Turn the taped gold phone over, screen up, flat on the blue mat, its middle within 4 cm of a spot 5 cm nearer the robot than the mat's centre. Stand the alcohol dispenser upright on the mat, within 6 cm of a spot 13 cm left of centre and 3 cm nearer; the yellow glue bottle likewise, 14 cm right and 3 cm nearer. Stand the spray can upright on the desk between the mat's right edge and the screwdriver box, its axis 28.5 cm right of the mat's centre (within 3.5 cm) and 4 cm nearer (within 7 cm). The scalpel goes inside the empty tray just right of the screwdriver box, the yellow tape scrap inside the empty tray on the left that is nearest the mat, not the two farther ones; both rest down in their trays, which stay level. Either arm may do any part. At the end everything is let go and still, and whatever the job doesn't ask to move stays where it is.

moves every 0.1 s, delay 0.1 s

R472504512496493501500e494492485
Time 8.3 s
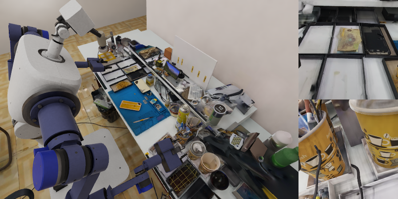C550 R545710337578537550541530414082e414692250 L417698507578537550554498416083e287682423

R404514535490476505500e480471452 L499502501
R352514543487465508500e475452431
R373508527491472508500e482456444
R444503509497488504500e493480477
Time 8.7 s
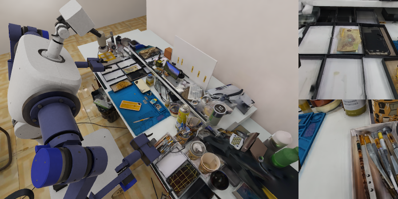C550 R504713350555549568567522429082e408681235 L417698507579537550554498416083e287682423

R488502501
R497501500
R497501500
R498501501
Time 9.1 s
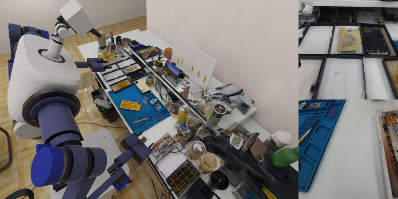C550 R496713351549551570572522434082e407677230 L417698507578537550554498416083e287682423

R498501501
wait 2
R499501503501500501500e500502502
R498502510502500504500e506507506
R496503520503499507500e514515511
R494504529504498510500e522521516
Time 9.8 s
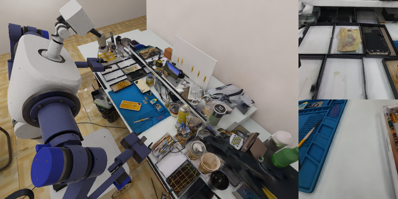C550 R494714354547552571571527434082e409679231 L417698507578537550554498416083e287682423

R491504537504497513500e529525521
R488503543503496514500e537527526
R486501546502496515500e543527529
R483499547501495516500e548525532
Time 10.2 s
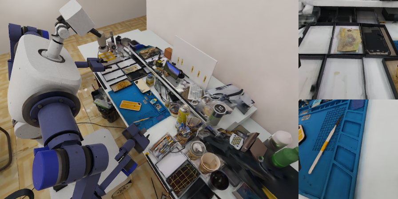C550 R490716370532557576565545439082e422689241 L417698507578537550554498416083e287682423

R480498546499493515500e554522536
R481498541495494513500e557517537
R482498534492495511500e560512539
R486498527490495508500e562506539
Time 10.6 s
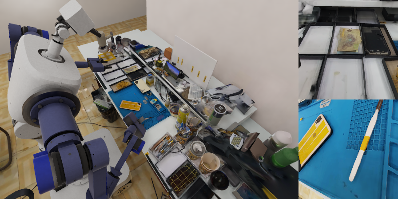C550 R481717388512566574558556441082e445698256 L417698507578537550554498416083e287682423

R491500518488496505500e561499538
R497501511486498502500e559494536
R503501504486501499500e556489534
R510500499487503497500e550485530
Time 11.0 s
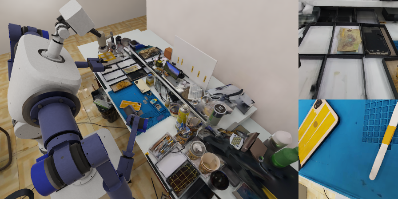C550 R477718395504580560556549433082e470697272 L417698507578537550554498416083e287682423

R516499496487503495500e545483527
R517499493489504494500e538483523
R516498493491504494500e530484517
R513498494493503496500e521488513
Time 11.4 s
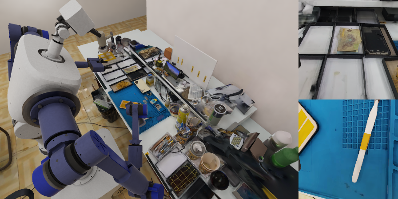C550 R483718392512589544554532422082e488691282 L417698507578537550554498416083e287682423

R508498497497502497500e512493507
R503499499e504497502
hold
hold
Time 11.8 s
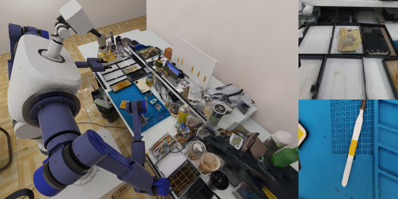C550 R485717391516590540553526419082e493688285 L417698507578537550554498416083e287682423

hold
hold
R500505502495503503460
R500509504490505506460
R500509505489505507460
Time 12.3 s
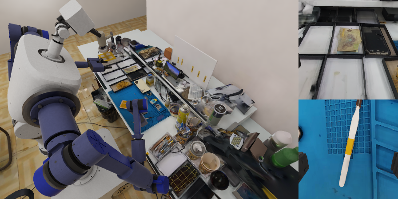C550 R486719391515593534550523416060e493688289 L417698507578537550554498416083e287682423

R500510504489506507472
R500510504489506506485
R500510505489505506494
R500510505489505506500
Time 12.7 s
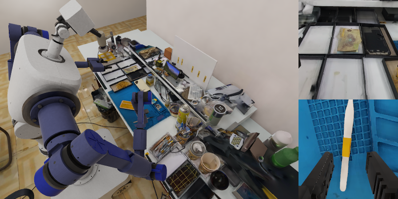C550 R486724393508598516541512409026e491687301 L417698507578537550554498416083e287682423

R500511504489505506500
R500510503492504504500
R500510503494503503500
R499512501497501502500
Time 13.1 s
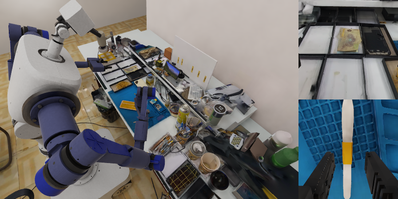C550 R486729394501600502534502406024e490685310 L417698507578537550554498416083e287682423

R498513500
R497509500
R499503499499499500475
R500500500499500500475
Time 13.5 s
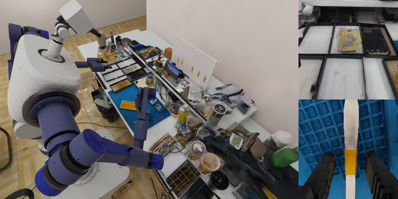C550 R486732395500600501533501406024e489685311 L417698507578537550554498416083e287682423

R500500500500500500488
R499501500500500500492
R499499500500500500492
R500499500500500500492
R500494500
R500488502
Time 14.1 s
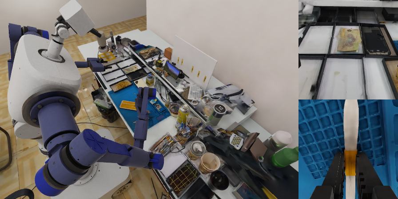C550 R486732394500600500533500406009e489685311 L417698507578537550554498416083e287682423

R501488502501501500492
R501488501
R500488500
R500487500
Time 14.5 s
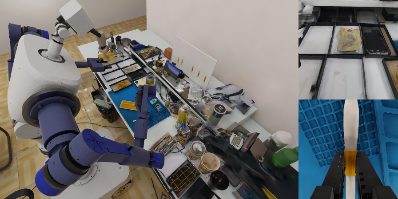C550 R486727394500600500533500406009e489684312 L417698507578537550554498416083e287682423

R500487500
R500487500
R500487500
R500487501e509493504
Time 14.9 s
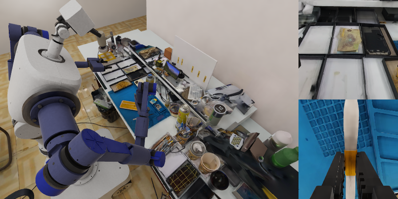C550 R486722394500600500533500406009e490683314 L417698507578537550554498416083e287682423

R500486501e511492504
R500492500
hold
hold
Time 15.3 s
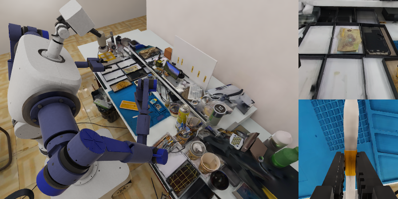C550 R486716395500600501533501405009e493680316 L417698507578537550554498416083e287682423

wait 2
R503501496e501502495
R511504483502502502492e503507479
R521509466503504502492e506512458
R531511449503506500492e507514441
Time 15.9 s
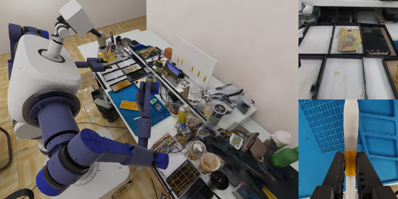C550 R490717389499600503531503405009e494682308 L417698507578537550554498416083e287682423

R536509434503506499492e505512427
R537505424503505496492e504507417
R534500420502503493492e503498415
R530495420500500490492e502489417
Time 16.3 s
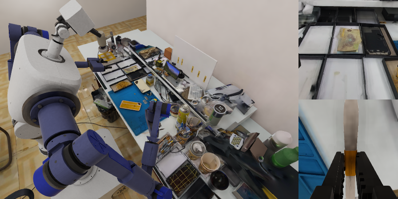C550 R503720365502600508524507403009e497686282 L417698507578537550554498416083e287682423

R522490427498498489492e501483426
R513488439498496490492e501480439
R508490455497496492492e501481454
R503494474498497495492e501488475
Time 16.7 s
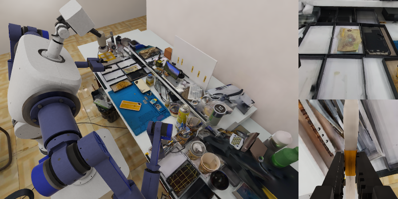C550 R512715333517598507528502404009e497680250 L417698507578537550554498416083e287682423

R502497490e500495490
R500500498
hold
hold
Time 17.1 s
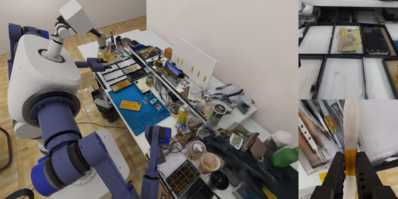C550 R513714329520598506530500405009e497677244 L417698507578537550554498416083e287682423

hold
R504503497499500502492
R509506494499501503492
R506503496
R505503496499500502492
R508505494499500503492
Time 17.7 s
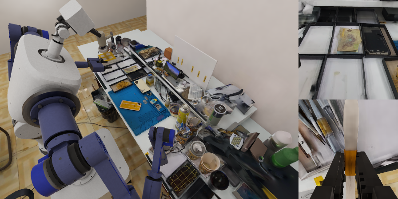C550 R515716327517598505530500405009e498676242 L417698507578537550554498416083e287682423

R509505493499500503492
R509506493499500503492
R509506494499500503492
R509505494499500503492
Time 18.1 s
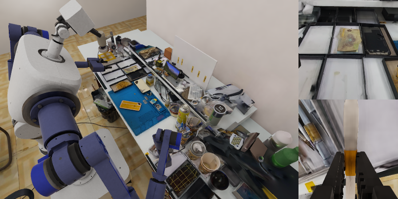C550 R519718324512599504530500405009e499674240 L417698507578537550554498416083e287682423

R510505495499500503492
R510506497499500503492
R508507500499500503492
R505509501500500503492e503498502
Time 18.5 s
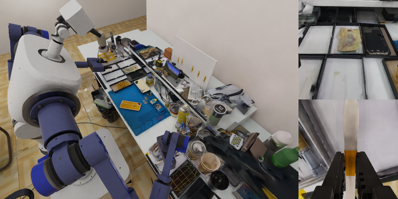C550 R522721322508600502530500405009e499673239 L417698507578537550554498416083e287682423

R506509501500500503492e503498501
R508509500499500503492
R508509500499500503492
R507509500499500503492
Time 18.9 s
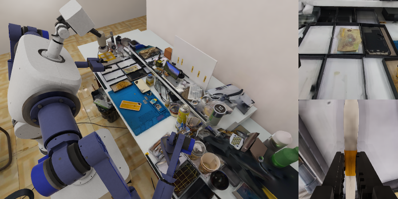C550 R526725322503600501530500405009e500673240 L417698507578537550554498416083e287682423

R505511499
R504512499499500501492
R501513499
R499513499
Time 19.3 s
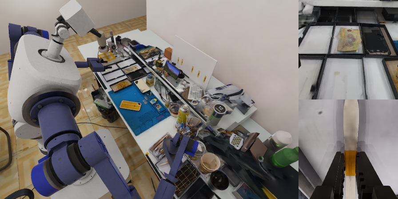C550 R528729322501600500530500405009e500674241 L417698507578537550554498416083e287682423

R500508499500500501516
R500502500500500501516
R500500500500500500509
hold
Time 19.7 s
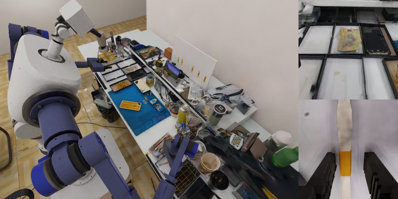C550 R528732322500600500530500405023e499674241 L417698507578537550554498416083e287682423

hold
hold
R501494500
R502488500
R502488500
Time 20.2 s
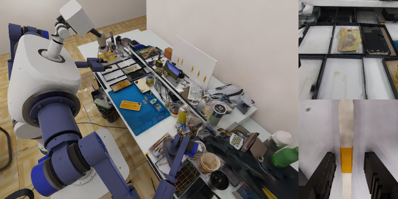C550 R527731322499600500531500405023e500674241 L417698507578537550554498416083e287682423

R499489500500496499540
R496489500500492499540
R495489501500488500540
R494489501500486500528
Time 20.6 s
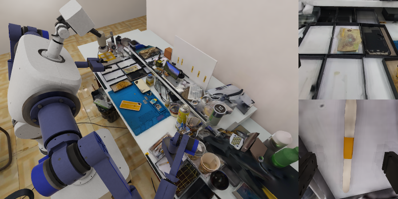C550 R527727322500600500536500407054e501672241 L417698507578537550554498416083e287682423

R494488501500486500511
R495488501500486500500
R495488501500486500500
R494489501500486500500
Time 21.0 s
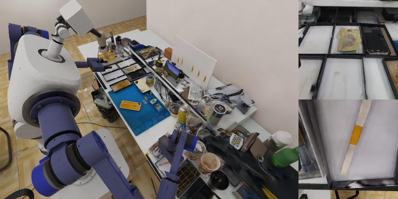C550 R524721323500600500558500419081e505669241 L417698507578537550554498416083e287682423

R494489501500486500500
R494488501500486500500
R494488501500486499500
R494488501500486499500
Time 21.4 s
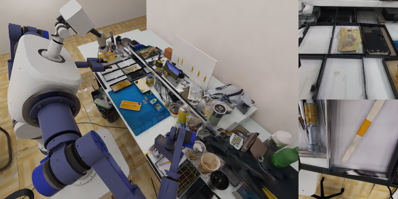C550 R521716323500600500574500433081e507666241 L417698507578537550554498416083e287682423

R497493500500492500500
hold
hold
hold
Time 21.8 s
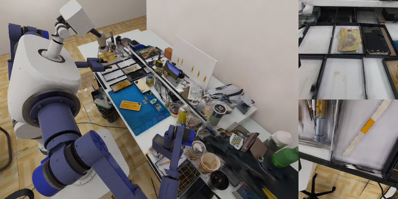C550 R520714324500600500581500441081e509664241 L417698507578537550554498416083e288682423

L504502498499501500500e503502502
L516508492498503501500e509509508
L531515485496506503500e519517517
L545521476494511504500e529524525
L557522467493515506500e539527533
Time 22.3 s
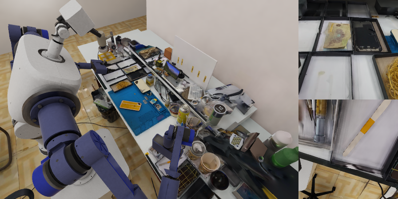C550 R520714324500600500581500441081e509664241 L426704502580542542548496412083e294687428

L563523458494519508500e547528540
L565520451496523509500e553525544
L562518446498526512500e560520549
L554515446502529514500e564514552
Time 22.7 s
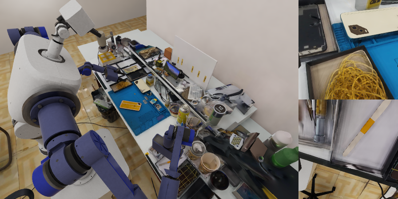C550 R520714324500600500581500441081e509664241 L452715482581557512519493402083e314697445

L543511450504531514500e566506553
L531509458506531515500e565498553
L518507469509530516500e563490551
L509503480510529516500e559484547
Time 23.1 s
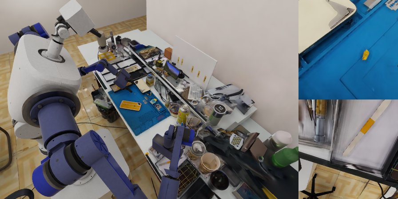C550 R520714324500600500581500441081e509664241 L468722460563575482473499404083e340699467

L503498491509526515500e554480542
L498497500509521513500e544479535
L496496505508517511500e535480528
L496495507506512508500e525484520
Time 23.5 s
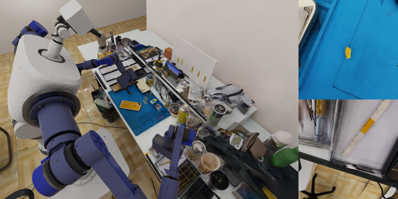C550 R520714324500600500581500441081e509664241 L468723456539588474443501418083e360692482

L498495506504507505500e515490512
L499498503501502502500e505496504
hold
hold
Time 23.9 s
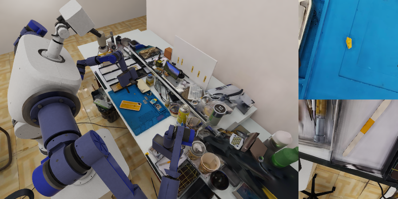C550 R520714324500600500581500441081e509664241 L467722458528593475433500426083e367688488

hold
hold
L503503497505500505460
L506506495510500510460
L507506495511500511460
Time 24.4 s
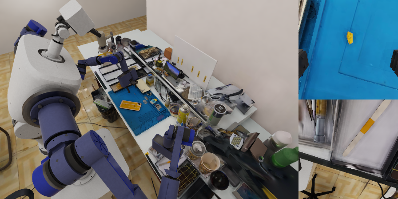C550 R520714324500600500581500441081e509664241 L467723458522596481433500425061e371686487

L506507496510500511471
L505507496510501510484
L505507497509500510493
L504508497506500507500
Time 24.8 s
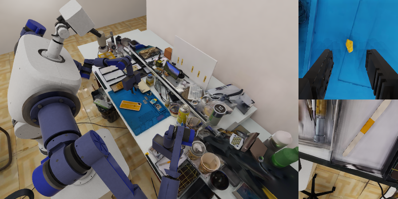C550 R520714324500600500581500441081e509664241 L469727456506600495433500426026e384681483

L503509497504500504500
L500511499502500502500
L499513500
L499509500
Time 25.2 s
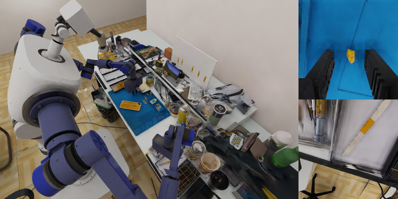C550 R520714324500600500581500441081e509664241 L470731456500600501433501425025e389679480

L499503500500501500481
L500500500500501500481
L500500500500500500492
hold
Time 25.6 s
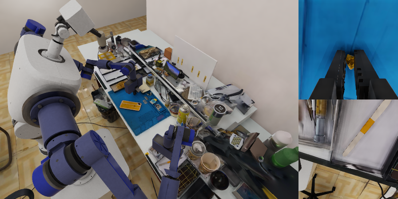C550 R520714324500600500581500441081e509664241 L470732456500600501433501426007e389680480

hold
hold
L500495499500500500506
L501488499
L502487500
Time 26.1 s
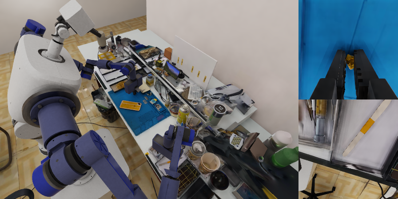C550 R520714324500600500581500441081e509664241 L470731456500600501433501426007e389680480

L502488500
L501487499
L500486499
L500486500
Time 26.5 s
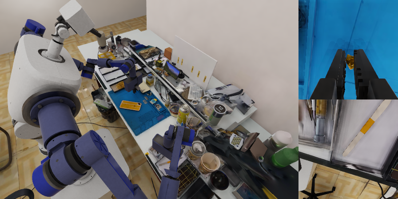C550 R520714324500600500581500441081e509664241 L470726456500600501433501426007e391678481

L501486500
L501486500
L501492500
hold
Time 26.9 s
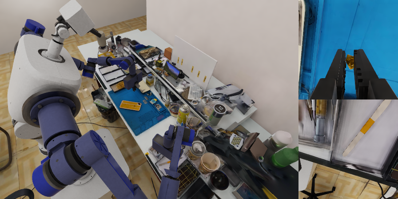C550 R520714324500600500581500441081e509664241 L470721456500600501433501426007e392677481

hold
hold
L500500504e498500505
L499499515501502498500e494496516
L498498528503504496500e489492531
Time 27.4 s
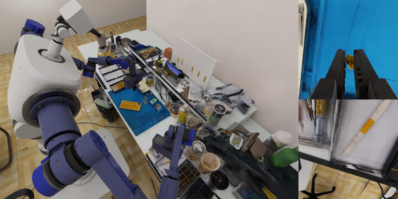C550 R520714324500600500581500441081e509664241 L470720456501600501432501426007e392676483

L495498541504506496500e484486544
L490498550505507496500e479479553
L482499557505507497500e471473559
L473500558504509499500e465468560
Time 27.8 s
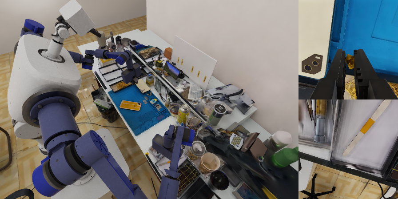C550 R520714324500600500581500441081e509664241 L467719474507600506426509434007e384669502

L463501559504508501500e458463558
L455502556502506502500e452460553
L448502550500505503500e448459547
L444502543499503504500e447460537
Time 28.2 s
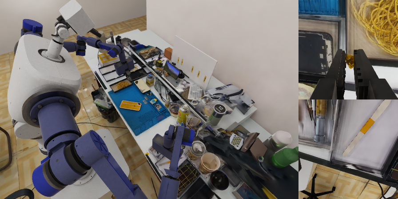C550 R520714324500600500581500441081e509664241 L453720494507599509419511443007e369656523

L443502536497500504500e447463529
L446502526496499503500e451467521
L455501518496499503500e459473514
L467500511496499502500e470481508
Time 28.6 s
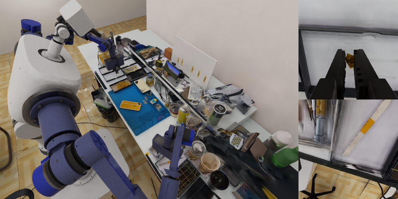C550 R520714324500600500581500441081e509664241 L427721509501600503417503445007e346639537

L481500507e481490504
L493500503e493496501
hold
hold
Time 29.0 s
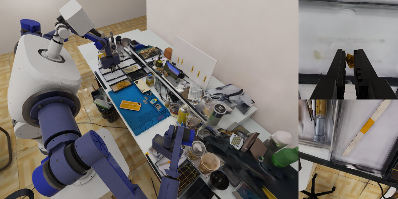C550 R520714324500600500581500441081e509664241 L420721511500600500417500444007e338635538

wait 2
L500506500
L500512500
L500509500
L499508500
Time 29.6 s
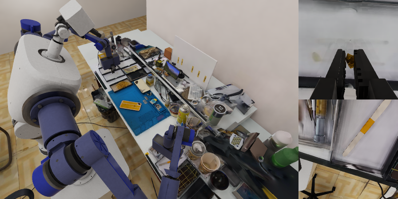C550 R520714324500600500581500441081e509664241 L420723511500600501417501444007e338635538

L500511500
L500512500
L499512500
L499512499
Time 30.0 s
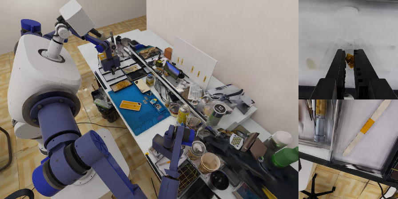C550 R520714324500600500581500441081e509664241 L420728511500600501417501444007e339637538

L500512499
L500507500500500501518
L500502500500500501518
L500500500500500500509
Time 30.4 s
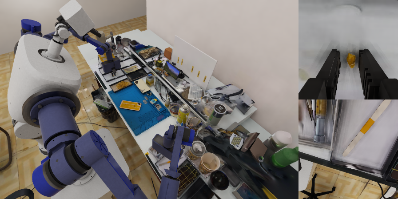C550 R520714324500600500581500441081e509664241 L420732511500600501417500444020e339638537

hold
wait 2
L500494500
L500488501
L501488502
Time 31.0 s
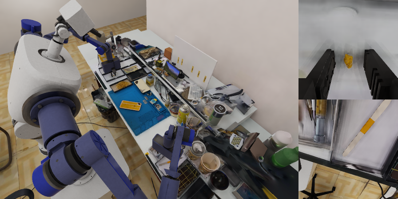C550 R520714324500600500581500441081e509664241 L419731511499600500417500444024e339638537

L501488501500499499540
L500487500500499499540
L499486500500500500540
L500486500500500500528
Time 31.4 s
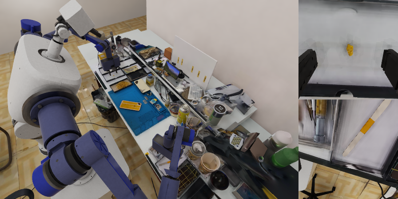C550 R520714324500600500581500441081e509664241 L420725511500600500417500444062e338636538

L500486500500500500512
L500486501
L500493501
hold
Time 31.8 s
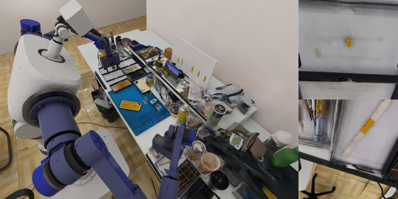C550 R520714324500600500581500441081e509664241 L419720511500600500417500444082e338634539

hold
hold
R499501505500499501500e501502504
R494504518502494503500e502506512
R488506536506488505500e504509522
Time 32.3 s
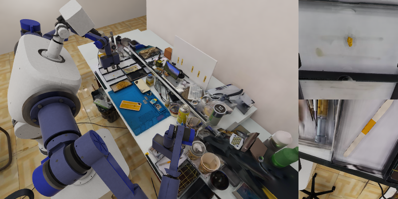C550 R519714325499600500582501443081e509665243 L420720511500600500417500444082e338634539

R481507552508483507500e506512533
R474507566510478507500e508512545
R466505577511473507500e510510555
R458502584512468506500e511505565
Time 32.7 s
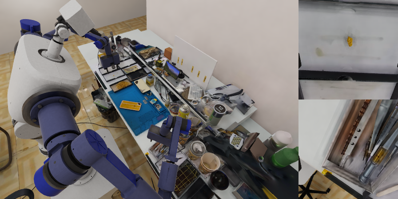C550 R510717349487599511594516471081e512669259 L420720511500600500417500444082e338634539

R453500586512464503500e512498570
R448498584511462500500e511490576
R446497578510460496500e509482578
R448498570509459493500e506473578
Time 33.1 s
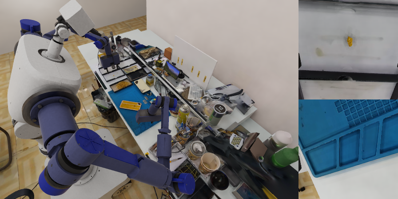C550 R492718381476596516596520521081e516669285 L420720511500600500417500444082e338634539

R453499562508459490500e503466576
R460504551506461487500e498462570
R473505543505465484500e494459564
R482504537504468484500e491460556
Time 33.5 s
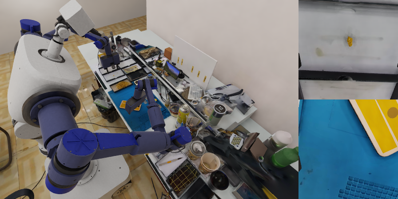C550 R470719409483598513561500579081e517653319 L420720511500600500417500444082e338634539

R492504530502472484500e489462547
R499502524502479486500e489469536
R502501518501485489500e491476525
R501500511500491494500e494486515
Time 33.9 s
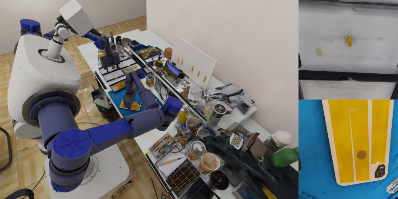C550 R468721421500599513525487596081e513639337 L420720511500600500417500444082e338634539

R500500504501497498500e498495504
hold
hold
hold
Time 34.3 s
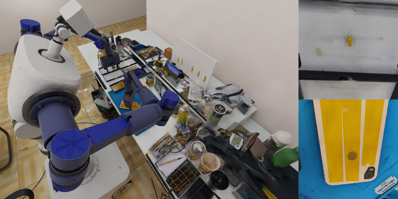C550 R467721423503599514520486597081e512636340 L420720511500600500417500444082e338634539

hold
R501506501
R501511502
R500508501
R500509501
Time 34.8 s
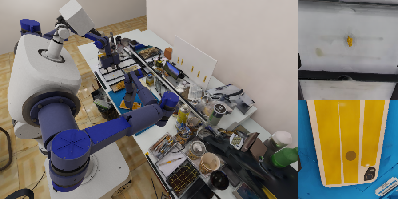C550 R469723424503599514520486597081e512637340 L420720511500600500417500444082e338634539

R501512502
R501513501
R500513500
R499508503497499501500
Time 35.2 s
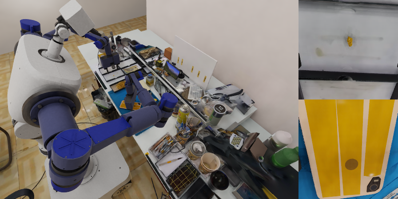C550 R469729424503599514520486597081e510639341 L420720511500600500417500444082e338634539

R500504505495499502500
R500504504492501502500
R499505501488500502500
R499504497492500502500
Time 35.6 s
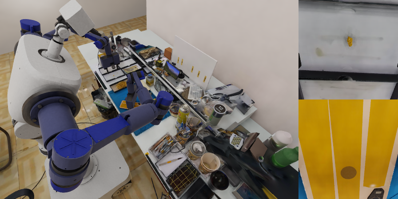C550 R470732425501600504519496598081e506640345 L420720511500600500417500444082e338634539

R499502495
R500501497500500500460
R500500499500500499460
R500500500500500500460
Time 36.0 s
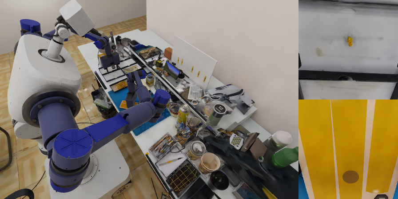C550 R469732425500600500520500598077e503640347 L420720511500600500417500444082e338634539

R500500500500500500460
R500500499500500500460
R500494501501501501490
R501488502501501502490
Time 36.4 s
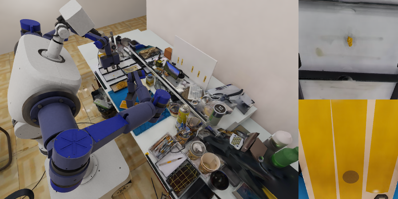C550 R469732425500600500520500598077e503640347 L420720511500600500417500444082e338634539

R501491501
R499493500503503505490
R496492499505506510490
R498491498505508513490
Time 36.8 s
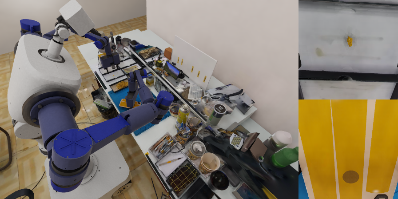C550 R469728425493600503523499597077e507640343 L420720511500600500417500444082e338634539

R499490497505508514490
R499490497506508514490
R500490497506509514490
R500491497506509514490
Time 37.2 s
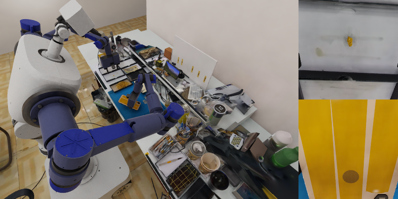C550 R468723424474596513535496594077e514645332 L420720511500600500417500444082e338634539

R499490498506508514490
R499490497506508515490
R499490497506508515490
R500490497506508514490
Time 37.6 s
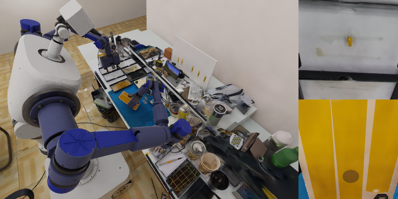C550 R467719423458587525546497589077e518650321 L420720511500600500417500444082e338634539

R500490497507509513490
R499491498508508513490
R499492497509507513490
R499493497510507512490
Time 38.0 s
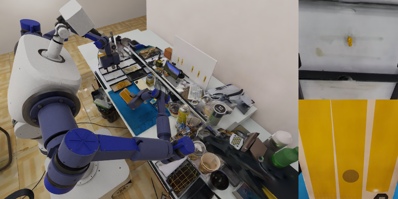C550 R466714423444571542558498582077e519659306 L420720511500600500417500444082e338634539

R499493498511507512490
R499492498511507512490
R499492497511507512490
R499493497511507512490
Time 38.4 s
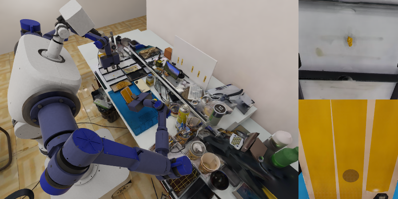C550 R466710422438552559566495575077e514669293 L420720511500600500417500444082e338634539

R500492498511507512490
R499492497511507512490
R498493497510507512490
R499491499510507512490
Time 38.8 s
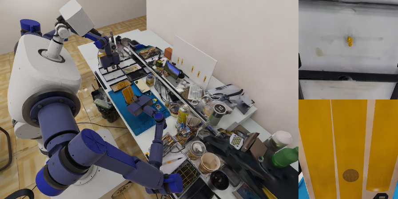C550 R465706421437529572574495567077e504680283 L420720511500600500417500444082e338634539

R499491500511507512490
R498493498511507513490
R496493496511507513490
R498495498506504507490
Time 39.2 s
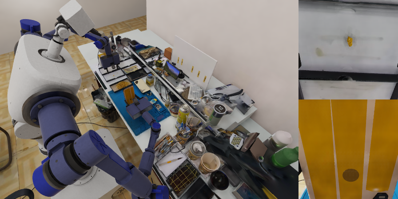C550 R466703421441508581581497559077e492689277 L420720511500600500417500444082e338634539

hold
hold
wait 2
L503500495499501500500e502503499
L511502480494504499500e507510497
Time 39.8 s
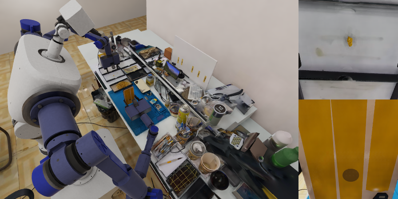C550 R464702420444500583583500556077e486692276 L420719511500600500417500444082e338635538

L519505460488507497500e512520493
L526505441482510495500e515530488
L531502424477512493500e517540482
L533497412472512491500e517548475
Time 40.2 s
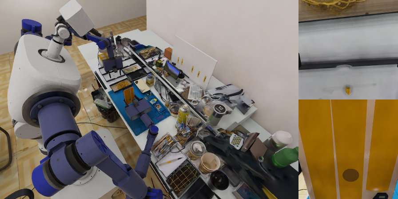C550 R464702420444500583583500556077e486692276 L429720492505598479411495455082e343644534

L533489405467511489500e514554468
L532479405464508487500e509558460
L530471413462505485500e503559453
L529464424461500485500e498557446
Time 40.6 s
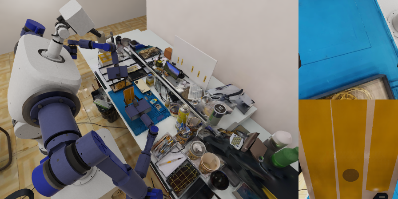C550 R464702420444500583583500556077e486692276 L444713453516573434404496473082e348667520

L526462442463496486500e493552443
L523465460466493487500e489544443
L519471476470490489500e487535447
L515477487475489492500e486527452
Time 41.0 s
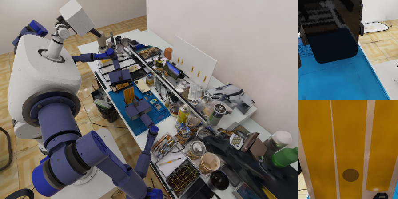C550 R464702420444500583583500556077e486692276 L455699432530531410405502469082e346686500

L510487496482491495500e489518464
L505493499489495497500e493510478
L502498499496498499500e498504492
hold
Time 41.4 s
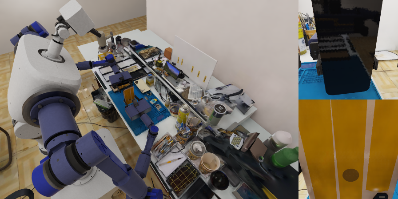C550 R464702420444500583583500556077e486692276 L460692429544501410410500456082e342695484

hold
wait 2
L501501495
L503501489
L502501492
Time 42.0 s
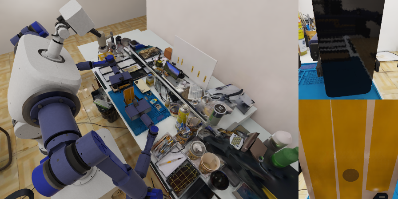C550 R464702420444500583583500556077e486692276 L461692428544501410410500456082e342695484

L503500493
L504499491
L503498493
L503499494
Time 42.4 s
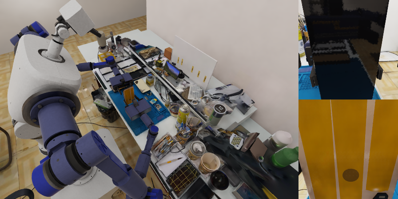C550 R464702420444500583583500556077e486692276 L462692425544501410410501456082e343695482

L504500493
L505501494
L505500495
L504500495
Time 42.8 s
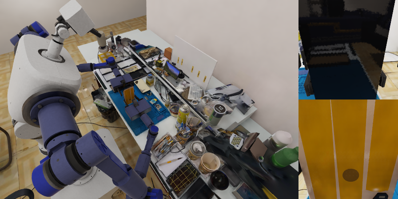C550 R464702420444500583583500556077e486692276 L463692422544501410410500456082e344696481

L504500496
L503499496
L502499498
L500500498501499500500
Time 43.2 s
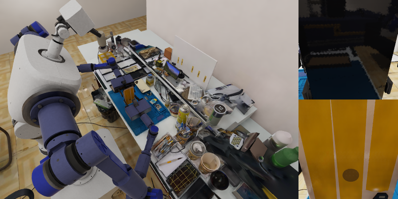C550 R464702420444500583583500556077e486692276 L465692420544501410410500456082e346696480

L498501497
L497501497500498500500
L497501497
L498501498500498500500
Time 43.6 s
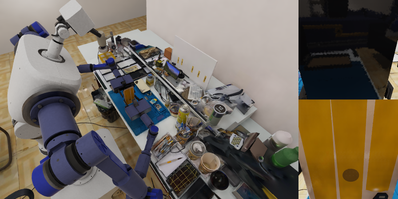C550 R464702420444500583583500556077e486692276 L465692419546501411411501454082e345696479

L500500498500495500500
L501501496500492500500
L501501496500491500500
L500500498500495501500
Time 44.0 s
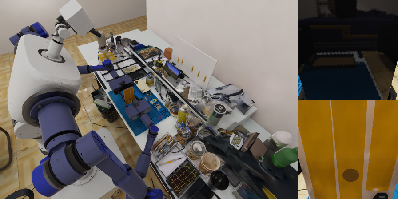C550 R464702420444500583583500556077e486692276 L465692418554501416416502446082e339697476

L501500500
L503499501
L503499501499500499500
L501500500499500499460
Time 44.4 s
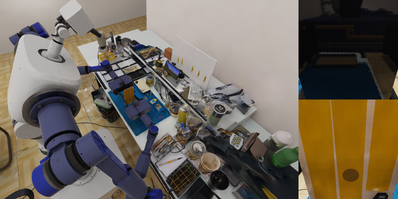C550 R464702420444500583583500556077e486692276 L465692418556501417417501444082e337698475

L500500500500500500460
L500500500500500500460
L500500500500500500460
L500500500500500500460
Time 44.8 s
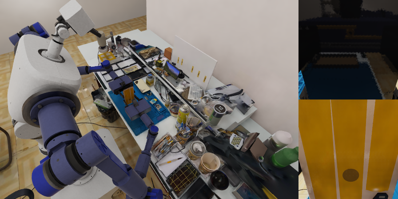C550 R464702420444500583583500556077e486692276 L466692418557501418418501443077e337698475

hold
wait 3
R500500500500500500514
R500500500500500500506
R501500500
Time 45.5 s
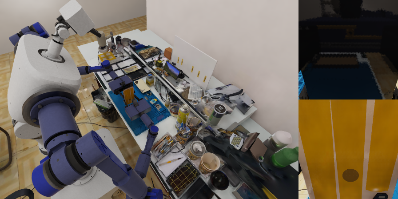C550 R464702420444500583583500556081e486692276 L466692418557501418418501443077e337698475

hold
hold
hold
R503500494
R506500489
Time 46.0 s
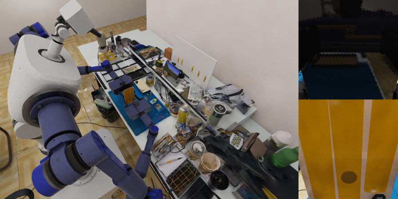C550 R465702420444500583583500556083e486692276 L466692418557501418418501443077e337698475

R505501492
R505500493
R506499490
R507500489497500498500 L500506500507500505490
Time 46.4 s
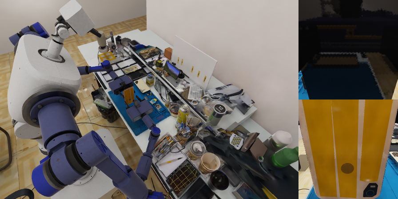C550 R467701417444500583583499556083e487691273 L466692418557501418418501443077e338697476

R507500490495499497500 L502513500513500509490
R505501494498499498500 L502509501509500504490
R505499495497500497500 L502508502509500504490
R506498491494500496500 L502513501513500509490
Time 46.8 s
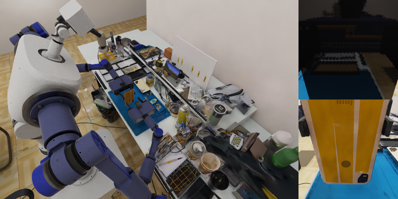C550 R470701413444505582582500557083e492688269 L466696418555517419417500444077e339695482

R507498489494499495500 L502514501515500509490
R509497490494500495500 L502514501515500508490
R505499494496500497500 L501508501509500505490
R505499493496500497500 L502506500508501505490
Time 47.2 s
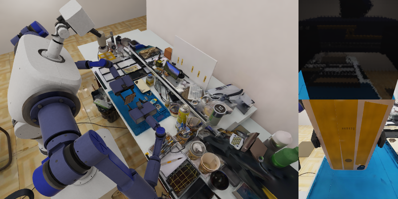C550 R473700409444516581582500557082e499682264 L466702417552539424417500444077e345692489

R507498490494500496500 L503511498512501508490
R508498490494499495500 L504512500515500508490
R509497490494499495500 L503513501515500508490
R507498492494500495500 L503513501514500508490
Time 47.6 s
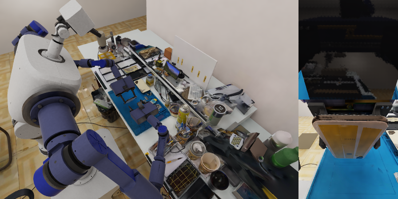C550 R475699405445526579582500557082e505677262 L467707418545559433417500444077e354689492

R506499494494500495500 L504513502513500508490
R503499496496500496500 L503509502509500506490
R503498498495500496500 L503508501510500506490
R503498498492500495500 L503512501513500508490
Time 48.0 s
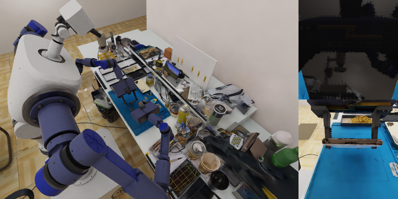C550 R477699403447536576582500557082e512670260 L468713418538574445417500444077e365686492

R504498497492500494500 L503512501514500509490
R504497497493499493500 L503512501515500509490
R502497498492499494500 L504512500515501509490
R501497500492500494500 L503512500514500509490
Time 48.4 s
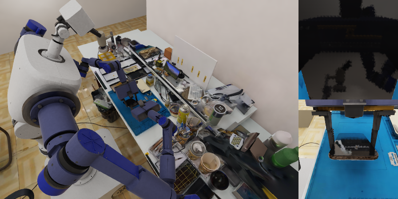C550 R479698402450549571582500557082e519663263 L468718419526589462417500444077e378682489

R503498499493500494500 L503511501514500509490
R503497498493500494500 L503512501515501509490
R504497498492500494500 L503512501514500509490
R504497498492499494500 L502512499514500510490
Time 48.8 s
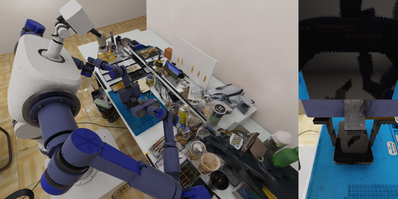C550 R480697401455562565582501557082e524656268 L469724419512598482417500444077e393676482

R504498498493500494500 L502512500512500509490
R503498498493500494500 L502511499510500507490
R503498498492500494500 L501512498506501503490
R503498498493500495500 L501513498
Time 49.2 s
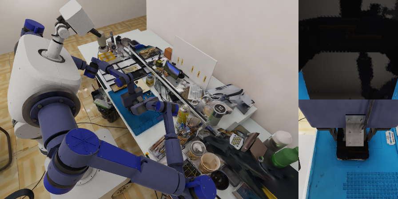C550 R481696400461573557583500557082e528650274 L470729419500600499417500444077e402671474

R502498500496500496500 L500510499501500501490
R503498499495501496500 L500504500501500501514
R504497498493501496500 L500500499500500500506
R504496499495505496500 L501494500
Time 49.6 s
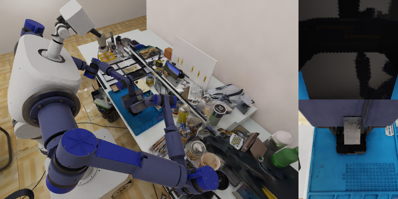C550 R482695399466580550583500556082e531646279 L470732419500600501417500444081e403671472

R504496500496508497500 L501489500
R503498499497506499500 L501490501
R504497500499510499500 L501491501
R505496499499515499500 L500491500
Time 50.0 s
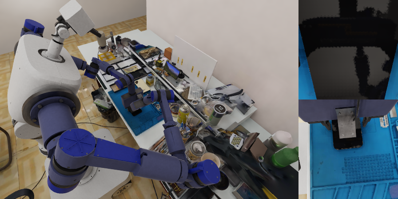C550 R484694399474583549589501546082e532643282 L470729419500600501417500445084e403670472

R504497499499510499500 L500494500
R504496500499511500500 L501493500
R505494500499516500500 L500490500
R506494500499517499500 L500488500
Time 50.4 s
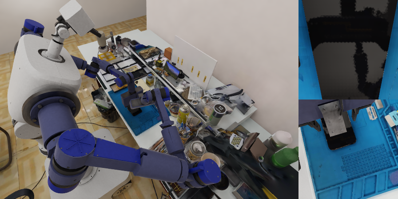C550 R486692399485585551597501526082e532642283 L470726419500600501417500444084e404669473

R506494501499518499500 L501488500
R506493501499518499500 L501489500
R506492501499517499500 L500489501
R505494501499513499500 L500494500
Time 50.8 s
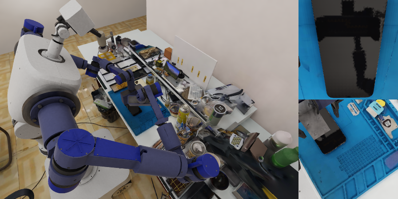C550 R488690399500586551600501498082e532642287 L470721419500600501417500444084e405668473

R503496501499510500500
R503497500499509500500
R503497500499508500500
R501498500500505500500
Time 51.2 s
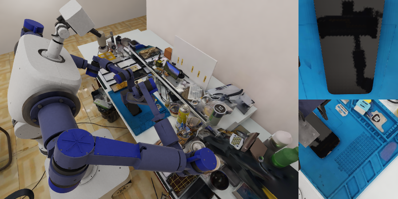C550 R490688399509587549598500482082e532643292 L470720419500600501417500445084e406668473

hold
hold
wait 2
L502500502500498498500e498502501
L508499506500492495500e495505502
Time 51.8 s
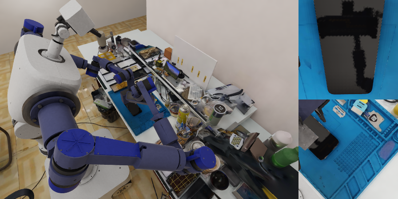C550 R490688399510586549598500479082e531643293 L471719419500600501417501444084e405668473

L515499512500486492500e491509502
L521499518500480489500e487513502
L525497525499474486500e483516502
L526494531498470483500e479519502
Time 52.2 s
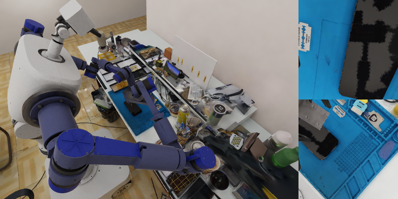C550 R490688399511586549598500479082e531643293 L478718425515599502435511425084e401672474

L526491539498467481500e476520502
L524488545497465480500e475520501
L520485551496465479500e473520501
L514482554496466479500e472519501
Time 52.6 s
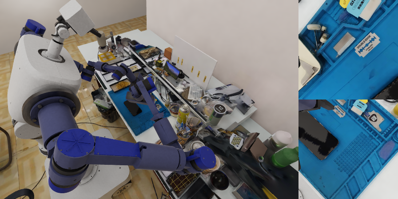C550 R490688399511586549598500479082e531643293 L490713443540591513487519403084e391680475

L507481556496467479500e473517500
L502481554497471480500e474515500
L498482548498475482500e477513499
L495484540498480485500e481510499
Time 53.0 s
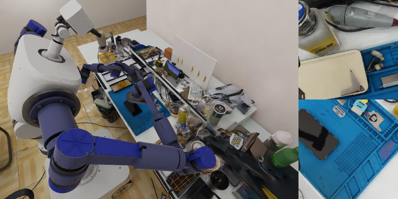C550 R490688399511586549598500479082e531643293 L493705464556578529534511406084e381687475

L494487531498486489500e485507499
L496493518499492494500e492504499
L499498506500497498500e497501500
hold
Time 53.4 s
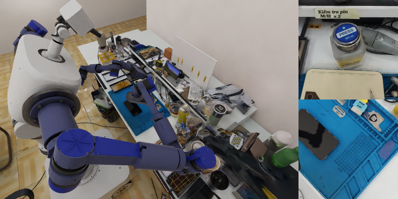C550 R490688399511586549598500479082e531643293 L491699477561568541555501417084e375690474

hold
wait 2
L504503500500498500500
L509507500500497500500
L510509501501496500500
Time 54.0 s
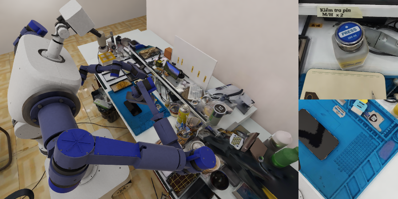C550 R490688399511586549598500479082e531643293 L491700478560568542557501418084e375690474

L508509502501496500500
L507509503500496500500
L508509503500496500500
L508509503500496500500
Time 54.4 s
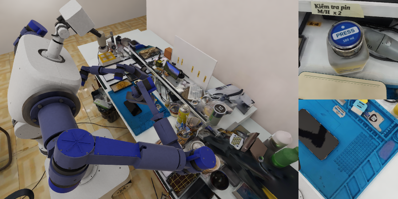C550 R490688399511586549598500479082e531643293 L495705479557568546563501422084e378689472

L506509503500495499500
L505510504500496500500
L505510505500496500500
L505510505500495500500
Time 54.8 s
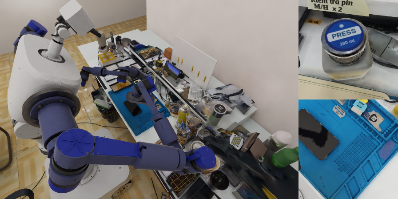C550 R490688399511586549598500479082e531643293 L498709481554568550568501426084e380688470

L504511504500496500500
L504510504500496500500
L504510505500496500500
L505510505500496500500
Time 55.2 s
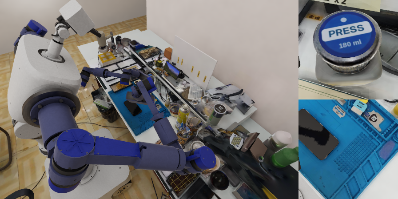C550 R490688399511586549598500479082e531643293 L500714483550568553573501431084e383688468

L504511505500496500500
L503505502500498500460
L501500500500499500460
L500500500500500500460
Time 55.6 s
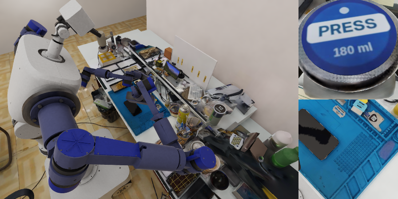C550 R490688399511586549598500479082e531643293 L501717485548568556576501435062e384687467

L500500500500500500460
L500500500500500500460
L500500500500500500460
L499495500
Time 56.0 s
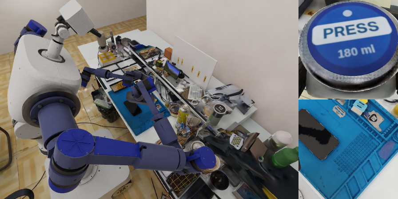C550 R490688399511586549598500479082e531643293 L501717485548568556576500435054e384687467

L498490500
L498488500
L498488499
L497489498
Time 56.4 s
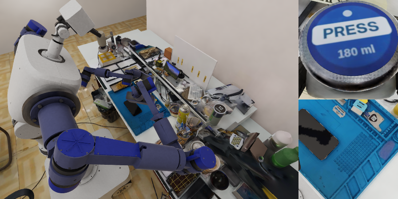C550 R490688399511586549598500479082e531643293 L500713484548568556576500435054e385687467

L497490498
L497489498
L496489498
L496489497
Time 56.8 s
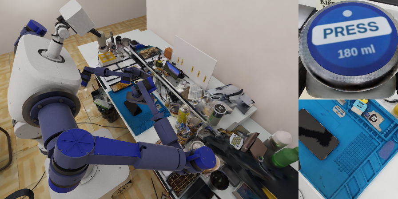C550 R490688399511586549598500479082e531643293 L499709484547568556576500435054e385687467

L496489497
L498493499
hold
hold
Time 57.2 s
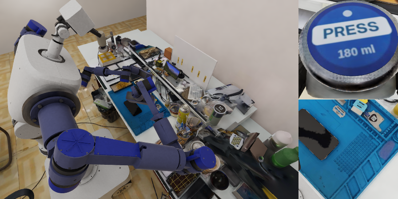C550 R490688399511586549598500479082e531643293 L498705483548568556576500435054e385686467

hold
L498500500e497501502
L492499499501503499490e489504509
L484499496503508498490e477508519
L475501491504511497490e467509526
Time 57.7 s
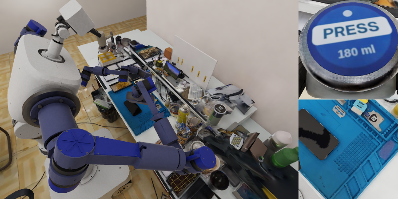C550 R490688399511586549598500479082e531643293 L496704482551567555573500432054e382687470

L466503485503513498490e459509530
L457507478502515500490e454507532
L450510471501517501490e450503533
L445512467500518502490e450500531
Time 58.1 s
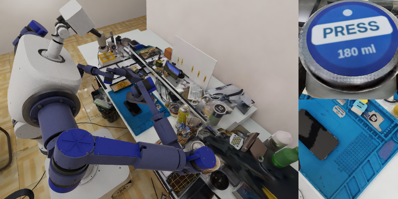C550 R490688399511586549598500479082e531643293 L480705473563563544557501418054e365690482

L443512466499517503490e452497527
L448510469498514504490e460495522
L458507476497510504490e471495516
L474504486498506503490e482496509
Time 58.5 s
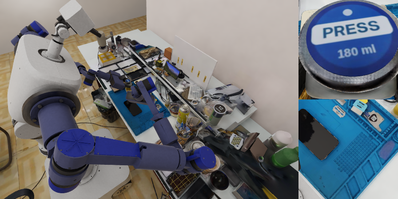C550 R490688399511586549598500479082e531643293 L458709458569567527536501407054e347689493

L490502495e493499503
L498501499
hold
hold
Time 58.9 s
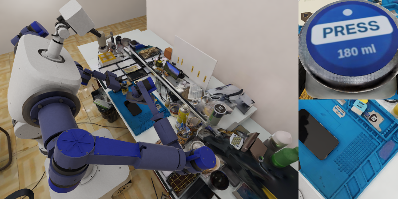C550 R490688399511586549598500479082e531643293 L453710456568569524533500406054e342689495

hold
L500506501
L500511502500499499490
L500512500
L499512499
L499511499
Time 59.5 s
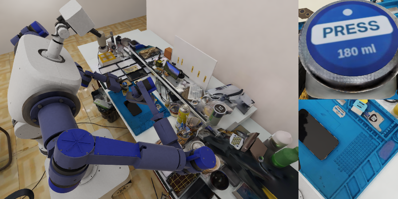C550 R490688399511586549598500479082e531643293 L453713456569568524533500406054e341689495

L499512500
L499507500500500500523
L499502500500500501523
L500501500500500501518
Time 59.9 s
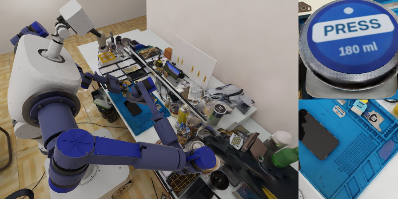C550 R490688399511586549598500479082e531643293 L453717456569568524533500406066e339689495

hold
hold
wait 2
L496496499500500500506
L492491497501500500506
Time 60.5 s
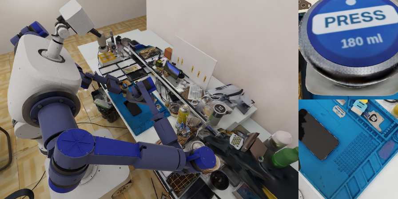C550 R490688399511586549598500479082e531643293 L453717456569568524533500406076e339689495

L494493498
L494494498
L491492497
L491491496
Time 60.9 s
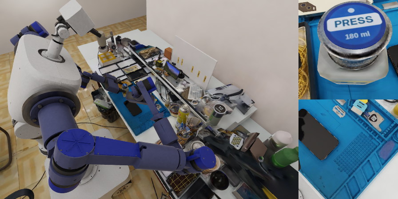C550 R490688399511586549598500479082e531643293 L450713455569568525533501406082e339689494

L491491496
L491491497
L491491497
L491491496
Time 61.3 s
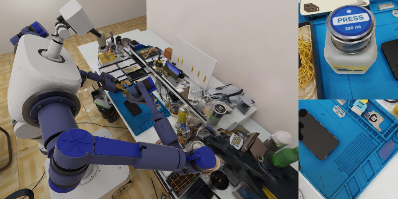C550 R490688399511586549598500479082e531643293 L446709453569568525533501406082e338689493

L491491496
L491491496
L492491495499501499500
L495495497
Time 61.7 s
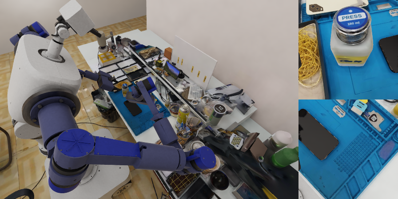C550 R490688399511586549598500479082e531643293 L442705452569568525533501406082e336690492

L495494497
L492492497
L495495498
hold
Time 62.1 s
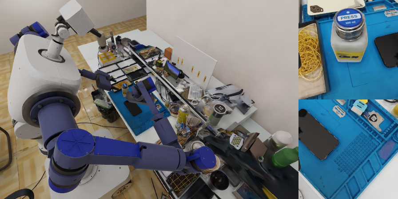C550 R490688399511586549598500479082e531643293 L439703451570568524533500405082e335690492

hold
hold
R507501506500502500500e499502503
R523504521501509499500e494509512
R540508536503518499500e488517523
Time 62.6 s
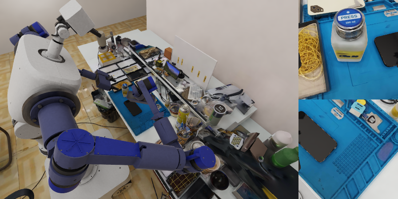C550 R491687400511586549598500478082e531643293 L439702451570568524533500405082e335690492

R552513543503525500500e483523530
R557519540501528501500e478526534
R554525531499528502500e475525534
R544528520498526502500e475522530
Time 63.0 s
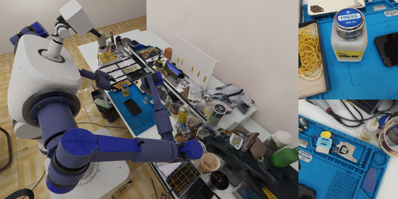C550 R517694418531585543581501441082e523653306 L439702451570568524533500405082e335690492

R530526511498520501500e479517524
R517517506498512501500e487510515
R505507501499504501500e495504506
hold
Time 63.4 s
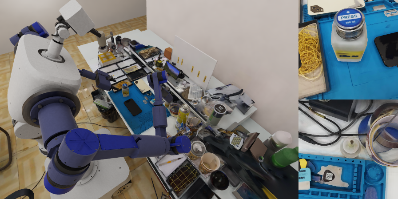C550 R528703422539587532563500423082e516659315 L439702451570568524533500405082e335690492

hold
hold
hold
R502505501500500499473
R505511500500499499473
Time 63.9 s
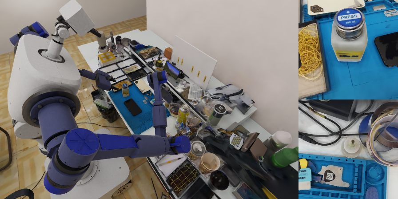C550 R528704423539587532563500423076e516659315 L439702451570568524533500405082e335690492

R503507500500499500486
R504507500
R506511500
R504511503500500500487
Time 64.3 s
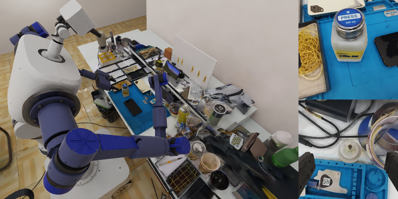C550 R530707423539586532564500423057e515660315 L439702451570568524533500405082e335690492

R501509505500500500487
R502510505500500500494
R504510504
R505510503
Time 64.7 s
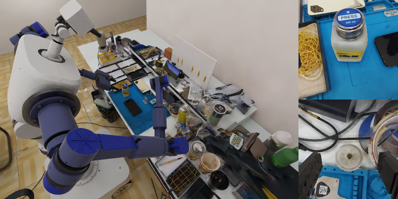C550 R532712424539586532563500423045e514662315 L439702451570568524533500405082e335690492

R504511504
R502506502500500500460
R500501500500499500460
R500500500500499500469
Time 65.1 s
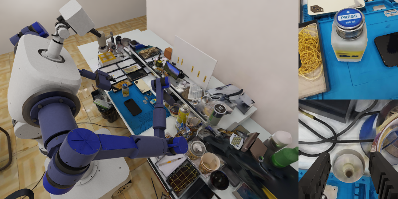C550 R533715425539586532564500423026e513662316 L439702451570568524533500405082e335690492

R500500501500500500480
R500500500500500500480
R500500500500500500480
R501494500
R501488500
R501490500
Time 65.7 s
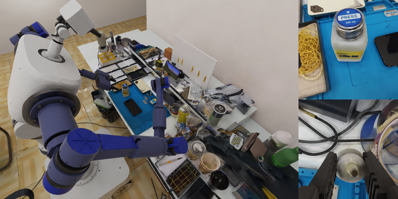C550 R533714425538587532564500423020e513662316 L439702451570568524533500405082e335690492

R501491500
R501490498500501500490
R500490498
R498489498
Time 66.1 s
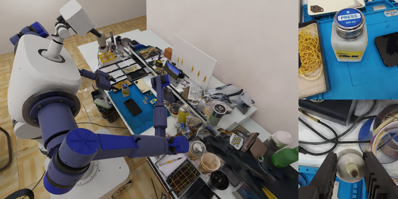C550 R533711425539587532564500423020e514661316 L439702451570568524533500405082e335690492

R497489498
R498490498
R498490499
R497489499
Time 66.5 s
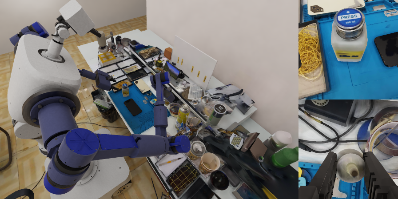C550 R532706424539587532564500423020e515659316 L439702451570568524533500405082e335690492

R499494499
hold
hold
hold
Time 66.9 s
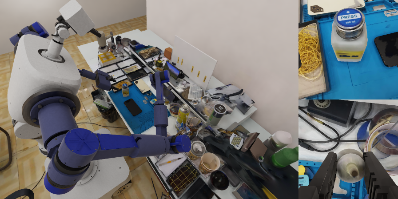C550 R531703424539587532564500423020e516658316 L439702451570568524533500405082e335690492

hold
R490502496e499503498
R466507485e495510494
R441510471499500499490e492517489
R424512459e489521487
R423509454e488521486
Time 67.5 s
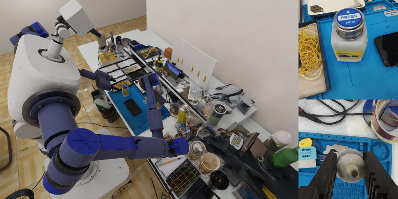C550 R513705415540586531563500422020e514663313 L439702451570568524533500405082e335690492

R437505457500499501490e489517487
R459502470e493511491
R485501488e497504496
R497500499
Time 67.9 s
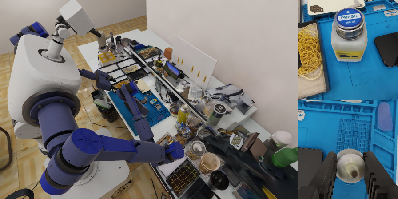C550 R491708400538587531564500423020e510670308 L439702451570568524533500405082e335690492

hold
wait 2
R501505500
R502511500
R500512500
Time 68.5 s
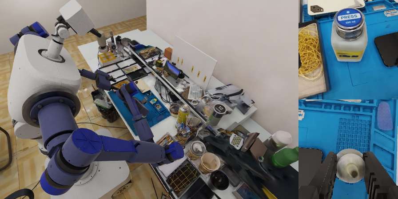C550 R491709400539587532564500423020e510670308 L439702451570568524533500405082e335690492

R499512499
R500512498
R500511499
R500506500501501500525
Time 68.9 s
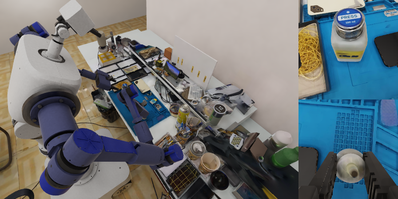C550 R491714400539587532563500423020e509671306 L439702451570568524533500405082e335690492

R500502500501500500525
R500501499500500500517
hold
hold
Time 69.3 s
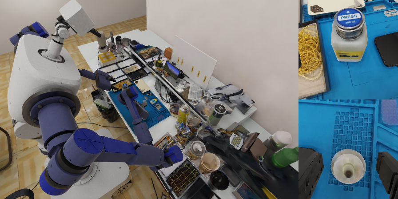C550 R491715400539586532563500422044e509672305 L439702451570568524533500405082e335690492

hold
hold
R498494500500500500538
R496488500500500500538
R496489500501500500524
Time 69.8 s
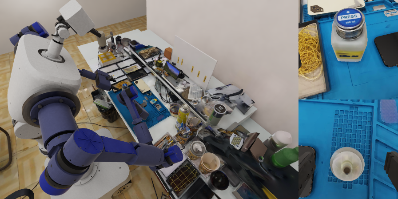C550 R491714399539587531563500422065e509672305 L439702451570568524533500405082e335690492

R495490499501500500508
R495489497
R495489496
R495490496
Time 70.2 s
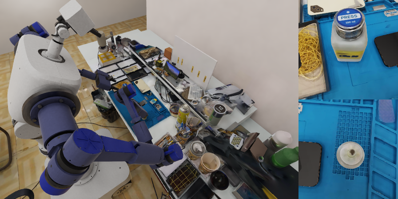C550 R488710398539586532563501422081e509671307 L439702451570568524533500405082e335690492

R495490497
R495489496
R495489496
R495489497
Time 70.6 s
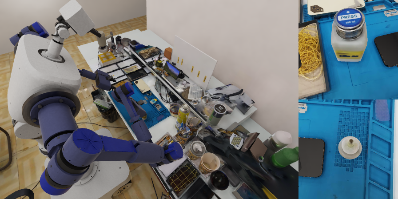C550 R486706396539586532563501422081e509671308 L439702451570568524533500405082e335690492

R497494498
hold
hold
hold
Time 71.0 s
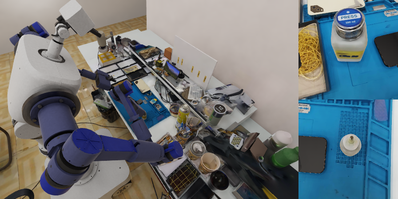C550 R485703396539586532563501422081e510670308 L439702451570568524533500405082e335690492

R507499499499499501500e504498496
R524495494497497502500e512494485
R545487488496496503500e521488473
R563477483497494503500e528482461
R574464479499492502500e530476453
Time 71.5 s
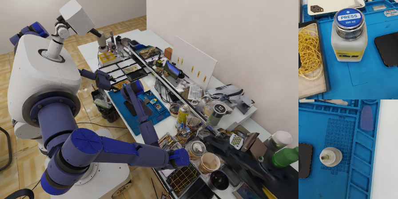C550 R499699392534589530568499427081e515666300 L439702451570568524533500405082e335690492

R578452474501492500500e529471449
R575443473504492498500e525469449
R563442473505492496500e519470453
R546450477505493495500e513476463
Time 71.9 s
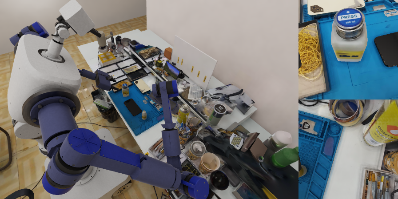C550 R529678382529588537578501437081e526655281 L439702451570568524533500405082e335690492

R527468486504496497500e507485477
R511488494e502494491
R502498499
hold
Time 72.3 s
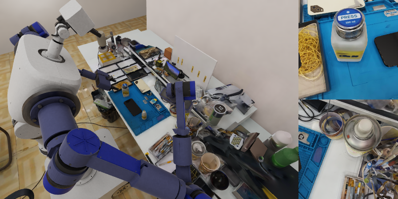C550 R540666377531585543581500441081e530649272 L439702451570568524533500405082e335690492

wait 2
R504504499500499500500
R507509498499498500500
R506508498
R507507499500498500500
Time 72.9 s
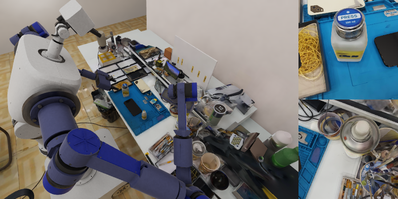C550 R541667377530585543582500443081e529649270 L439702451570568524533500405082e335690492

R509508499501496500500
R510508499500497500500
R510508499500497500500
R507510501
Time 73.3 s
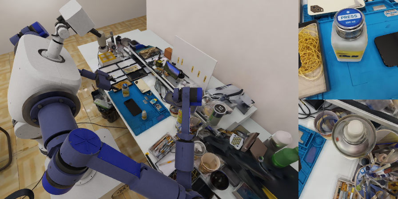C550 R545671377528585545585500447081e528650267 L439702451570568524533500405082e335690492

R506513502500499500500
R504512505
R502511507
R502511507
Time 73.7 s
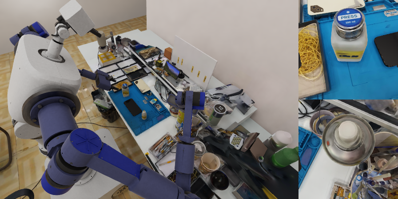C550 R548676378528585545586500448081e527652266 L439702451570568524533500405082e335690492

R503511506
R503511506
R503511506
R503511506
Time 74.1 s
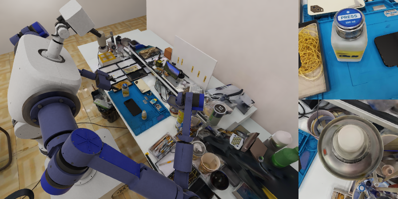C550 R549680380528585545586500448081e526654267 L439702451570568524533500405082e335690492

R504512506
R504512506
R503511506
R503511506
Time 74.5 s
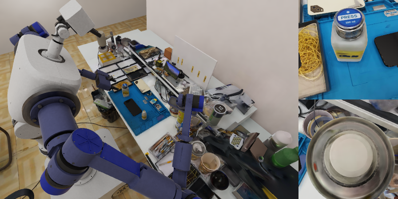C550 R551685383528585545586500448081e525656269 L439702451570568524533500405082e335690492

R503511505
R501506503
R500502501500499500460
R500501500500499500460
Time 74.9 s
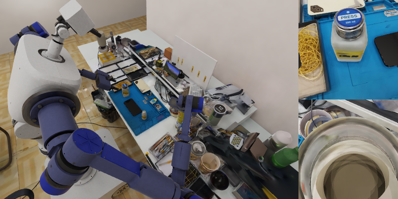C550 R552689385528585546586500449075e524658270 L439702451570568524533500405082e335690492

R500500500500500500460
R500500500500500500460
R500500500500500500460
R500500500500500500460
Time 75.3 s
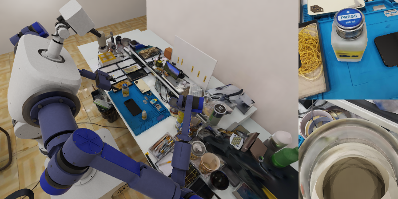C550 R552689385527585546586499449065e524658270 L439702451570568524533500405082e335690492

R500494501
R500488501
R500488500
R500488501
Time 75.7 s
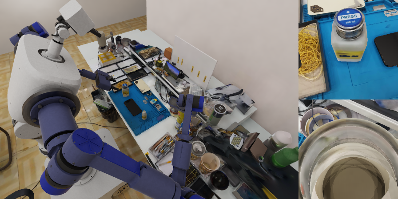C550 R551687384527585545586499449065e525657271 L439702451570568524533500405082e335690492

R500488501
R500487500
R500487500
R500487501
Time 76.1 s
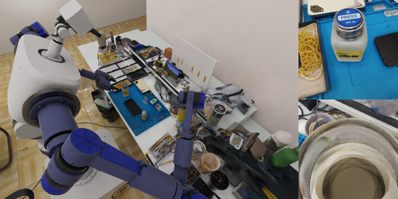C550 R551682384527585545586500449065e526655272 L439702451570568524533500405082e335690492

R501487500
R500492500
R500497500
hold
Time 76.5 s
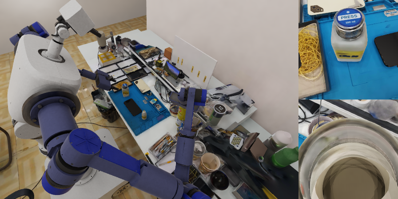C550 R551678385527585545586500449065e527653273 L439702451570568524533500405082e335690492

hold
R491500499e500500498
R468503493e499499493
R441506485499500499490e499498487
R425509475e499496484
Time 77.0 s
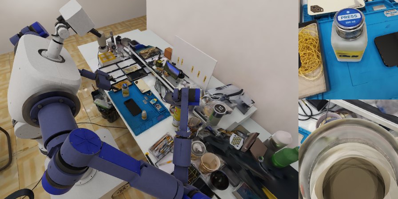C550 R545678384527585545586500449065e527653272 L439702451570568524533500405082e335690492

R422509468e499495482
R434507468500499500490e499495485
R459505478e499497490
R485502491e499499496
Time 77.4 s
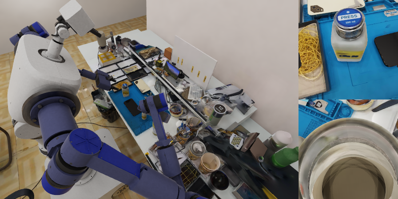C550 R511682370527585545586500449065e527651265 L439702451570568524533500405082e335690492

R498500499
hold
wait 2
R501505500
R501510500
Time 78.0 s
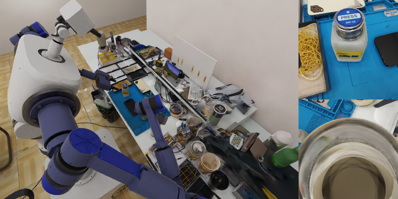C550 R509682369527585545586499449065e527651264 L439702451570568524533500405082e335690492

R500511500
R500512499
R500512499
R500512499
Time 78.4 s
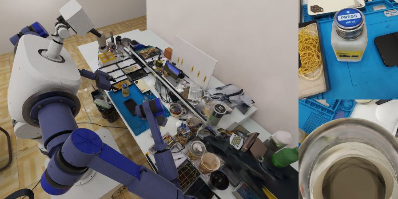C550 R509687369527585545586499449065e525653262 L439702451570568524533500405082e335690492

R500507499501500500517e500498494
R499501499500500500517e501496497
R500500500500500500512
hold
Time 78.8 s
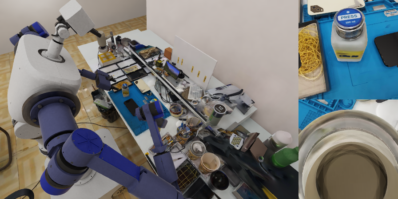C550 R509689369527585545586499449081e525653260 L439702451570568524533500405082e335690492

hold
hold
R499494498
R498489496
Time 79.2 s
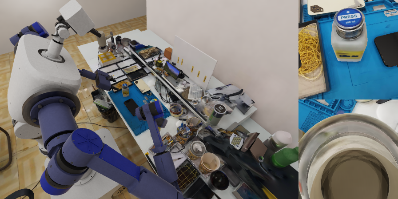C550 R509689369527585546586500449081e525653260 L439702451570568524533500405082e335690492

R498491497
R498491496
R497490495
R497489495
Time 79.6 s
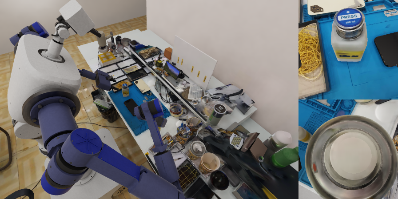C550 R508685367527585546586500449081e526650260 L439702451570568524533500405082e335690492

R497489494e506487498
R497489494e507485497
R497489494
R497489494
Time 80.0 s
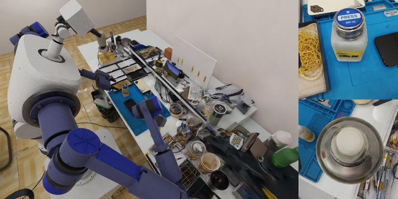C550 R507680365527584546586500449081e528646260 L439702451570568524533500405082e335690492

R497489495
R497489495
R496490494
R497490494e506484498
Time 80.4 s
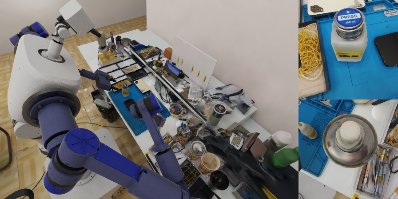C550 R505676362527585546586500449081e530642260 L439702451570568524533500405082e335690492

R497489495e506482498
R497488495
R496489494
R498494497
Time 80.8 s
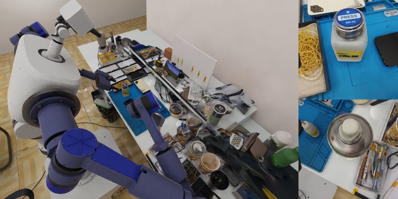C550 R504671360527585546586500449081e532637259 L439703451570568524533500405082e335690492

hold
hold
hold
hold
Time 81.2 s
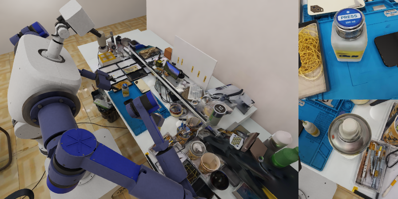C550 R503670359527585546586500449081e532636259 L439703451570568524533500405082e335690492

hold
hold
hold
hold
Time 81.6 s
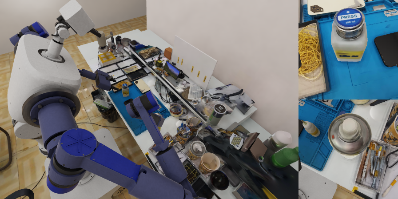C550 R503670359527585546586500449081e532636259 L439703451570568524533500405082e335690492

hold
hold
hold
hold
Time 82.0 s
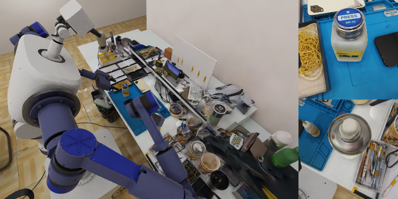C550 R503670359527585546586500449081e532636259 L439703451570568524533500405082e335690492

hold
hold
hold
hold
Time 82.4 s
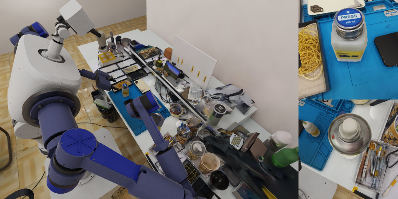C550 R503670359527585546586500449081e532636259 L439703451570568524533500405082e335690492

done
